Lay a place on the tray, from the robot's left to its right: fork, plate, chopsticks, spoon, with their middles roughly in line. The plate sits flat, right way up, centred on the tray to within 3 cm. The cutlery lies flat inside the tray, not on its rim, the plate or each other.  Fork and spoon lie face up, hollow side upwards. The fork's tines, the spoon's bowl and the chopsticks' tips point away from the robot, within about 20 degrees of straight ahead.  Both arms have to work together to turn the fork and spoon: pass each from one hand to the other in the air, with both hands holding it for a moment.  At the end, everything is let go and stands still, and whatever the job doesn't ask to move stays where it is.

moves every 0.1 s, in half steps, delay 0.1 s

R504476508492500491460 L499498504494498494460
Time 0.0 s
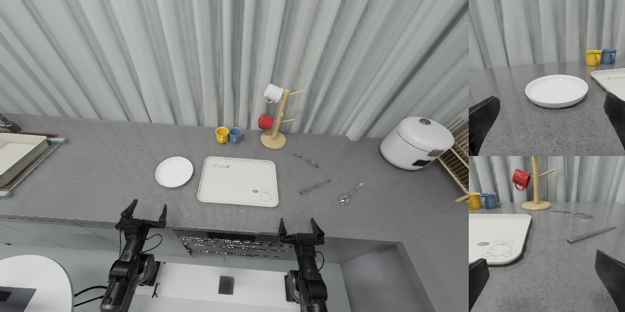C551 R565679320502514599600501498113 L422673332509500600599507491113

R506454513485502482460 L497496508486498487460
R511428525479502474465 L496494511479496482466
R512408534479500468484 L496484513475494475485
R512422532484500471495 L496474511482494477494
R514426539482498471500 L498472512482494477500
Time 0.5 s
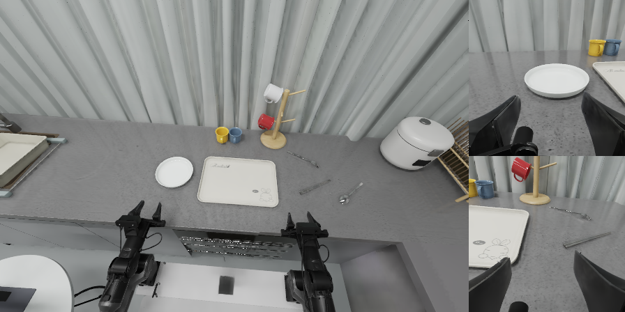C551 R566669324504527596599489499065 L421675333506514599600498494066

R517428548479498470500 L499472515482494477500
R516432546482498473500 L499472515484496478500
R521434551482496473500 L501472517483494475500
R522438558480494472500 L499474521480492472500
R516448546486494478500 L501476517484494478500
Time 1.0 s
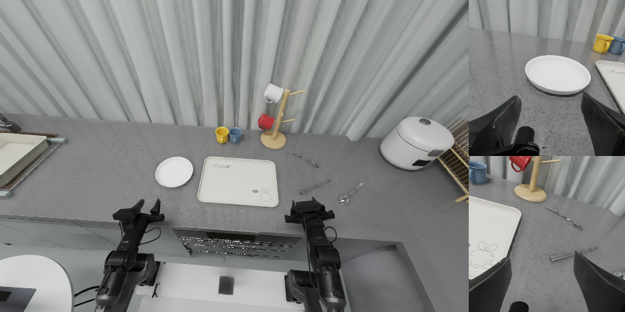C551 R569659334508542591596471504065 L421674336504527596599484500065

R515450549487492481500 L500476519482492477500
R517450556485492482500 L499476521479490474500
R521450568482490479500 L500476525474488470500
R524452573482488479500 L501478528475488468500
R526460574482488479500 L502480530475486468500
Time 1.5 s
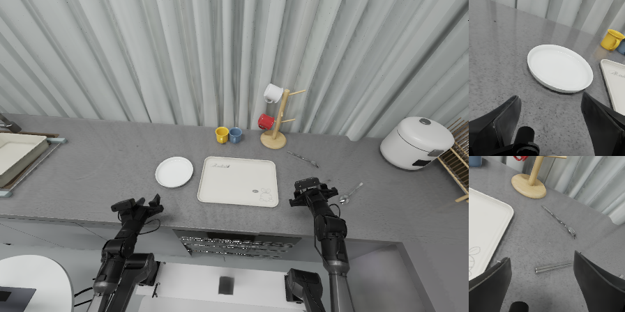C551 R573653347509554584590461516065 L420674339503543590595470511065

R527466575481488481500 L504482531473486468500
R528470573483486482500 L504482531473484468500
R531472570483486482500 L504484531475484468500
R530478567485484482500 L504486531474484470500
R531480565484484484500 L504488533474484472500
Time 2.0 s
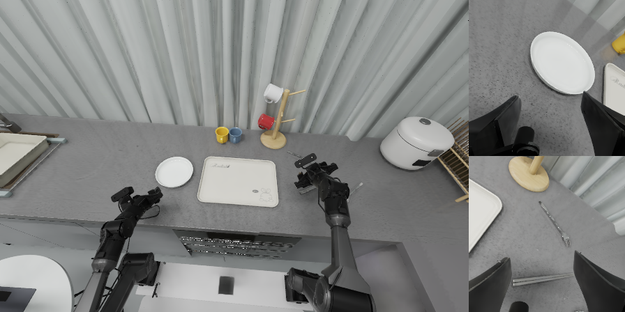C551 R580654364508567574583454532065 L420674344503559580585456529065

R531486563486482487500 L504488533474484472500
R531488559486482487500 L506490532472482470500
R530492555487482487500 L506492532472482470500
R531492553487482487500 L508494532472480470500
R530494548489480490500 L509496530472480470500
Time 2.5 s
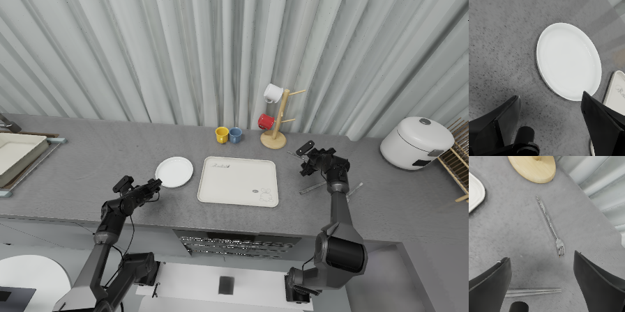C551 R588661380506577564574453548065 L420675350505574567572451549065

R531494544489480490500 L509498530472480470500
R529496539490478492500 L509498529472480470500
R528496537490478492500 L510498527472480470500
R525494527492480493500 L511498525474482472500
R519486519496482494500 L513498519477484475500
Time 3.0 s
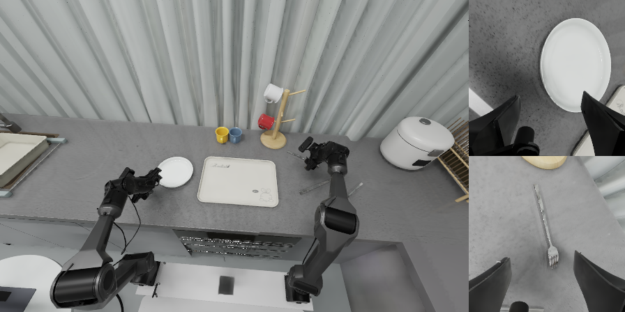C551 R596673393503584554565457563065 L419678357509584553555452568065

R514476509497484495500 L512496515480488478500
R503456497503488499500 L513490506486492485500
R498448493503490499500 L514488503488494485500
R497444490504490499500 L515488501490494486500
R497444490504490499500 L513488500490494486500
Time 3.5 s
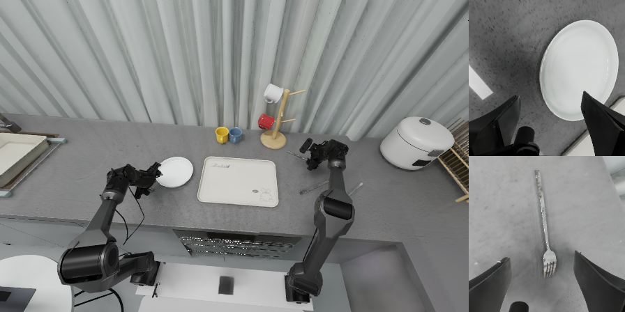C551 R600681398501587549559460570065 L419680360512588545546455576065

R498446489504492499500 L513486498490496486500
R496442488504492499500 L514486496491496489500
R494440487506492500500 L516484497491496489500
R494438487506492500500 L516484497491496489500
R494436487506492500500 L514484496491498489500
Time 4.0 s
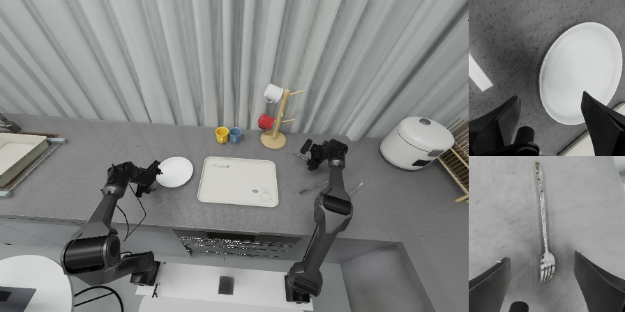C551 R602685400499588547557462573065 L419681362514590541541457580065

R491432484506494500500 L515484492493500489500
R487426481506496500500 L516482491497500490500
R486422478508496501500 L516480489498500493500
R486420478509496499500 L516480489498502493500
R486422478509496499500 L516480489498502493500
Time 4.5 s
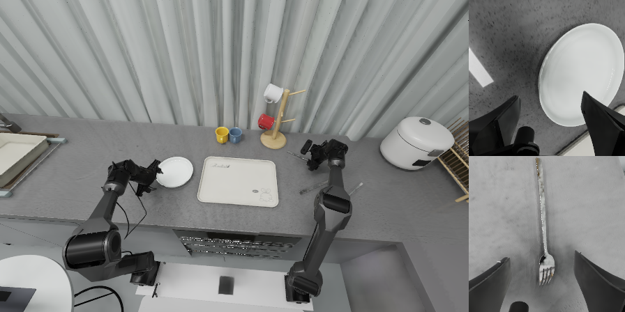C551 R603686400499589546556463574065 L419682363515591539539458582065

R486422478509496499500 L514482490498502493500
R487428481509496499500 L511484493
R492440487508498501500 L506490496
R494462494 L503494497
R497484497
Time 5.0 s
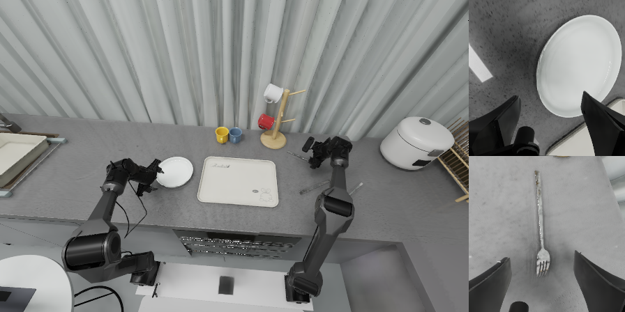C551 R601676398498587549555460573065 L421680361518591538539458582065

hold
hold
hold
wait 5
R502522513497498501460 L497516501500500500465
R502540526496498505460 L496530501500498500465
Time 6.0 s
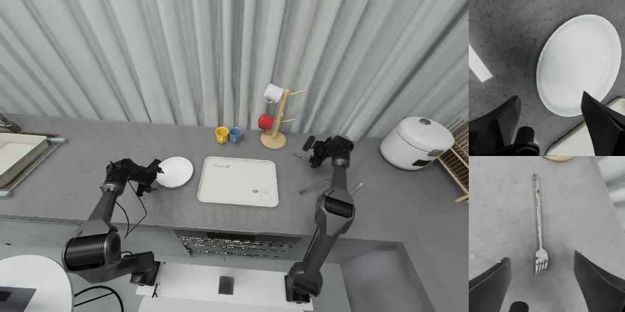C551 R601676398498587549555460573052 L421679361518591538539458582052

R500554536496496507471 L497544503500498500478
R500562538495496509490 L496556505
R497558535496494507500 L497556508
R495548528496496505500 L499552510
R494538523499496504500 L499546508
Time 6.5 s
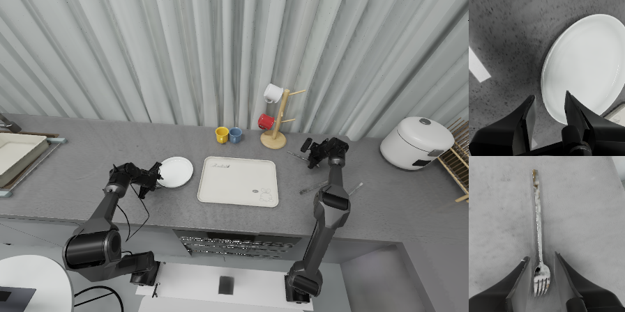C551 R602689404493588546556465575024 L421687362518590539537457582031

R492520516 L498534506
R492514516501496503500 L501530504
R492510516 L501528504
R492510516 L503530503
R491510514500498500500 L503528503
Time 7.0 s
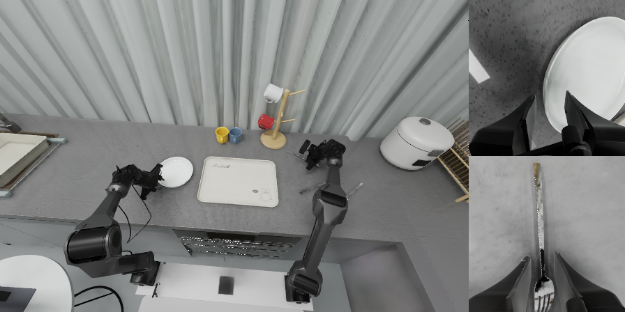C551 R601694406491589545556468576024 L420690363518590540537457582031

R490508516 L504528501
R491508514 L504526501
R492508512500498500500 L504526501
R495504509 L502522501
R496498507 L503518499
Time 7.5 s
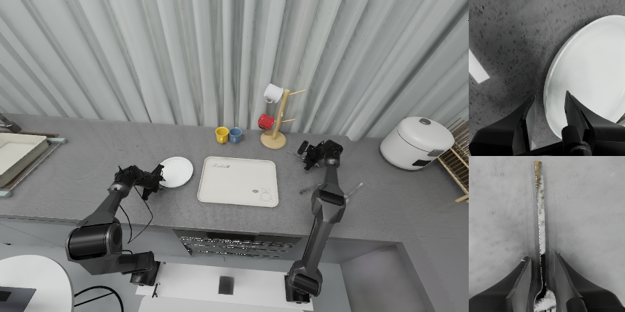C551 R601697408490589545555467577024 L421693364518590540537457582031

R494498504 L503516499
R493498502 L501516498
R493498502 L501516496
R494498500 L501514496
R496498501 L501512498
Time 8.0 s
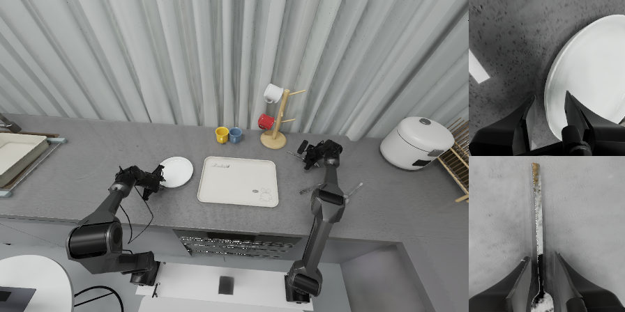C551 R600697409490589545555467577024 L421694364518590539537457582031

L501508498
L500504500
hold
hold
hold
R503500499500500500476 L500500500500498500469
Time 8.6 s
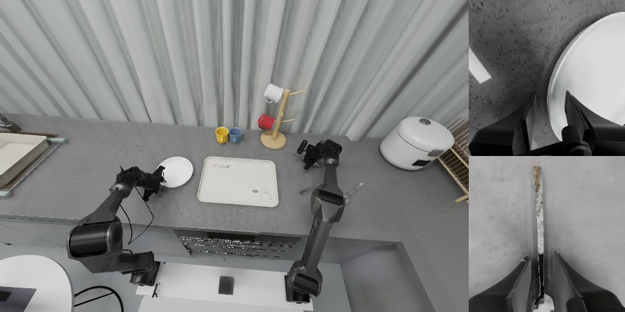C551 R600696409490589545554467577024 L421695364518590539538457582031

R503500499500500500476 L500500500500498500469
R500500500500500500489 L500500500500498500484
hold
hold
hold
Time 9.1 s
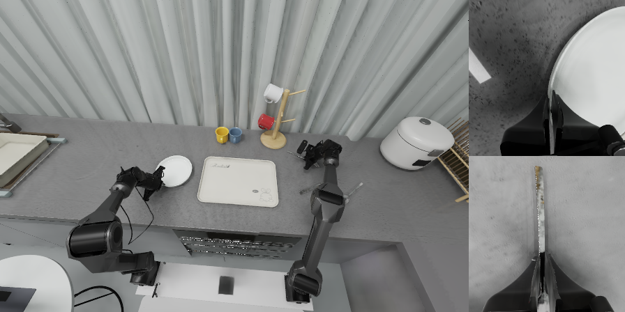C551 R600696409490589545554467577005 L421695364518590539538457582002

hold
hold
hold
hold
R502466494504502499496 L500474500
R504432489510504497496 L500446500
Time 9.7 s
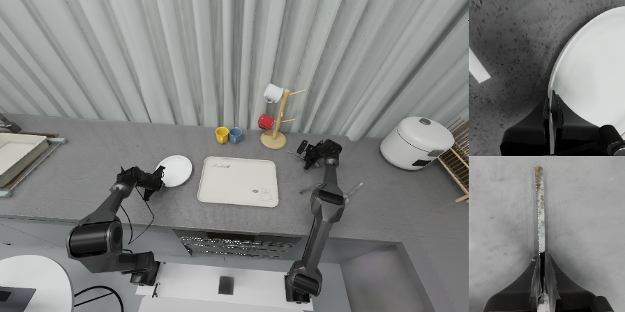C551 R600696409490589545554467577005 L421695364517591539537458583002

R487406483515502501496 L511428504500506500499
R473392480518500504496 L525416508502510501499
R450414479514498513496 L544434515502516501499
R431438481512494521496 L557454517502520501499
R418456481508492526496 L566470518502522501499
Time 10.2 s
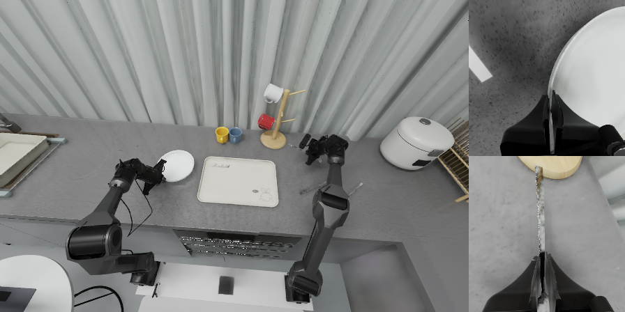C551 R595679405487584553555462574005 L427683366520591538543458580002

R413462481507490528496 L568480519500522500499
R412462481507490528496 L568484517500522500499
R412462479507490528496 L568484517500522500499
R410462478507490528496 L570486513502520501499
R411462476509490530496 L570486511502520501499
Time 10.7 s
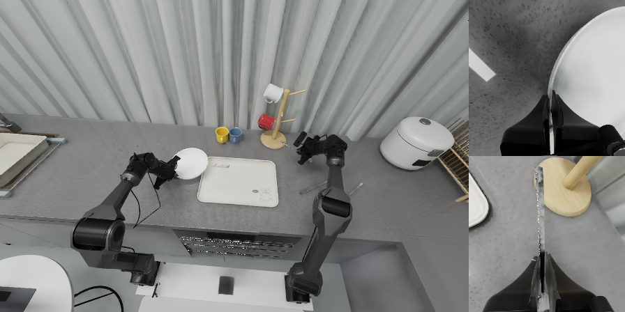C551 R579671400470579554558470576005 L441682369525591533555458573002

R411462476509492530496 L571486507502520501499
R413462475509492530496 L571484507503520499499
R415462476508492532496 L572484505503520499499
R416462474508492532496 L571484503503520499499
R417462470507492534496 L572484499503520499499
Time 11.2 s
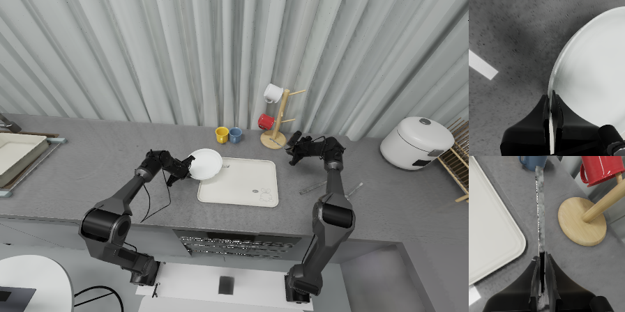C551 R563663393455570555558477578005 L456682370530591529564458564002

R418462468506492534496 L571484497503520499499
R419462466505494535496 L570484492503520499499
R419462466504494537496 L570484492504520499499
R420464462504494537496 L570484488504518499499
R422464461504494539496 L570484488504518499499
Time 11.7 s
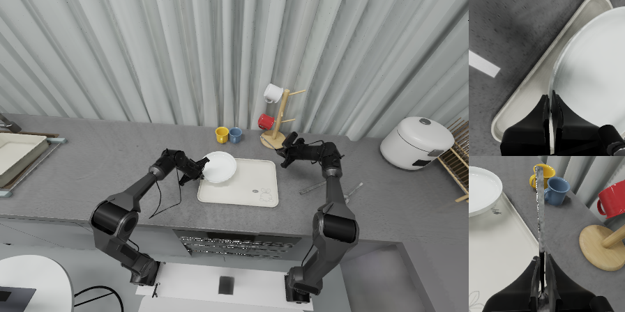C551 R548654385441559555559485579005 L471683369533591524573459555002

R423464459503494541496 L568484485504518499499
R426462458503494541496 L568484485505518497499
R429462455500494542496 L567488483505518497499
R431462453500494544496 L567490483505518497499
R434464450499494546496 L550506489505512497499
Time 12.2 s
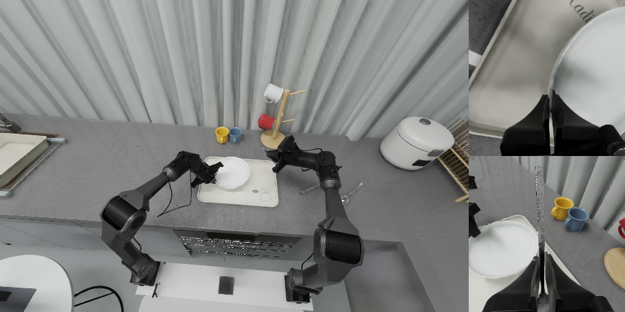C551 R535645374429543555559494581005 L484686364535592519579460546002

R436464451499496546496 L535520497506508496499
R455478470497496535496 L518510504508504496499
R463480473497496535496 L507512504508502496499
R465482473494496536496 L505508504506502496499
R465484471494496536496 L503508503506502496499
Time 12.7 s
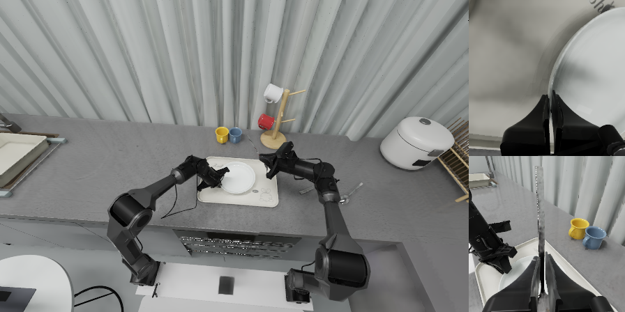C551 R527639364422529556559503580005 L488692363535592518581460544002

R474488485494496530496 L505500504506502496499
R477492488495496528496 L505494504506502496499
R480494489494496525496 L505490504506500496499
R482496490494496525496 L504492501504500495499
R484494492494496525496 L503492499
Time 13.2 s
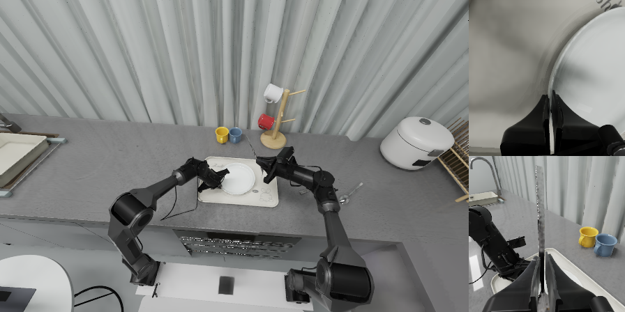C551 R524636359420520556559508580005 L488694364536591520581459543002

R483496494492496525496 L503494499
R484498497492496523496 L501494498
R484498497492496523496 L501496496
R486500497492496523496 L499498496
R489502502493496521496 L499498496
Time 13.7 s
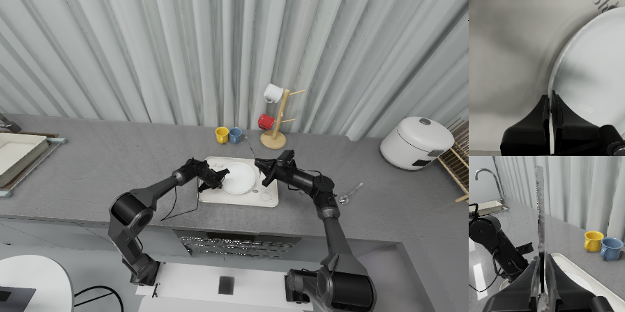C551 R522634355419515557559512580005 L489694365537591521580458543002

R491504508492496516496 L499498496
R492504510493496515496 L497496495
R492506510493494515496 L497496495
R492506510493494515496 L497498495
R492506510493494515496 L497498495
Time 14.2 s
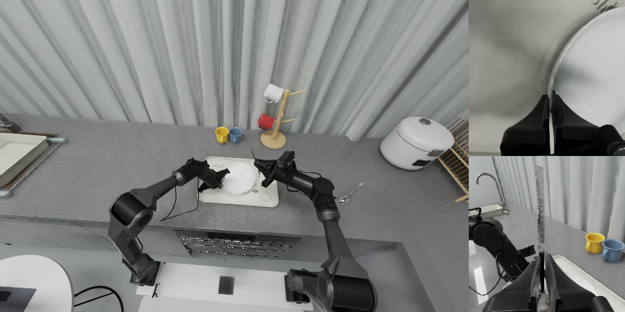C551 R522633355419513557559513580005 L489694365537590521580457542002

R493508508494494513496 L497498495
R494506504495494509496 L497498495
R496504501496496505496 L497498497
R496500499
hold
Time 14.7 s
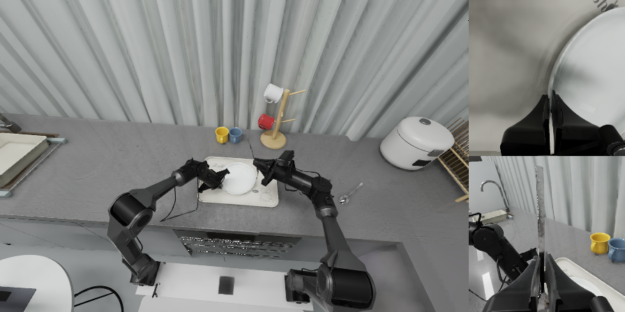C551 R521634356417511556556519580005 L489694364538590521580457542002

hold
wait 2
L500498500500500500529
L500498500500500500529
L500498500500500500520
L503494505
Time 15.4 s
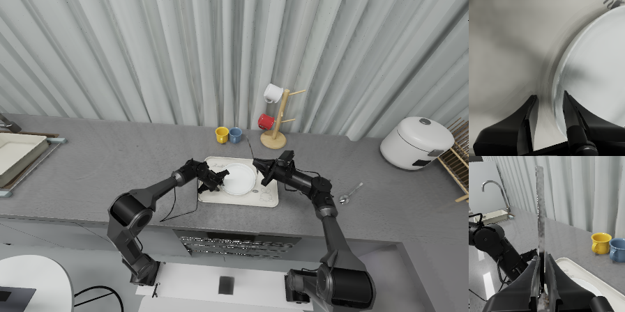C551 R521634356417510555556519581005 L488695363537591519580458543029

L503494505
L503494505
L503494505
L503496505
L503494505
L499462502
L496430501
L494406492497496495500
L492398485491490490500
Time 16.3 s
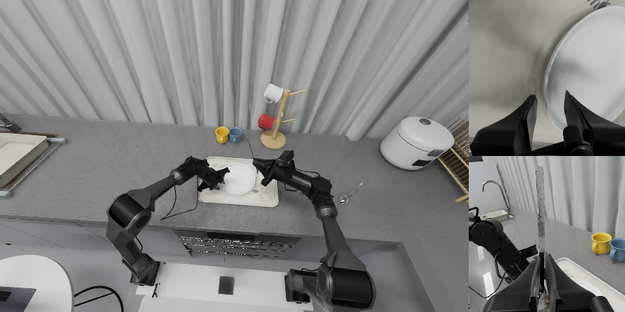C551 R521634356417510555556519581005 L489687363539590519580457542030

L500420481482482483500
L508444477476476477500
L519460475472474471500
L523466476468472470500
L525464477467474468500
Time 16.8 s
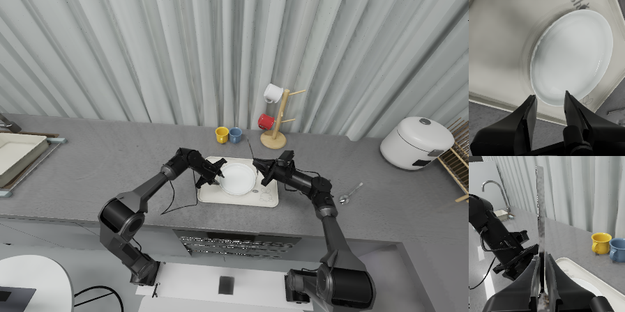C551 R521634356417510555556519581005 L490675360548587515566454560030

L527462477467474468500
L529460478467474468500
L529458478467474468500
L529458478465476467500
L526456479463476466500
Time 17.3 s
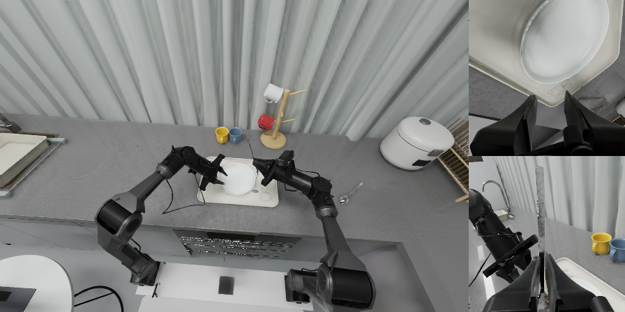C551 R521634356417510555556519581005 L494668358562578509544456578030

L526456479461476466500
L526454479461478466500
L525454481459478465500
L523454481457480464500
L523452481457480464500
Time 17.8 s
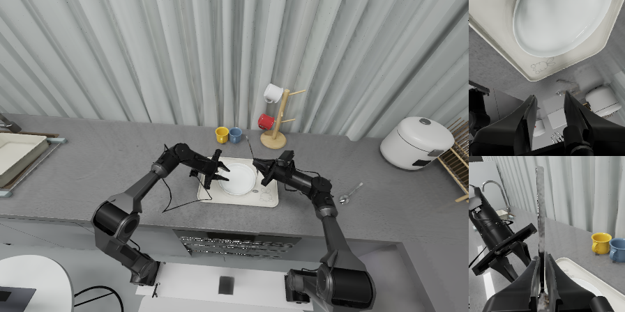C551 R521634356417510555556519581005 L498659357575566506522467592030

L523450482455482464500
L522446484456482462500
L520444484454484461500
L520440486454484461500
L517438487454486461500
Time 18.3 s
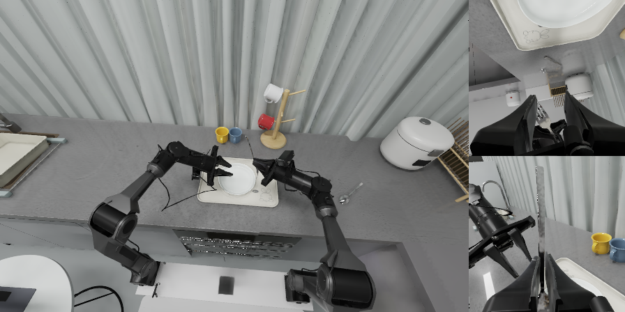C551 R521634356417510555556519581005 L500650357586550506502485599030

L516434489453486459500
L514432490453488457500
L511430491453490457500
L511428493453490457500
L511426493452492456500
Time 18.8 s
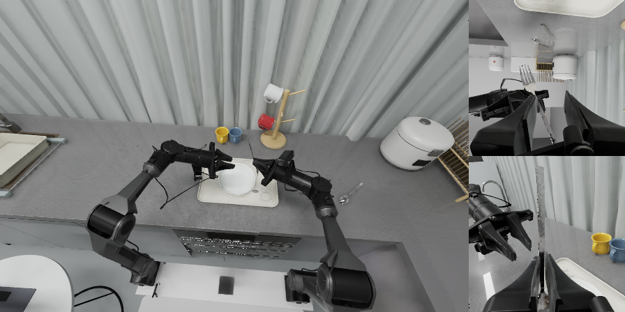C551 R521634356417510555556519581005 L502639358594532508489508599030

L508424494452492454500
L513424498454494455500
L521424501454494455500
L517444499465496465500
L514460496477500475500
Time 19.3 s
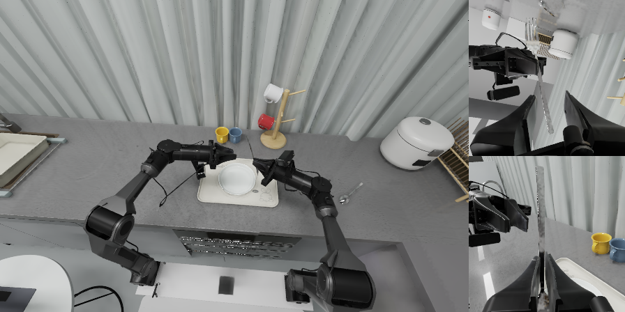C551 R521634356417510555556519581005 L503628360598514511485533593030

L510474495485502482500
L508480490486504485500
L508480490488504485500
L508482490488506485500
L508484490489506488500
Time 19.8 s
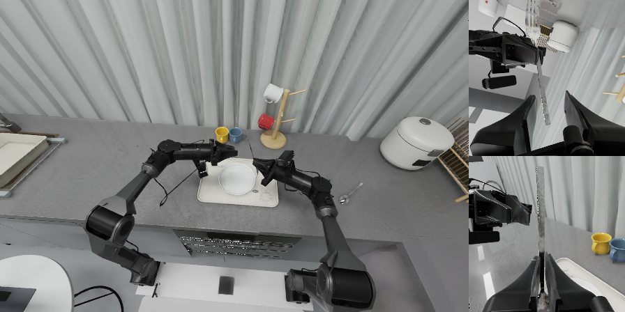C551 R521634356417510555556519581005 L504625360599510513485536592030

L505490491492504491500
L504498493495504496500
L501502496
hold
hold
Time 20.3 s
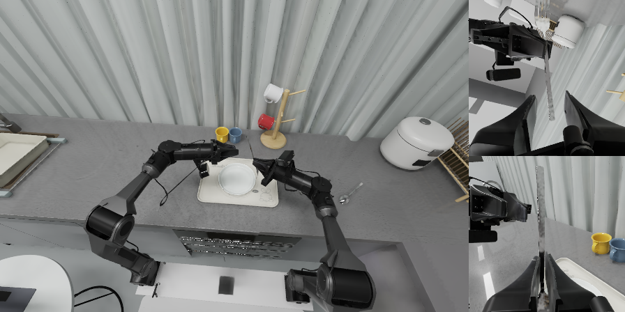C551 R521634356417510555556519581005 L505624359599506511488540591030

hold
hold
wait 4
L518502502498506499500
L539502505496510499500
L552502503497512497500
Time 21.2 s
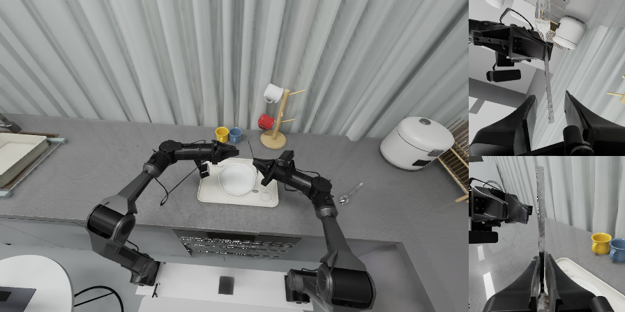C551 R521634356417510555556519581005 L507625360599507508490542590030

L551498498497512497500
L541494497499508497500
L527488496
L520486496
L520486498503500497500
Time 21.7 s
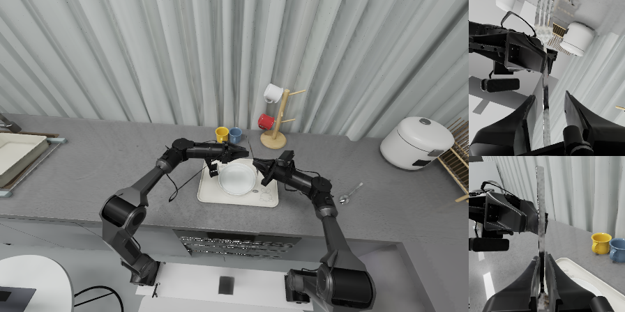C551 R521634356417510555556519581005 L515627360600507502496544589030

L522486499
L521486501
L519484500503498497500
L519484500
L515484501
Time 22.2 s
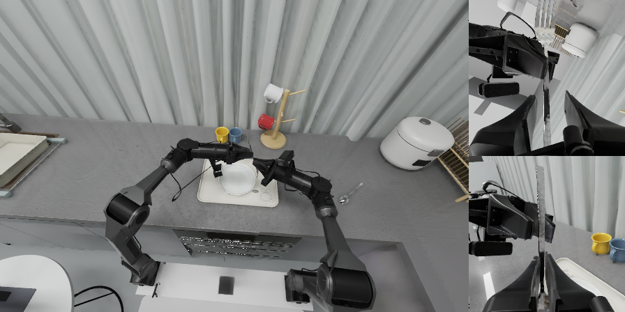C551 R521634356417510555556519581005 L519628360600507500497544590030

L508482501
L504480499
L503480499
L503480499
L500482500
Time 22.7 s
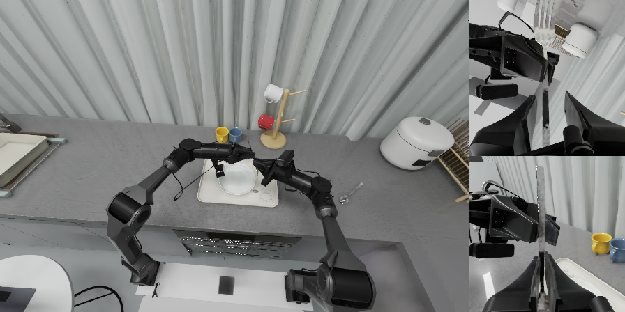C551 R521634356417510555556519581005 L520628360600507501496544590030

L501484498
L499488497
L499490497
L497490497
L497492497
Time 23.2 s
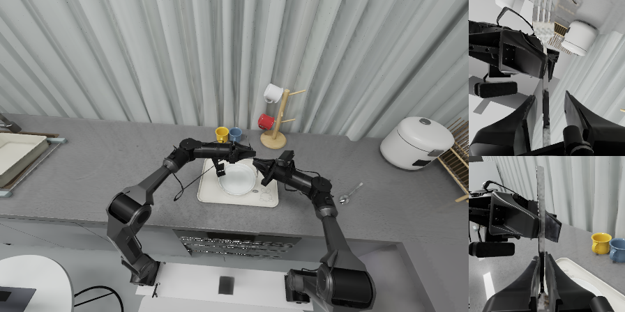C551 R521634356417510555556519581005 L520627360600506502496544590030

L499496497
hold
hold
hold
L500500500500502500470
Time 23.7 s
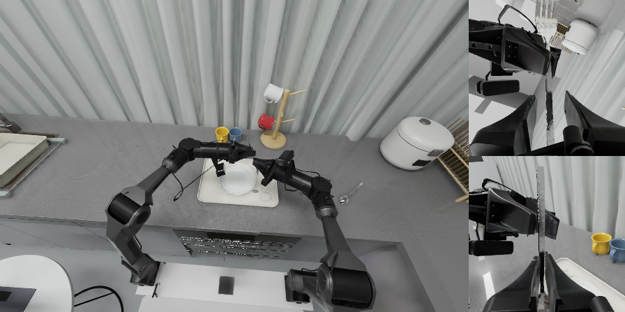C551 R521634356417510555556519581005 L520626360600505502496543590030

L500502500500502500470
L500500500500500500484
L500502500500500500495
L500502500498500499495
L500502500500500500495
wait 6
R500500500500500500540
R500500500500500500540
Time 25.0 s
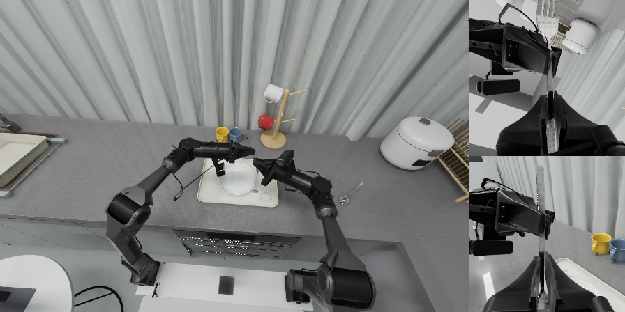C551 R521634356417510555556519581013 L520626360600505502496543590006

R500500500500500500540
R500502500500500500532
R500500500500500500518
R500500500500500500507
R500500500
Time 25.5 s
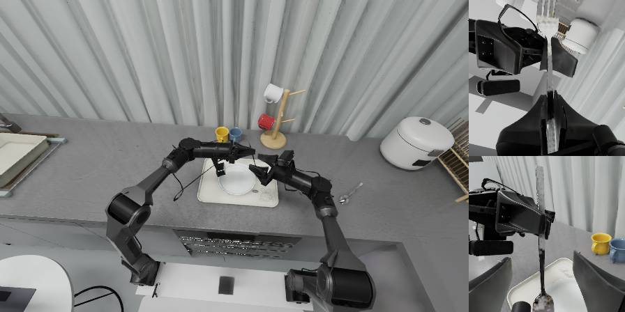C551 R521634356417510555556519581064 L520626360600505502496543590006

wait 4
R517498487 L492512499509502505495
R536496474500504500500 L484522499519502513495
R548508470491508495500 L480536497532502519495
R551522469482512490500 L479546495542504525495
R547544486468512487500 L481552494546506526495
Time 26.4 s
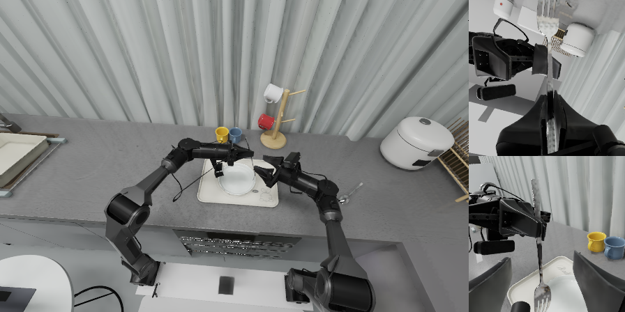C551 R527634353420513558559520578064 L518630360599512502494532595006

R544562502458512486500 L482552496548508527495
R545570515455512485500 L480552495547508529495
R547572522453514484500 L480552497549510529495
R555572525453518484500 L477552499549510529495
R559572524453522484500 L477554501549512529495
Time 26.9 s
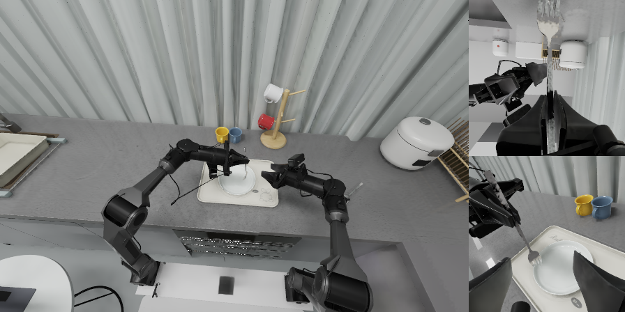C551 R535645354426537556567536565064 L515640358596529502498502600006

R566570524455524483500 L475554504547512529495
R570568524458526481500 L475554506547514531495
R575564523458528481500 L472552507547514531495
R580562521460530480500 L470552509547514531495
R585560518463534479500 L469550511547516531495
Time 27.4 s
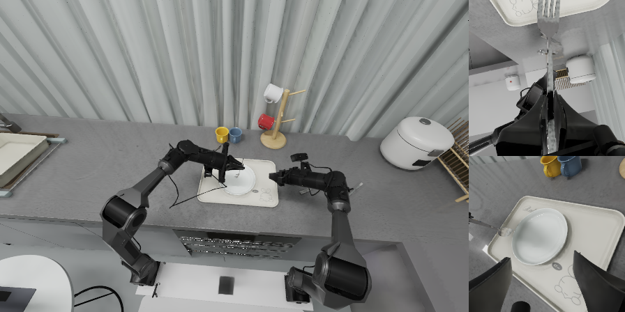C551 R547658357439560551579546541064 L511649358589545502510474596006

R589558518463534477500 L466550512547516531495
R594554517466536476500 L466550514547518531495
R598550516469538475500 L463550515549518531495
R603546514471540473500 L462548519548520533495
R606542513474540472500 L459548520548520533495
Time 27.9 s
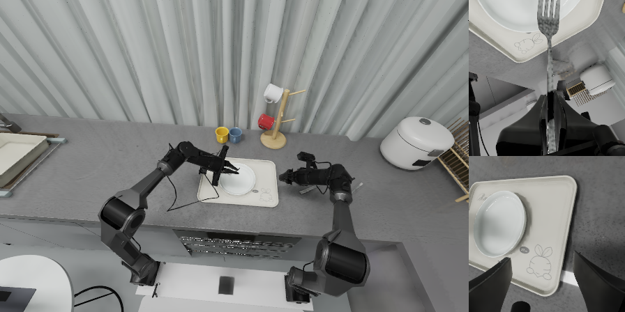C551 R561668359456579544589543511064 L505657358581559505529454584006

R610538512476542471500 L457546521545522534495
R613534511479542470500 L456546523545522534495
R618530508481542468500 L454544524545522534495
R620524507482542466500 L453544526545524534495
R623518506484542465500 L451542528545526536495
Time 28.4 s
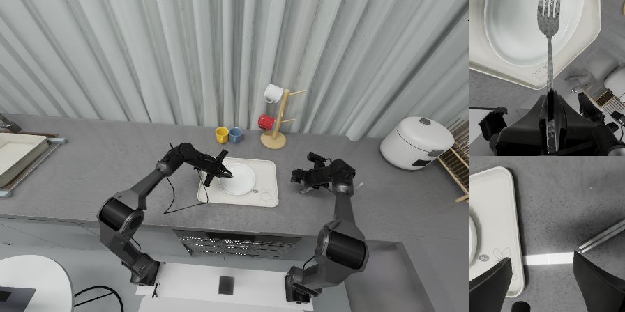C551 R578676360477591535593532479064 L498664360570571508551443565006

R625514504486544461500 L449542531545526536495
R628508503488544460500 L447542533545526536495
R629504499491542459500 L447540533544526538495
R632496498493542458500 L445538536544528538495
R634490497494542456500 L444536540546528539495
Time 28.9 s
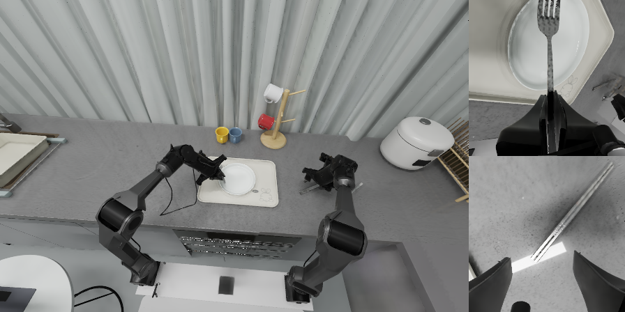C551 R595681361499597526586514451064 L491671361558581512571443541006

R636484498497542453500 L444536540546530539495
R637478496498540451500 L444536542545530541495
R607474496501526458500 L457526538536520531495
R602468497503524459500 L459524539533520528495
R601464496503522459500 L462522538533520528495
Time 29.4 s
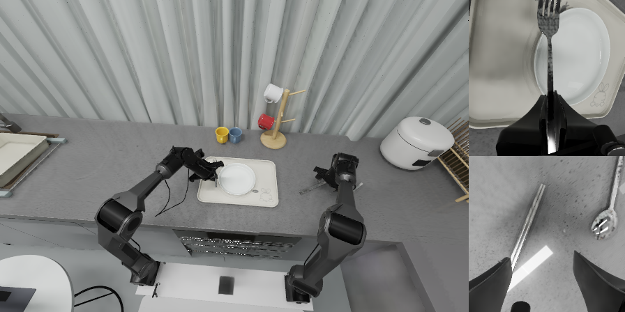C551 R610683360518597517573499431064 L483676364546587517585452519006

R604462497504522457500 L459522539533522528495
R588462496505514461500 L466516537528516522495
R582458496504512463500 L471516537527514520495
R577456497506510464500 L471520535525512519495
R577454497506508464500 L471522535525512519495
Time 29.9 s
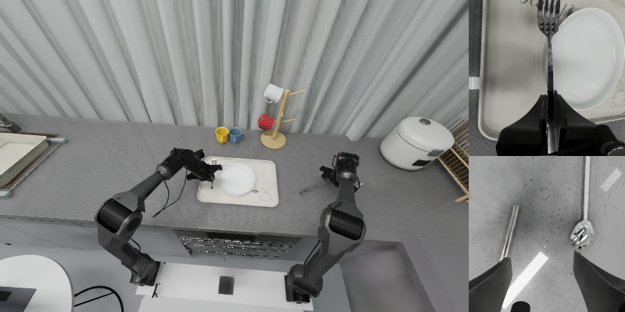C551 R619683360528595513562492422064 L480680365540590519590458507006

R574456493504508463500 L471518535523510518495
R571454497504506463500 L473516535524510517495
R569454496504506463500 L476514534524510517495
R568452498505504466500 L476514534524510517495
R568452498505504466500 L476514534523510518495
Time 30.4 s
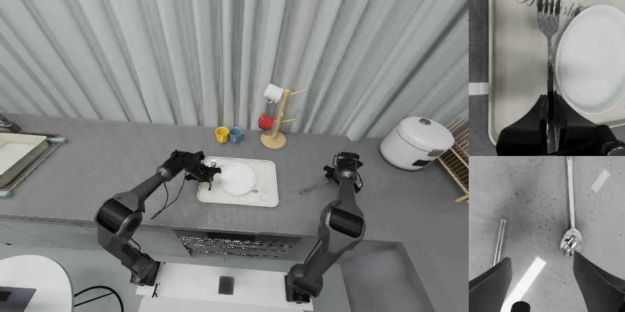C551 R623683360534594510556488418064 L478683365537590521592461502006

R563452496505500468500 L478508533522510516495
R556452496505498468500 L481504532521508513495
R552452496504496470500 L483502532519506513495
R552452496504496470500 L483502530517506512495
R552452496504496470500 L483502530517506512495
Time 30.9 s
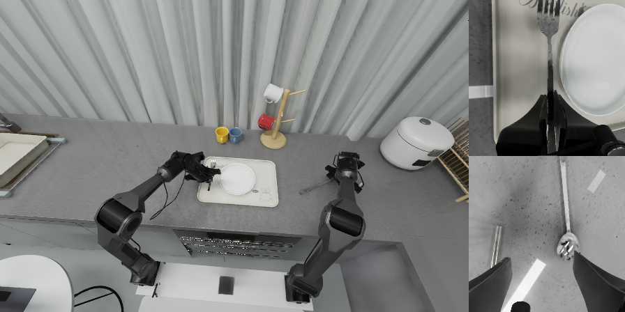C551 R624683360535593509554488417064 L477684366536591521593463499006

R550452496504496470500 L483502530518506510495
R546456496503496472500 L485502526516504510495
R537464496501496477500 L489502520512502508495
R527474494499498483500 L492504512506502506495
R519486494498498489500 L496504505
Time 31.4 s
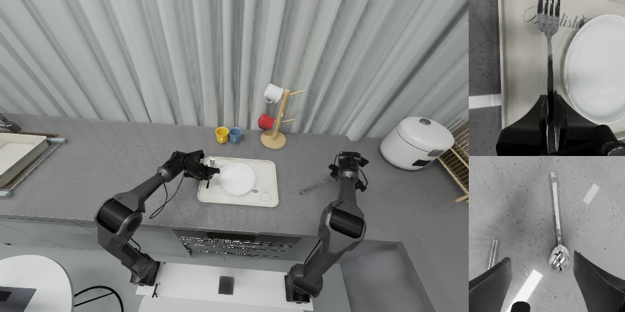C551 R630678360544589512554484417064 L475684369533590528594468494006

R510492497498500493500
R504496499
hold
hold
hold
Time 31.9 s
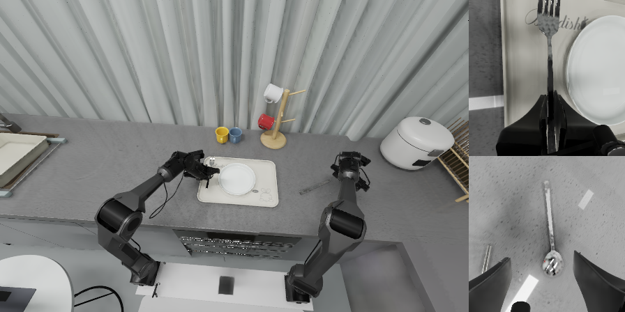C551 R631677360547587512554482417064 L475684369532591528595468494006

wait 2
R513520500495498503460 L500510500
R528538499490498505460 L499520502
R539554496485496508472 L499530502
R544566496484496509491 L499534502
R539564496486496510500 L499532502
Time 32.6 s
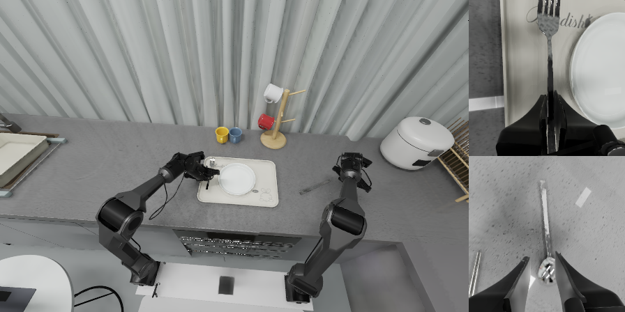C551 R637683359546589506554478419024 L475688370532591528595469493006

R530556500488496511500 L502528501
R522546499490498509500 L502522501
R511530499496498507500 L502514501
R508526496496500507500 L503512499
R505524497496500505500 L503510499
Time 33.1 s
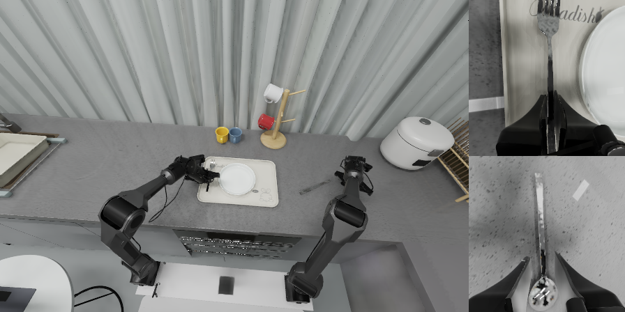C551 R642691359543590502555475421024 L475693370531591528595469493006

R505526497496500507500 L501510498
R505524497496500507500 L501510498
R506522496498500506500 L501508498
R504520495498500506500 L501508498
R504522495498500506500 L501508498
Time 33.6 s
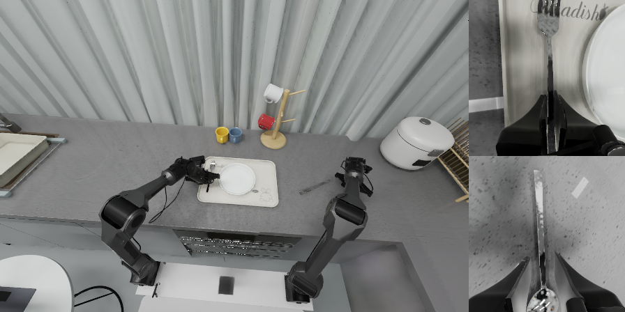C551 R644694359542591500555475421024 L475695370532591528595469492006

R500520494496500505500 L501506498
R497514495498500506500 L501504498
R495508496
R495506496
R495506496
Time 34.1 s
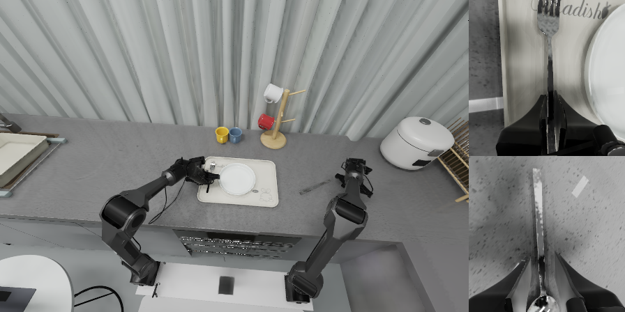C551 R644696359541591499555474421024 L475695370532591528595469492006

R495506496
R495506496
R497504497
R497504497
R497502497
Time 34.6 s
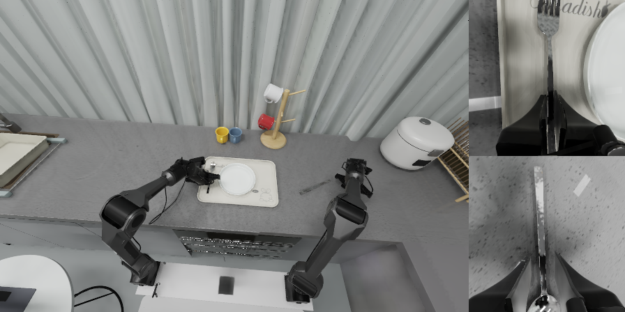C551 R644696359540592500556475421024 L475696369532591527595468493006

R499502497
R499502496
R499502497
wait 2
R499502497498500499476 L500500500500500500525
R499500497498500499476 L500500500500500500525
R498500499500500500489 L500500500500500500518
R498500499500500500494
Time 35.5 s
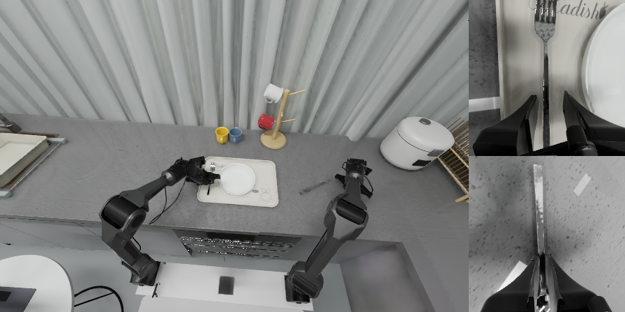C551 R644697359539592499556475421006 L476695370533590528594467493029

R500500500500500500494
R500500500500500500494
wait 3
L497478497
L494456494
R496466501505498497494 L491426490
R491432501511496493494 L490396492
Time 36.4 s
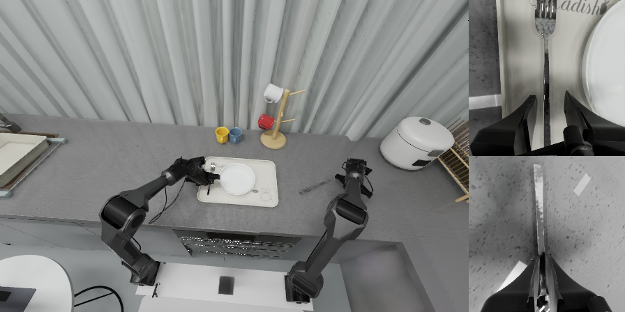C551 R644696358539592499556475421006 L475693368532591525595469493029

R472414507515488494494 L496402486498490489500
R457406515518480498494 L503420478491482482500
R463436515513482500494 L504452482491484484500
R449464521508474507494 L511460480487482481500
R432484526507468511494 L516462478487480477500
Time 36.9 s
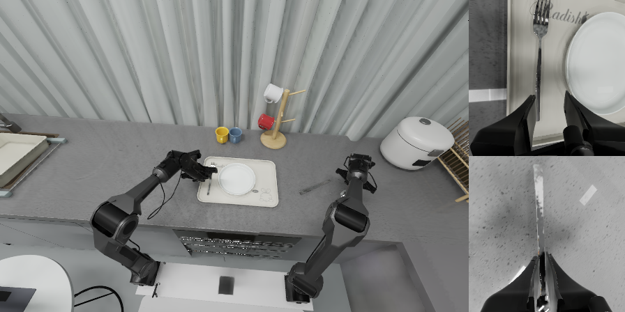C551 R638683359540591510563481425006 L474681365535591524593464501029

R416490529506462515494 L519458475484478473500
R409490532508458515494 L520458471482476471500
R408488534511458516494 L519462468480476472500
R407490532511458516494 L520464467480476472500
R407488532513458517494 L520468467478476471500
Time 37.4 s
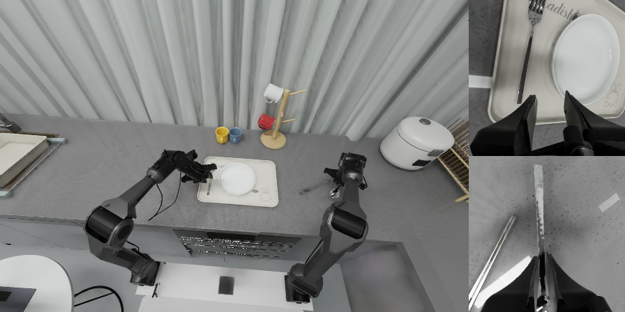C551 R620682362525595519582490443001 L476674361545587521585451519029

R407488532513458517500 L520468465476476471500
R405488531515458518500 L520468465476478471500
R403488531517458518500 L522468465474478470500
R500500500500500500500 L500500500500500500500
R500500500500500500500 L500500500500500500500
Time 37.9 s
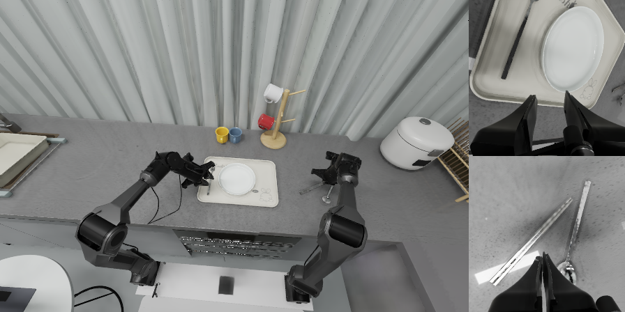C551 R605680363510596527594500465000 L478670356554582519574443536029

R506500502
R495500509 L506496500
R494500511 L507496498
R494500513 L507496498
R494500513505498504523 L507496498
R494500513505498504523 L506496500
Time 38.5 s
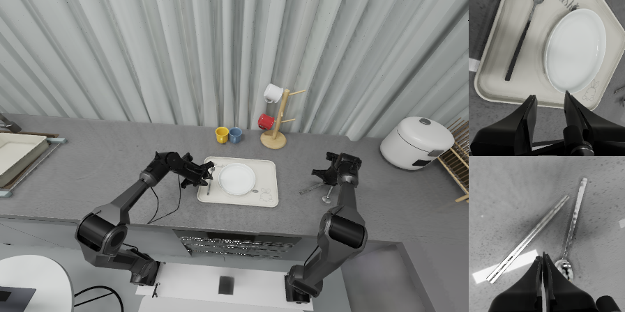C551 R607680362513596524593497463006 L477671357552583519576445534029

R494500511503500503516 L506496500
R497500509 L506496500
R499500508 L504498499
R499500508
R500500506
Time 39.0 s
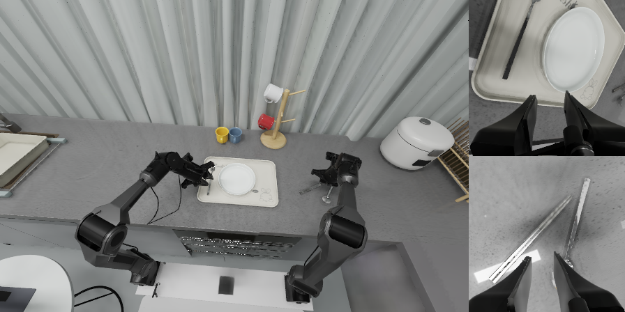C551 R606680363511596525593499463022 L478671357553583519575444534029

R518508496501514503500
R534516486500528506500
R550528477499540510500
R555540470496544513500
R539554477490534511500
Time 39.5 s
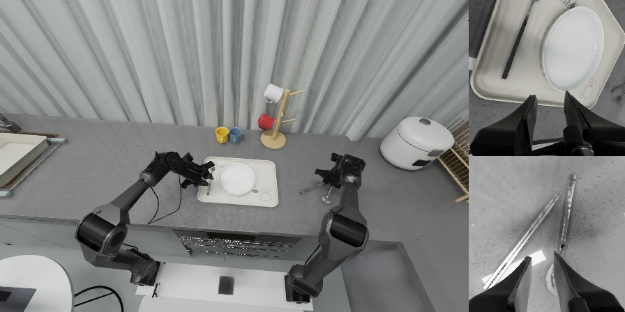C551 R613683361512596524586502448022 L478671357553583519575444534029

R522560486488520511500
R511556493487510508500
R504538493492504506500
R504530493492504504500
R504526493495502503500
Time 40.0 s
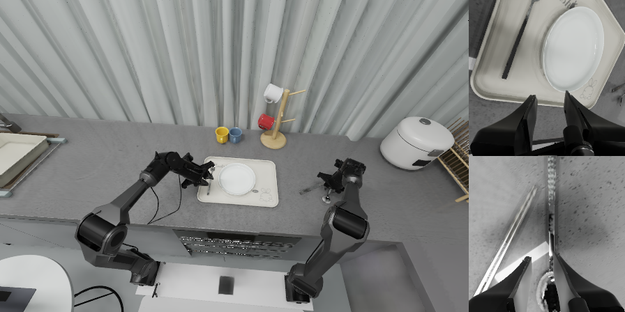C551 R615692360509598517581503441022 L478671357553583519575444534029

R503528492492502504500
R503526492492502504500
R501524492492502504500
R501520492495502503500
R501518492495502503500
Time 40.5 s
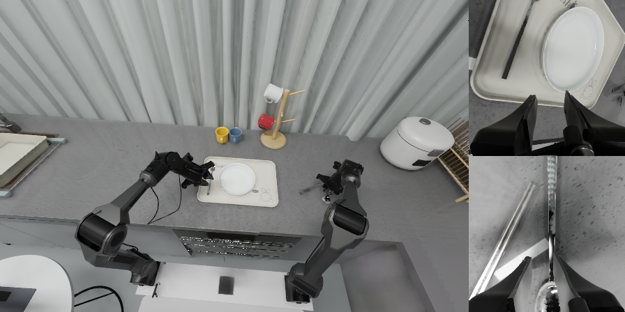C551 R616697361507599514581503441022 L478671357553583519575444534029

R501518492495502503500
R499518489493502502500
R499516489493502502500
R499516489493502502500
R498516489494502504500
R498516489494502504500
R498516489495502503500
R499514489495502503500
R499514489495502503500
R497514490495500503500
R499502489495500503505
R499490489495500503505
R503490486495502503500
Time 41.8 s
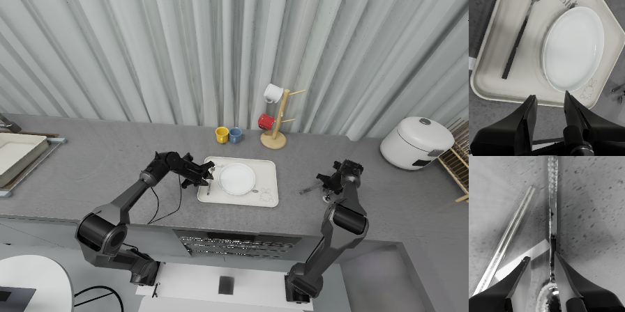C551 R616697361507599515581503441026 L478671357553583519575444534029

R506492483495502503500
R505498485
R504504489
R501510492
R499514491
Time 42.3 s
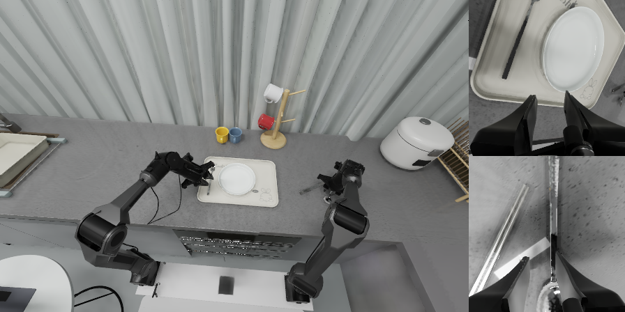C551 R617697360507599513580503440026 L478671357553583519575444534029

R499514491
R499514491
R499514491
R497514490
R497514490
R498514489
R498514489
R497514490
R497514490
R498500489
R498486489
R498476489
R499468489
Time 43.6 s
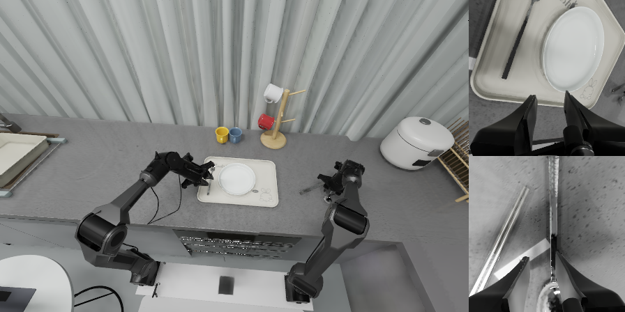C551 R617697360507599513580503440026 L478671357553583519575444534029

R504468489
R508470488
R513472487
R513474487
R507474492
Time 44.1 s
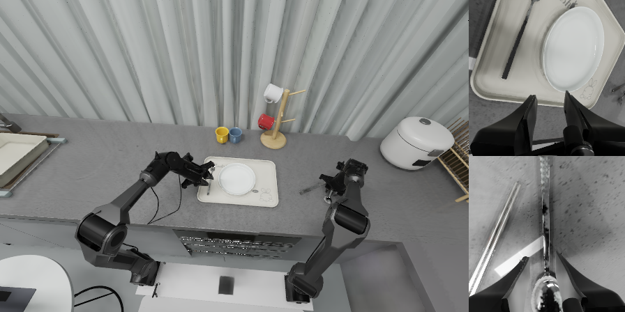C551 R618695358505599511579502439026 L478671357553583519575444534029

R502476494
R499476496
R499476497
R499476497
R499478497
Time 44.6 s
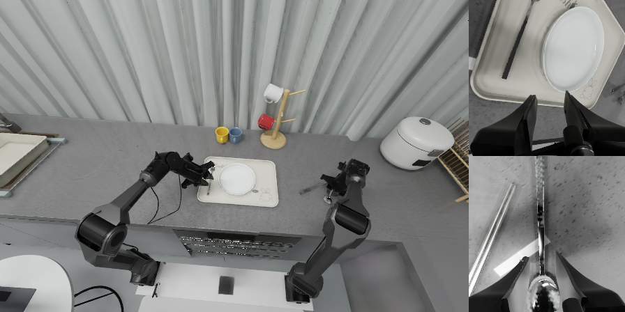C551 R619694358506599511580502440026 L478671357553583519575444534029

R501484498
R501492498
hold
hold
hold
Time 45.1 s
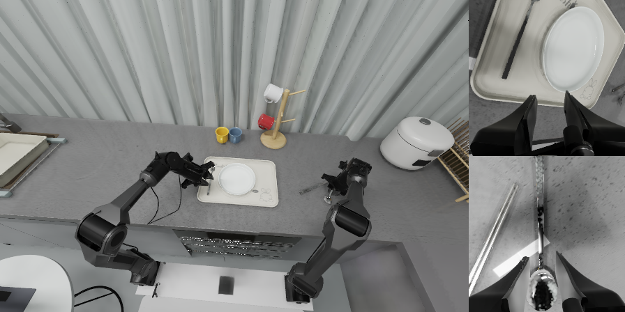C551 R619692357506599512580502440026 L478671357553583519575444534029

hold
R500512500
R499520502
R499524502498502499500
R499522502
R499524502
R497528501
R497532501496502499500
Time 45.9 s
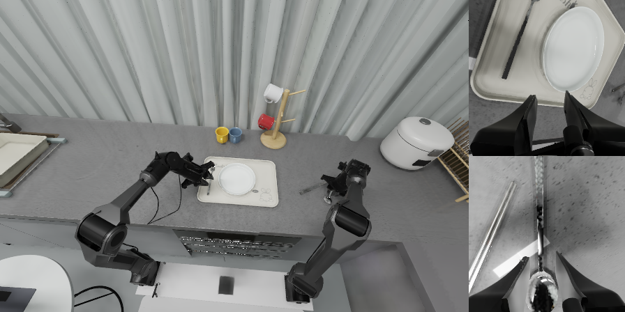C551 R619694357506599512580502440026 L478671357553583519575444534029

R497532503
R499528504
R499522502
R502518501
R501516498
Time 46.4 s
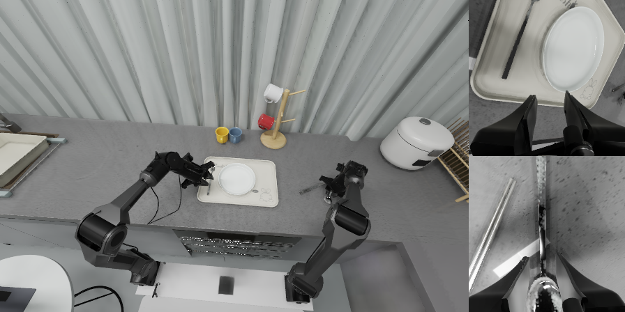C551 R618697357506599511580502439026 L478671357553583519575444534029

R501514498
R503514499
R502510501
R500508500
R500504500
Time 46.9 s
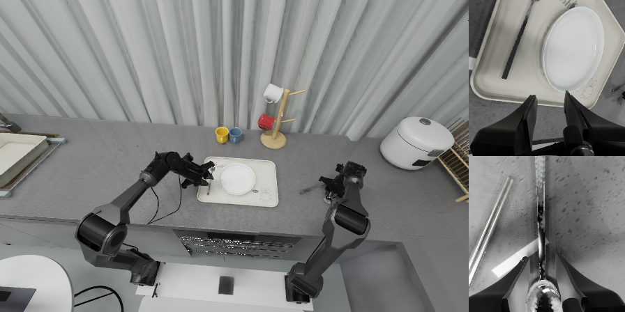C551 R618698357507599510580501439026 L478671357553583519575444534029

hold
hold
R500502500500500500473 L508494501506508502500
R500502500500500500473 L514490503511516504500
R501502498500500500486 L520484503519526506500
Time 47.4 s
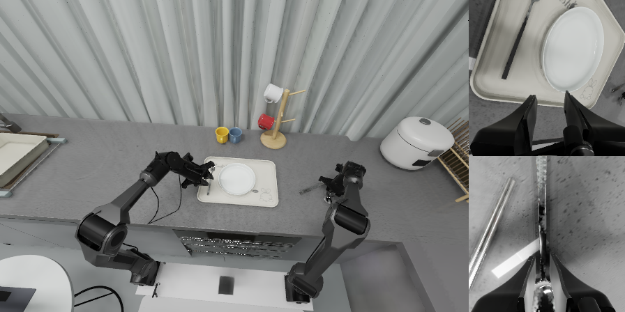C551 R618698358507599511580501439007 L479670357553582519576443532029

R499502496498500499493 L525482500525534508500
R499502496498500499493 L525480500527538509500
R501502496498500499493 L525480500528538512500
R501472496505500497493 L526482498526536511500
R499442497511500493493 L525482496524534510500
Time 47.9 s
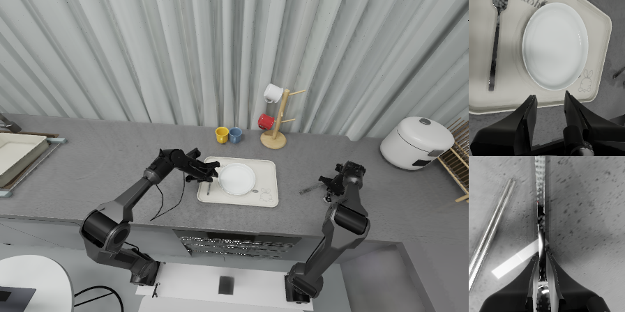C551 R618698358507599511579501439007 L484666358555581520582443506029

R501434498513500492493 L516486495520528509500
R493416502518492489493 L516486495520528509500
R484406503519486487493 L518484496522530510500
R484418503516484489493 L516486497520526509500
R468432508514472490493 L518482498522528510500
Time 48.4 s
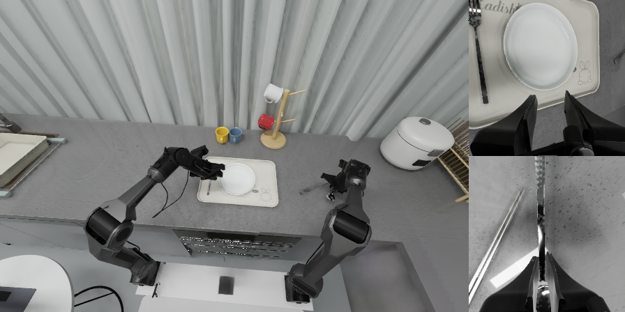C551 R617685357513597520582501443007 L489664358555581520583447484029

R456442512510460489493 L522480497525530508500
R444448515511450487493 L525476496528534510500
R440450516511448487493 L527476494530536510500
R440452516511448487493 L527474494532538511500
R441452518511448487493 L527474494532538511500
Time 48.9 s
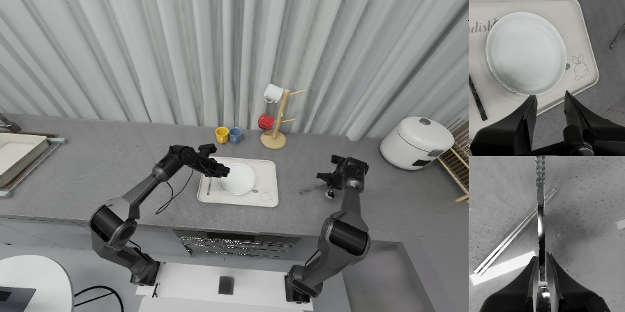C551 R608677357514595527595495469007 L494660358556580521579455459029

R441454518513448487493 L527474494533538509500
R439456517513448487493 L527472494533536509500
R440458516513448487493 L527472494533536509500
R440458516513448486493 L527470494533536509500
R440458514513448486493 L526468492535536510500
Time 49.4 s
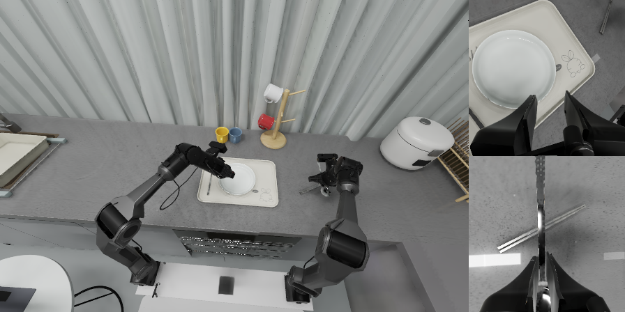C551 R597671357511593534599488503007 L500657357557579521568469433029

R440460514515448486493 L526468492535536508500
R441460512515448486493 L526468492535534508500
R441462512515448486493 L528466493535534508500
R441462512516448484493 L529466491535534508500
R442464510516448484493 L529466491536534506500
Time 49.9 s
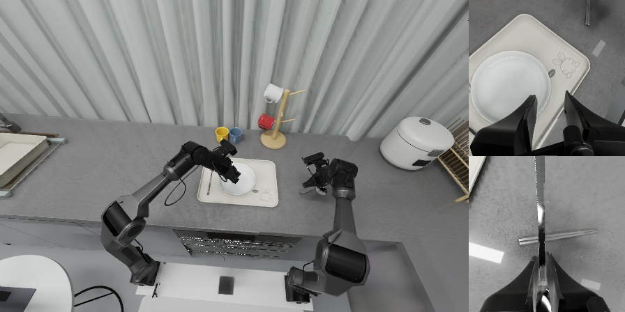C551 R587666356507591541590477536007 L507653355558578521550486415029

R442464510516450484493 L527464490536534506500
R442466510518450485493 L527464490538534507500
R441466507517450487493 L527462490539534505500
R441466507517450487493 L527462490539532505500
R441468505518450485493 L529462491539532505500
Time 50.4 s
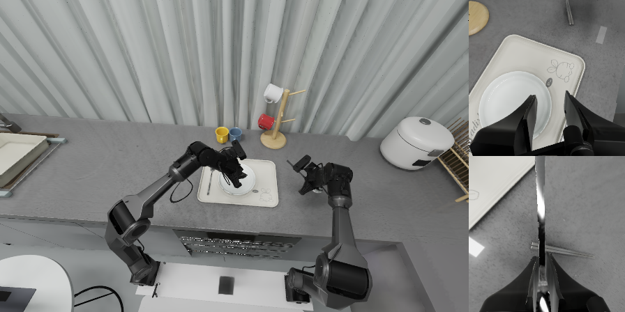C551 R577662353502588547570465563007 L513650353560577522528505404029

R442468504518450485493 L529460489539532505500
R442470502518450485493 L529460489539532503500
R442470504520452486493 L527460488539532503500
R457476509515466492493 L517464493529522501500
R461476510515470492493 L516464495530518500500
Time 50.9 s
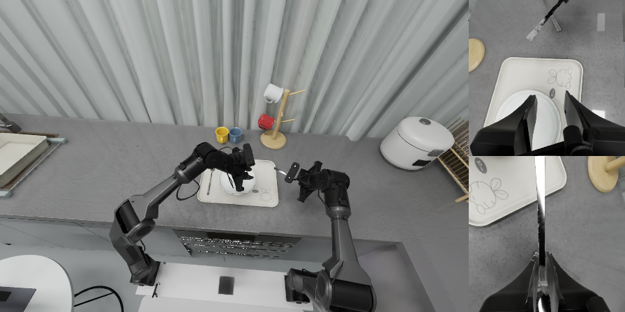C551 R568658350496585552542454578007 L520646350563575522505524403029

R463478511515472494493 L515464494528516499500
R463478509515470494493 L517464493528518499500
R470480513513478498493 L511464498524512498500
R471482516513482500493 L511466499522510497500
R471482516513484500493 L511468499520508496500
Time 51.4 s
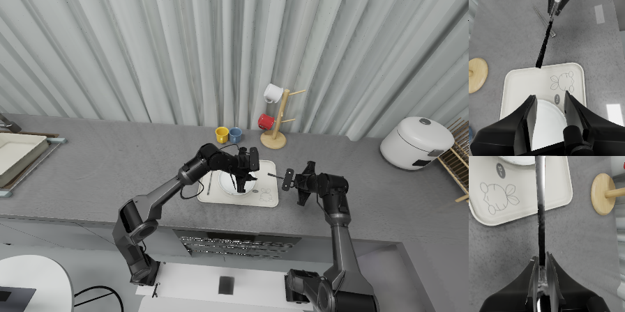C551 R564656347493584554526449582007 L523645349563574522494533406029

R471482516513482498493 L513470500521510494500
R471482516513480498493 L513470498523510495500
R472482514513480498493 L515466501523510495500
R473482516511484499493 L515466501521508494500
R477484519509490503493 L509466505517504493500
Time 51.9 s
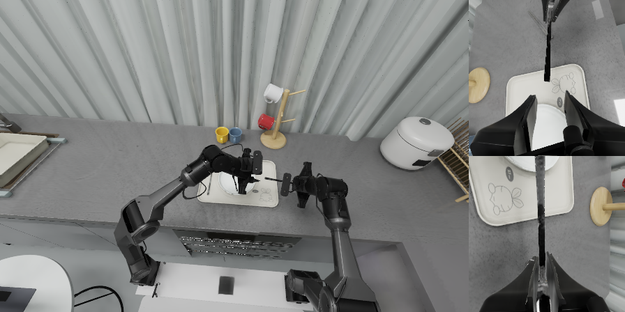C551 R561655346490582556514446583007 L526646348564574522486539409029

R482486521509494505493 L503466505515500492500
R486486523508496507493 L500464506513498492500
R488486523508498507493 L500464506513498492500
R488486523508498507493 L500464506512498489500
R489486521508500507493 L499468504510498491500
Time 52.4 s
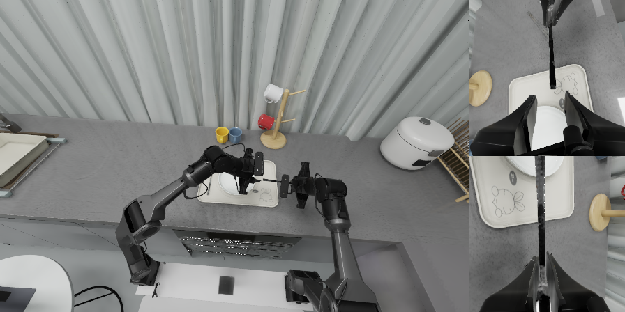C551 R559655346489582556512445582007 L527645348564573524486542410030

R491488520507500504493 L497474501506500494500
R495492515 L496486499
R496494511 L498496499
R498498506
hold
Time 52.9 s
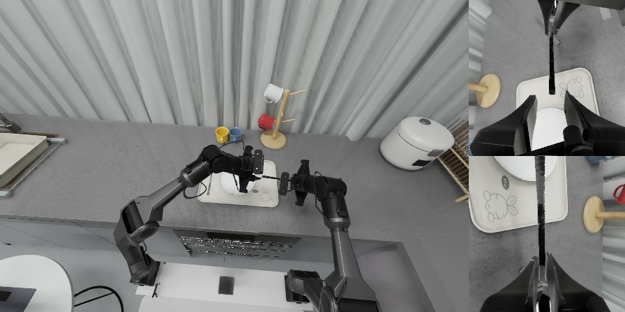C551 R559654348488580559513443581007 L526642348566571526487544411030

hold
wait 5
L511514504
L525528506
L535538510497500501500
L540544513
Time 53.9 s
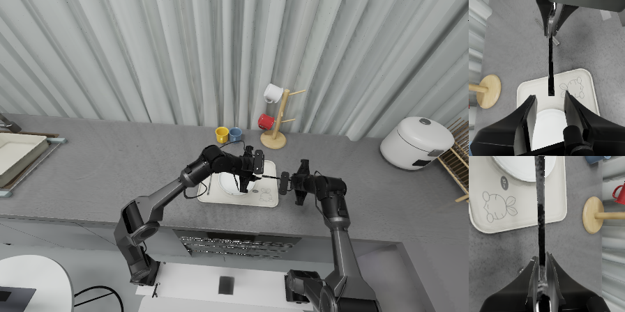C551 R559654348487580559513443581007 L528643348566571525487545412030

L537540515
L526526511
L523518508
L521514507
L521516507
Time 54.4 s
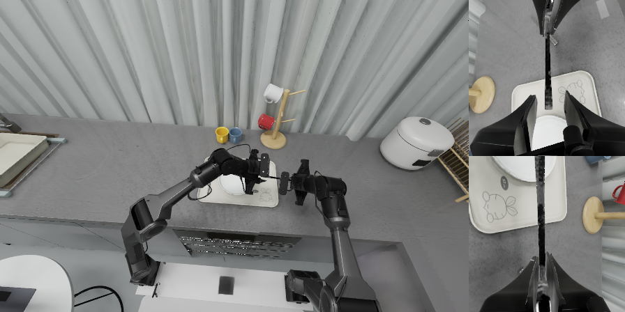C551 R559654348487580559513443581007 L533649350565572525486544411030

L521518507
L520518509
L518516508
L516512508
L513508504
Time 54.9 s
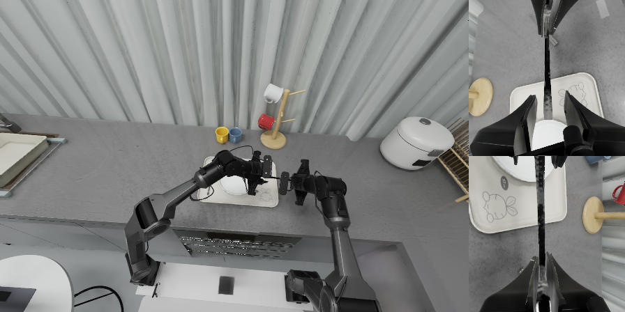C551 R559654348487580559513443581007 L535652351565572524485543411030

L509504503
L508502503
L508500503
L506502502
L506502502
L506502502
L504504501
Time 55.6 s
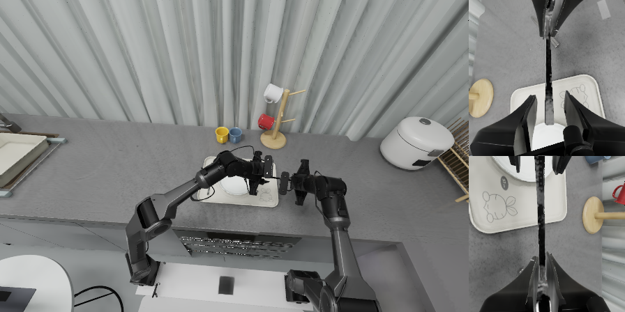C551 R559654348487580559513443581007 L536652351566571525486544411030

L502504501
hold
hold
hold
L498500499499502502470
L498500499499500502470
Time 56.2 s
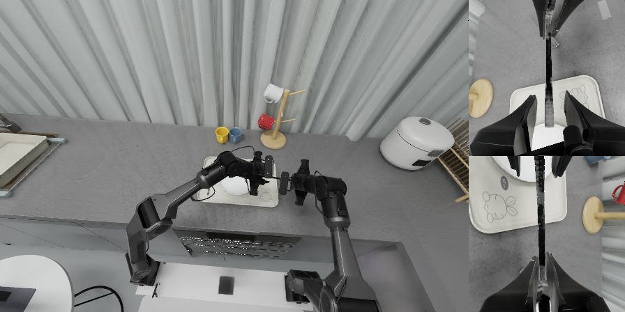C551 R559654348487580559513443581007 L536653351566571525487544411016

L498500499499500502484
L498500499499502502493
L498500499499502502493
L498500499499500502493
hold
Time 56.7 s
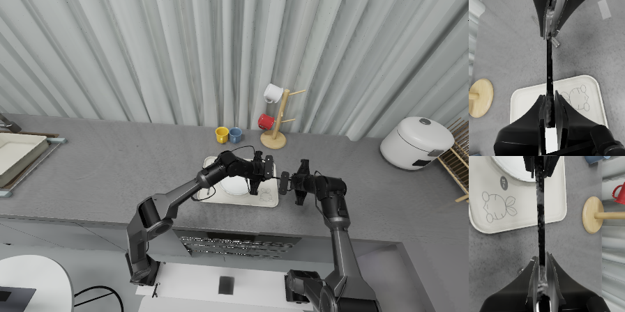C551 R559654348487580559514442581007 L536653352566571525486544411008

hold
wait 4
R500500500500498500540
R498500499500498500540
R498500499500498500540
R498500499499500502529
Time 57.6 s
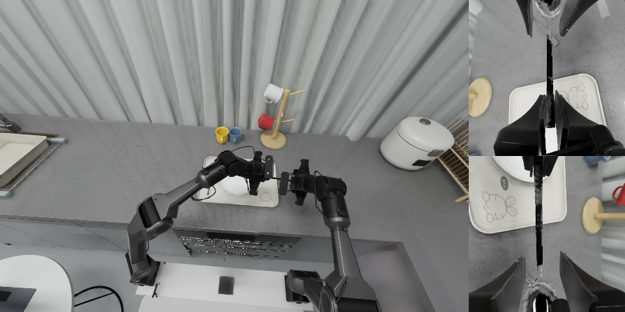C551 R559654348487580559513442581049 L536653351565572525486543411008

R498500499499500502516
R500500500499500502506
hold
hold
hold
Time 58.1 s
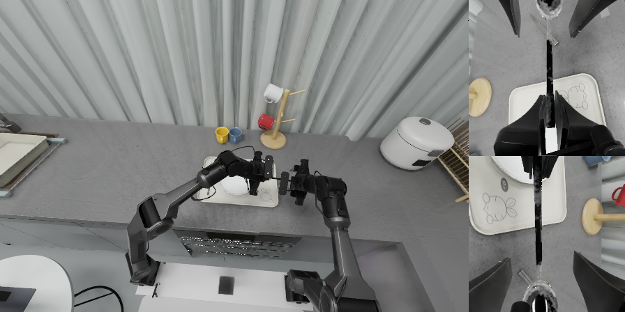C551 R558654348486579559513442581064 L536653351565572525486543411008

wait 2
R505478480503502499500 L500498500496496499493
R507454462506502500500 L496498499494490498493
R508450458507504498500 L496500499494490500493
R534456469509516505500 L497504501489484501493
R560468480507530511500 L497510501487480500493
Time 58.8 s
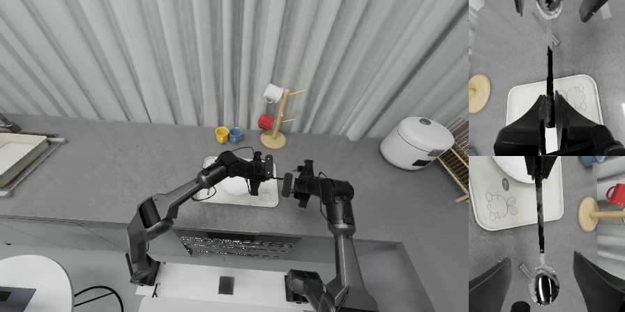C551 R560647343488578562515440579064 L536653351564572526491540409008

R580480493506540515500 L499514502483474501493
R584486501504542518500 L499522502482472502493
R556492504504528514500 L499518504488480504493
R544500507501528517500 L497518503489480502493
R543508510497532522500 L496518505487478502493
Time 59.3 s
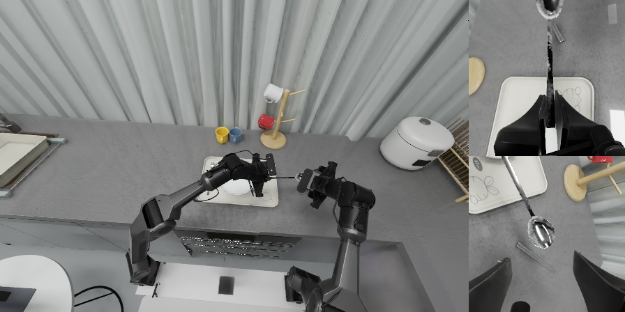C551 R575645343497575566539440570064 L537655352560574529507532405008

R545512515495540528500 L498520506485472501493
R541516516494542532500 L500524506485470501493
R532518517494542532500 L500524506487470502493
R530518517494542532500 L497522508487470502493
R528518516494544532500 L497520508487468502493
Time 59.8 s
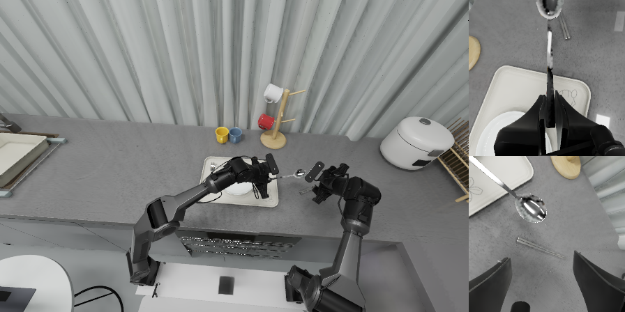C551 R583648345500578562567453558064 L538660352555577533526521406008

R529520514492546531500 L497520509487468500493
R529520514492546529500 L497520509489468501493
R527520513492546529500 L497520509492468499493
R527522513491546527500 L497518509492466499493
R525522513492546525500 L495516509492466499493
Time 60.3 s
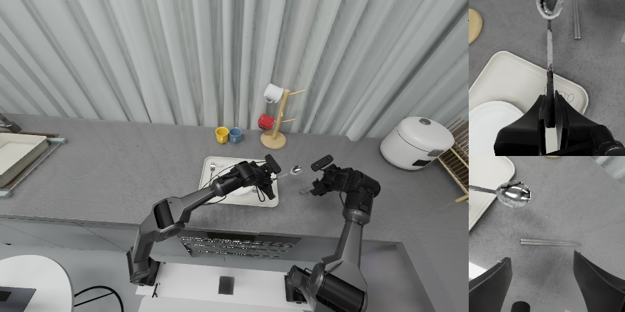C551 R587652349502582557589473537064 L540664353550578537547512413008

R523522512492546525500 L494514511492466497493
R521520513494546525500 L494514513494468498493
R518520515494546523500 L494514513494468498493
R516520514493546521500 L494514513496466499493
R516520514494546519500 L492512512497466497493
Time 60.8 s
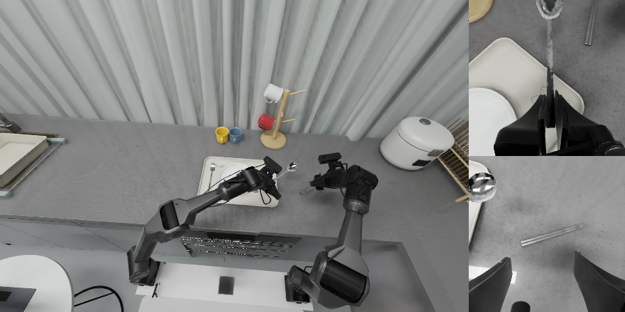C551 R592658351504587550599491508064 L542668353545579542565503424008

R516518514494548519500 L491512514497466497493
R516518514496548518500 L491510514497466497493
R516518516496548518500 L491510514499466497493
R514518513497548516500 L489510513499466496493
R514516515496548513500 L489510513501466496493
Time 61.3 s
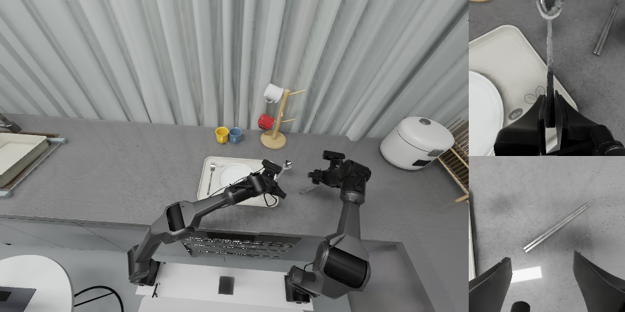C551 R593663355505590543597506476064 L544672353540578547580494441008

R514516513496550511500 L489510515501466496493
R516516514496550511500 L490510516502466494493
R514516513497550509500 L490510516502466494493
R514516513499550508500 L488508517504466495493
R514516513499550508500 L488506517504466493493
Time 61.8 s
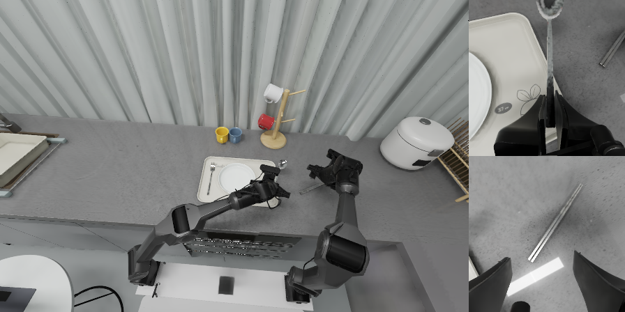C551 R595670359509593536581514443064 L546676353536577552590485460008

R514514513500550506500 L488508517504464493493
R514512515499550504500 L488510517506464494493
R513510513499548502500 L488512517506466496493
R513502506501534498500 L483506518508476501493
R512496502501524496500 L479502518508482503493
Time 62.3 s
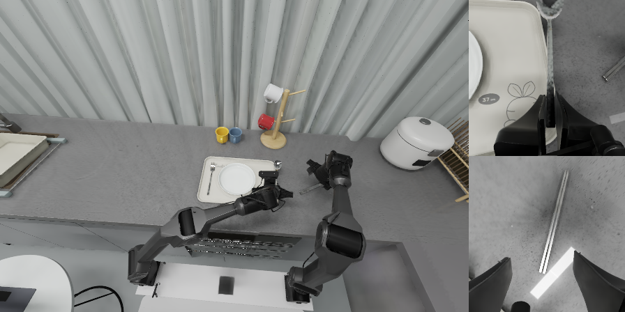C551 R595676363512595529557518420064 L548681352532576557595475480008

R511492499502518494500 L475500519508486507493
R511490499502518494500 L475502519508486507493
R511490499503516492500 L477508518509488510493
R511490498503516492500 L478510516509488510493
R511490498503516492500 L478510516509490510493
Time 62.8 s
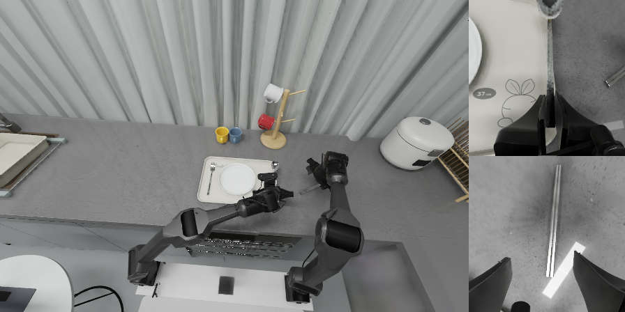C551 R595678365513595528546519413064 L549683353530575558595472486008

R512488496501510492500 L475504517509492510493
R513484494501506490500 L475498517511494512493
R511480491501502490500 L475494517511496512493
R511480491501500490500 L475490519511496512493
R511480491501498490500 L475488519511496512493
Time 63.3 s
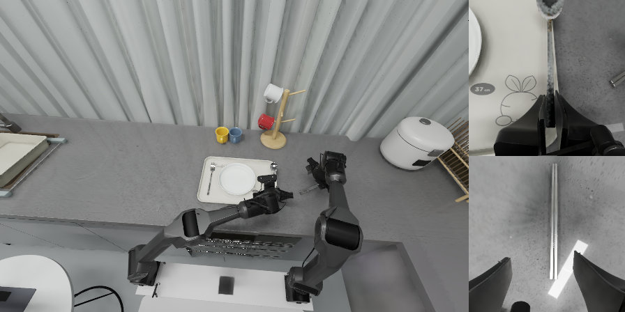C551 R595679365514595527542519411064 L548685352529576558595472488008

R511480491501498490500 L475488519511496510493
R510482491501498492500 L478490516509496510493
R504484493500500494500 L482492511506498508493
R502490494 L487494506503498505493
R499496496 L493494502
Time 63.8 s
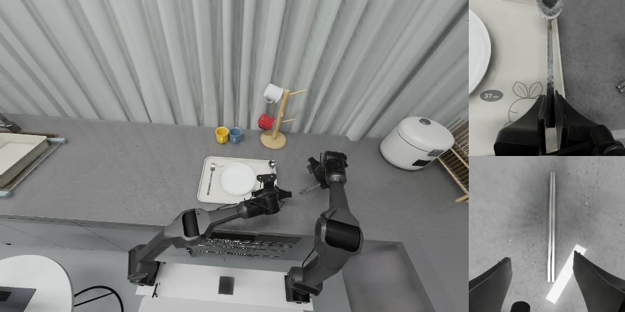C551 R597676365518594528543518412064 L546685354525575562597477489008

R499500496 L497494503
L499494502
hold
hold
hold
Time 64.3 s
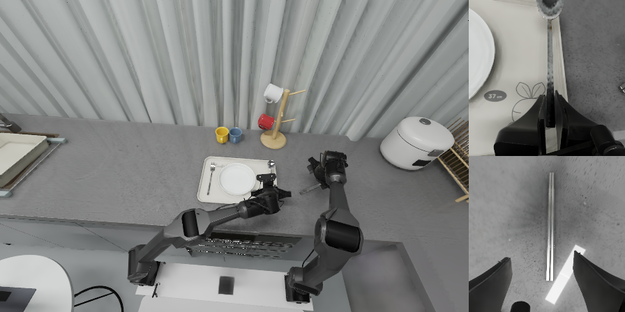C551 R597676364518595527543517411064 L546684354525575562597477489008

hold
R505530504493500502466 L499512502499498502493
R508558507486500504465 L497528503499496504493
R510578508481502506478 L496538505498494506493
R512582508481502506495 L496546505498494506493
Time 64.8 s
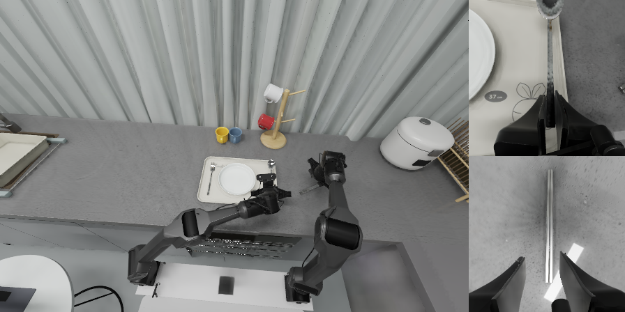C551 R597682365517596522542513410031 L545685355524574562597478489008

R513572506484502505500 L497550503497494508493
R511548504490502503500 L497542503498496506493
R510540501493502502500 L497538501498498506493
R508534501493502502500 L497534501
R509534499493502502500 L497534501
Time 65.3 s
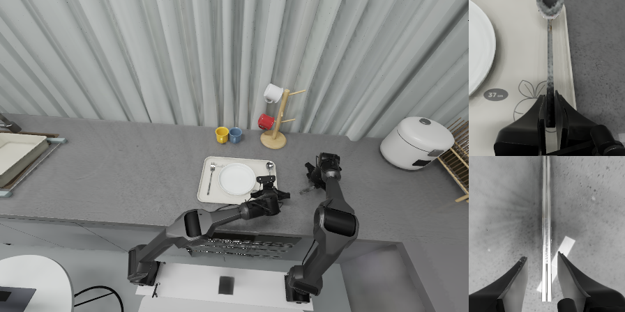C551 R598691366515598515542507409030 L545689355521575562598480491008

R508534496493502502500 L500534500
R508530496493502502500 L502532501497498501493
R508528496493502502500 L502528501
R506528496493502502500 L502530501
R506528496495502503500 L502530501
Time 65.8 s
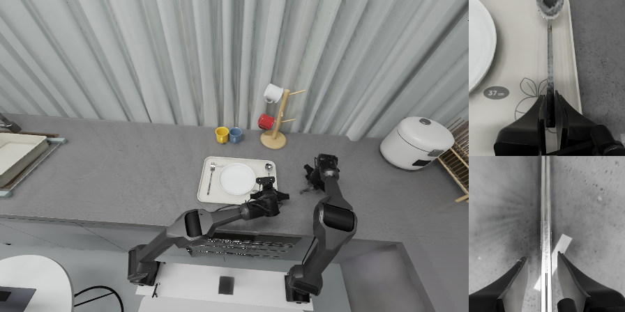C551 R599696366514598511542504409030 L545691355520576562598481492008

R506520496 L502528501
R506514496 L500526500
R504512493 L500524500
R503512492 L499522502
R503510492 L499518502
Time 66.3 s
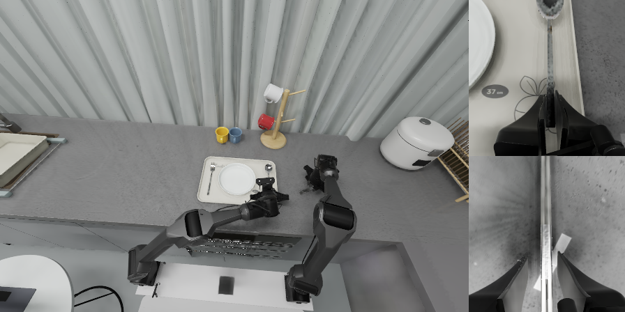C551 R599697367514598511541504409030 L545693355520576562598481492008

R503510492 L500518500
R502510494 L500516500
R501506496 L500512500
R499504497 L500506500
hold
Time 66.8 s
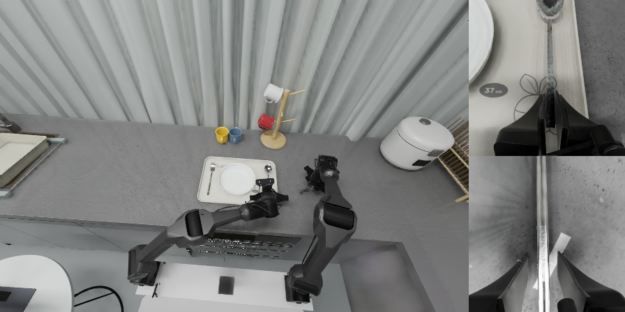C551 R600698366514599510541504409030 L545695355520576562598481492008

hold
hold
hold
R498502499498500499470 L500500500499498502521
R498502499498500499470 L500500500499498502521
R498502499498500499484 L500498500499500502515
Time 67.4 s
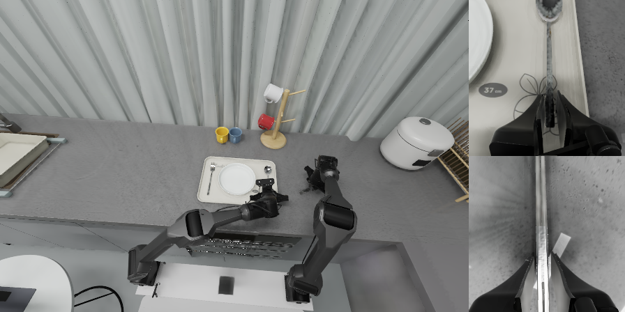C551 R600698366514599510541504409011 L545695355519576562598481492026

R498502499498500499490
R498502499498500499490
R498502499498500499490
hold
hold
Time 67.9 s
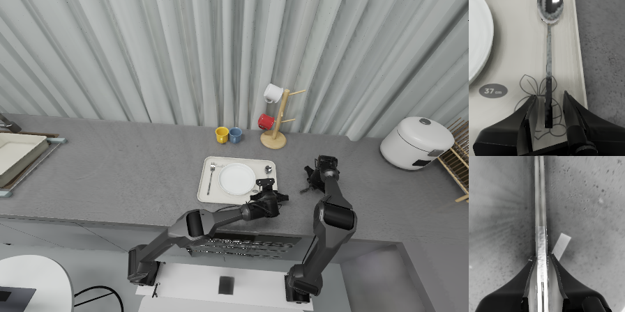C551 R600698366514599510541504409011 L545695355519576562598482493027

hold
L499472491501500496500
L497444484502502494500
L497442484502502494500
R498472499506500500490 L487424489503508492500
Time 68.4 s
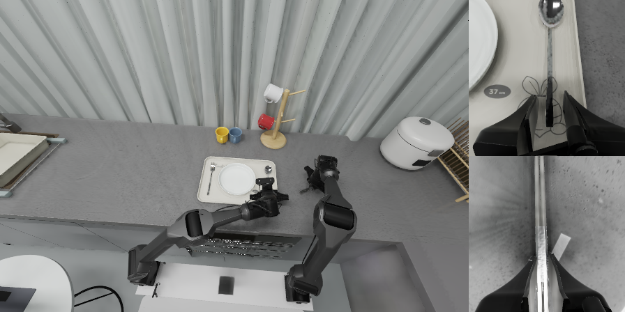C551 R600698366514598510541503409011 L544690355519576563598481492027

R496442501511498498490 L477412494503512492500
R489416502518494496490 L460428505501514498500
R484392505525492494490 L451450519499514504500
R484396509528490493490 L457476521498512506500
R464416518523480495490 L451486526497512508500
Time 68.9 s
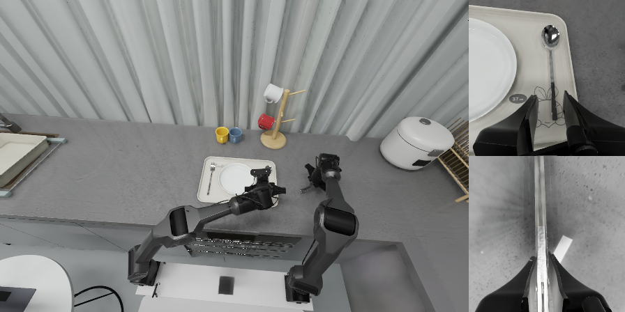C551 R598688365516597516543508410011 L536676356523576561597481486027

R446436522518470496490 L444486528497514508500
R428450524514462496490 L439484524497516508500
R419456527513460498490 L435484524498518506500
R418462525511460498490 L432488521498518506500
R416464522511460498490 L432490519498516506500
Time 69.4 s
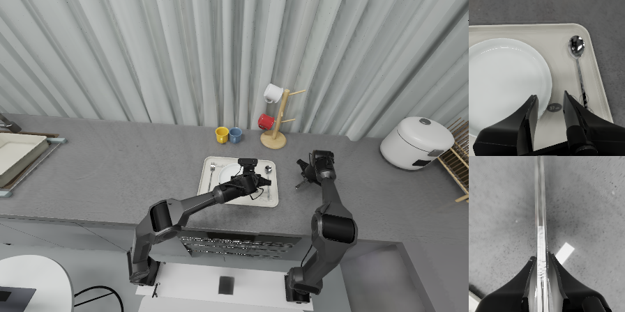C551 R585683368514596523562510422011 L520671362522578558597488479027

R418466519511460498490 L432494513498516506500
R416468516509458499490 L433498511496516505500
R415470513509458499490 L432502509496516505500
R414472511508458501490 L433504505497516503500
R415472509510460501490 L434508501497516503500
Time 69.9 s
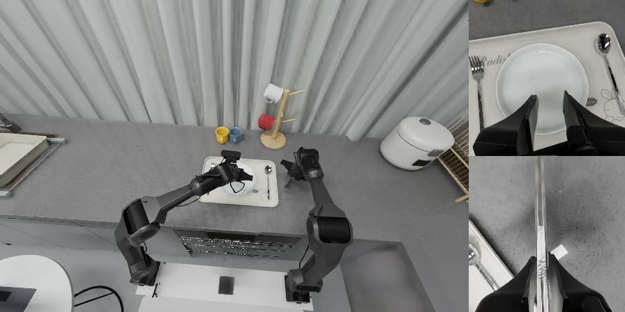C551 R569681370509596525581508442011 L502667365522581555596494471027

R413472507510460501490 L435510499497516501500
R413474502510460501490 L436514495499516502500
R413476500508458501490 L437516493499516502500
R413480496508458501490 L438518490499516502500
R413484494506458502490 L441522488498516499500
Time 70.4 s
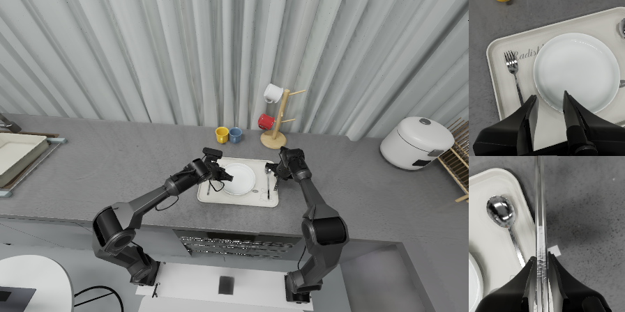C551 R553681369503596527594507466011 L484666364523582553593499462027

R440484497508472503490 L469522492497512497500
R446488497505476504490 L475524492499510497500
R449492495503478503490 L477526492499508497500
R446494497503476503490 L475528492499508496500
R458492499503482503490 L492526497497506495500
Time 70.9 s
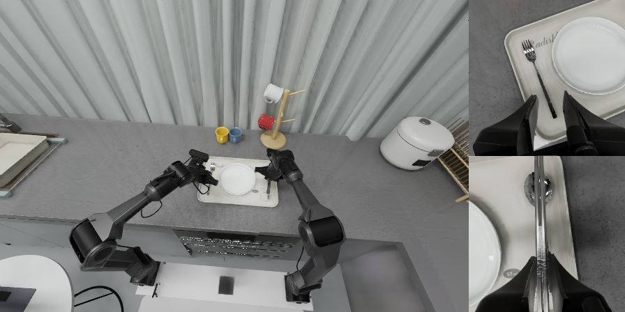C551 R543682367500597525598505483011 L472666360524582552590502456027

R468498500503486505490 L499526497497504495500
R477500501503490505490 L503526499497504495500
R478502501501490504490 L501528498496504494500
R478504503501492504490 L504528501496504492500
R478502503501492504490 L506528502496504492500
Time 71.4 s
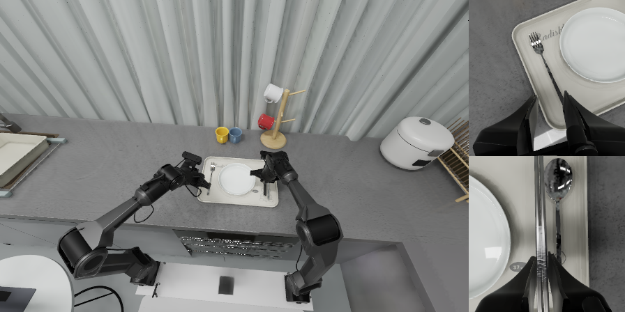C551 R539685366499597522599503489011 L467666358524582552589503454027

R478500503503492505490 L508526503496502492500
R478498501503492505490 L509526503497502495500
R480496502503494505490 L509526503497502495500
R484494503504496506490 L515526505496502492500
R486492504504496506490 L518524508496502492500
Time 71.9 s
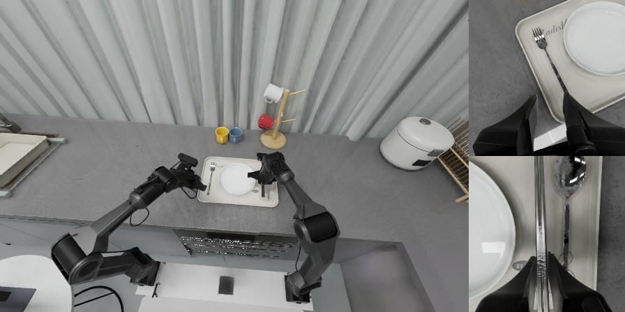C551 R537687365499598520600502493011 L464667357525581553588504452027

R488488504504498506490 L522524510496500492500
R487486506506498506490 L524524510494500492500
R489486507506498506490 L524524510494500492500
R489486507506498506490 L526524511494500492500
R491486508506498506490 L522522510496500494500
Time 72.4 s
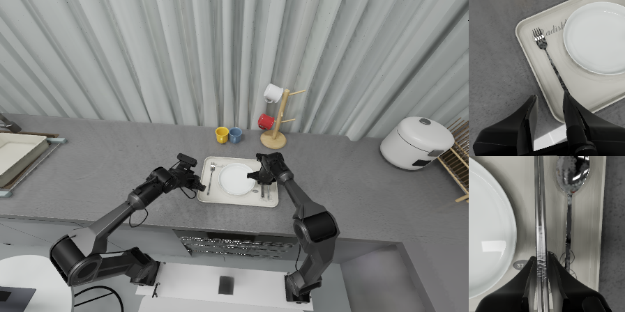C551 R536687365498598520600503493011 L465667357527581553588502452027

R494486506505498504490 L515518507
R496488505 L507510504
R499490504 L502504501
R499492504
R499496502
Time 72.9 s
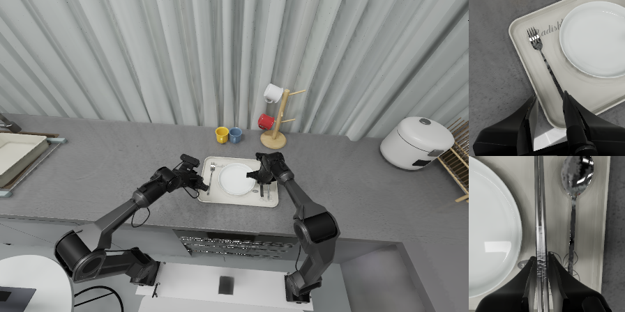C551 R536686365497598521600505494011 L466670358527581551588501452027

hold
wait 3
R504518501496500499490
R505532504494502498490
R508542503492502497490
R508548501490502499490
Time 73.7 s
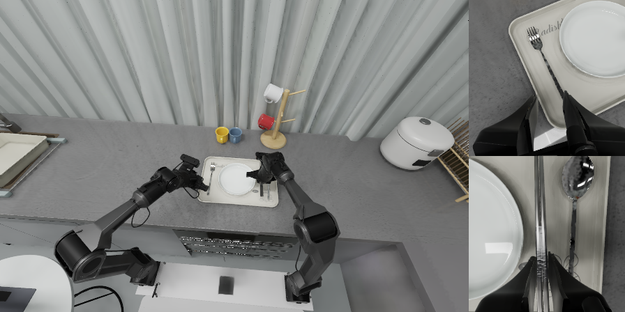C551 R536688366497598522600505494011 L466670358527581551588501452027

R509546499490502499490
R507538498492502497490
R506534496494500498490
R504532495494500498490
R506534496494500498490
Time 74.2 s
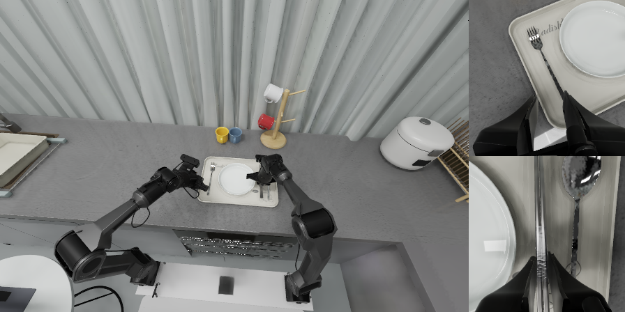C551 R536693366497598519600504494011 L466670358527581551588501452027

R506534496492502497490
R506526496494502498490
R504520493494502498490
R506516494
R504514493
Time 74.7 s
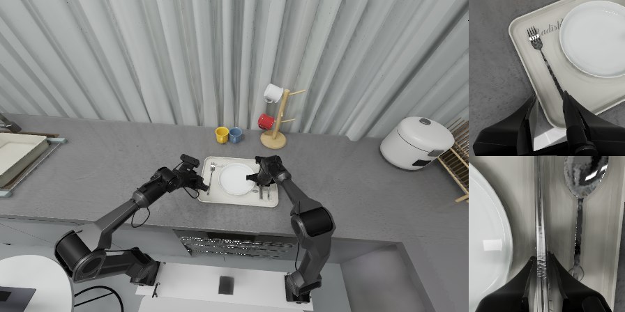C551 R536695367497598519600504494011 L466670358527581551588501452027

R504514493
R506514494
R504512493
R504508495
R503504497
hold
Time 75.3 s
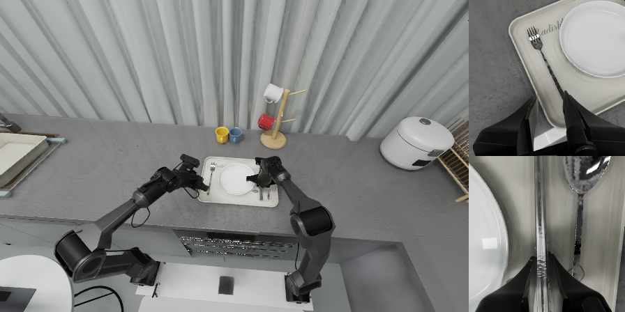C551 R537697366498599517600503493011 L466670358527581551588501452027

hold
hold
R500500500500500500514
R500500500500500500514
R500500500500500500511
hold
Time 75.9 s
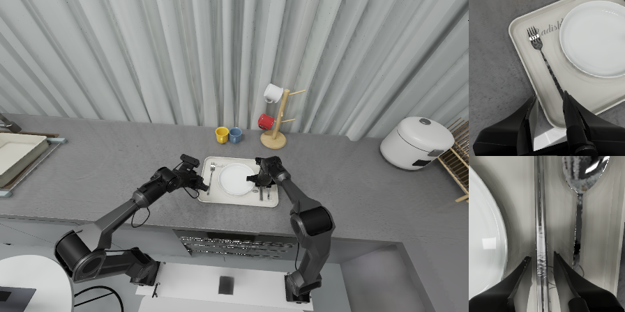C551 R537697366498599517600503493023 L466670358527581551588501452027

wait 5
R500472500504500501500
R499444497509498503500
R499406496517498506500
R499378496525498508500
R499364491530498510500
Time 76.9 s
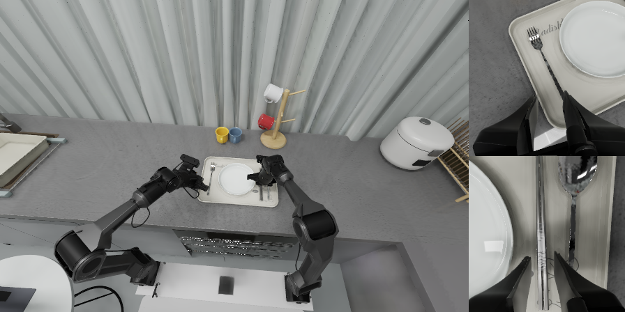C551 R537687366496597523600506493023 L466670358527581551588501452027

R499364489535498510500
R497406490525496508500
R496448499513498504500
R495478503506498502500
R494488504
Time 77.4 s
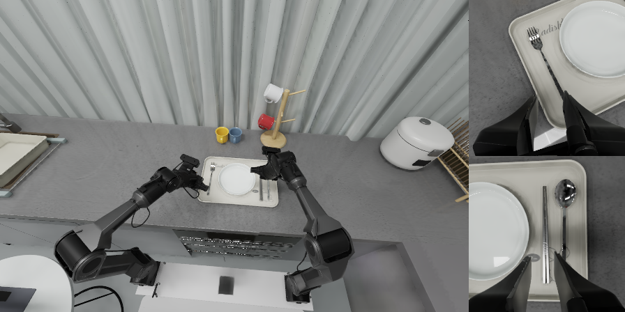C551 R537671364492593535599510494023 L466670358527581551588501452027

R494490506
R493490508
R494490506
R494492506
R496496505
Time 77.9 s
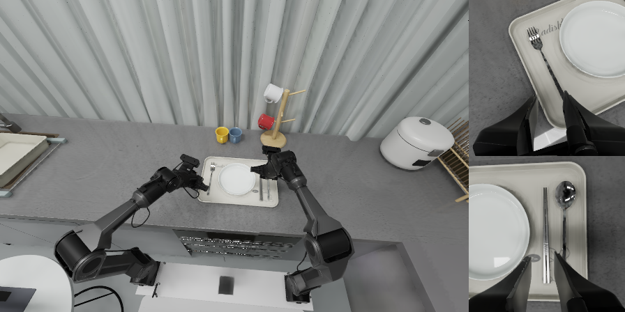C551 R537670364492593536599511494023 L466670358527581551588501452027

R497498503
hold
hold
hold
hold
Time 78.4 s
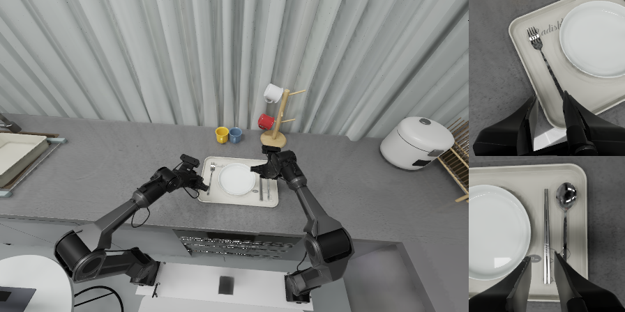C551 R537670364492593537599511495023 L466670358527581551588501452027

hold
hold
hold
hold
hold
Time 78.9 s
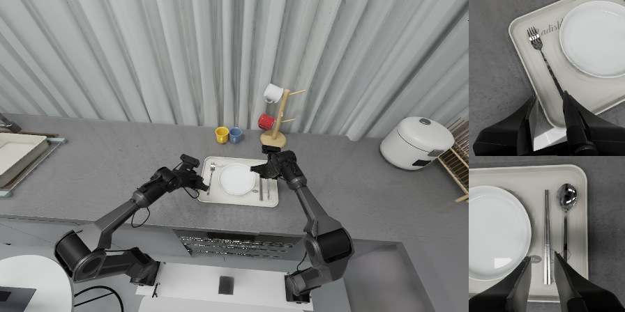C551 R537670364492593537599511495023 L466670358527581551588501452027

hold
hold
hold
hold
hold
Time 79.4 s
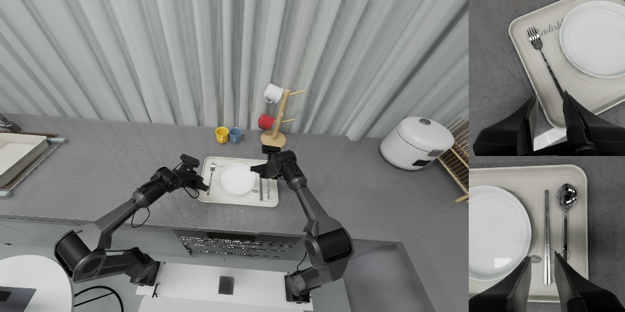C551 R537670364492593537599511495023 L466670358527581551588501452027

done
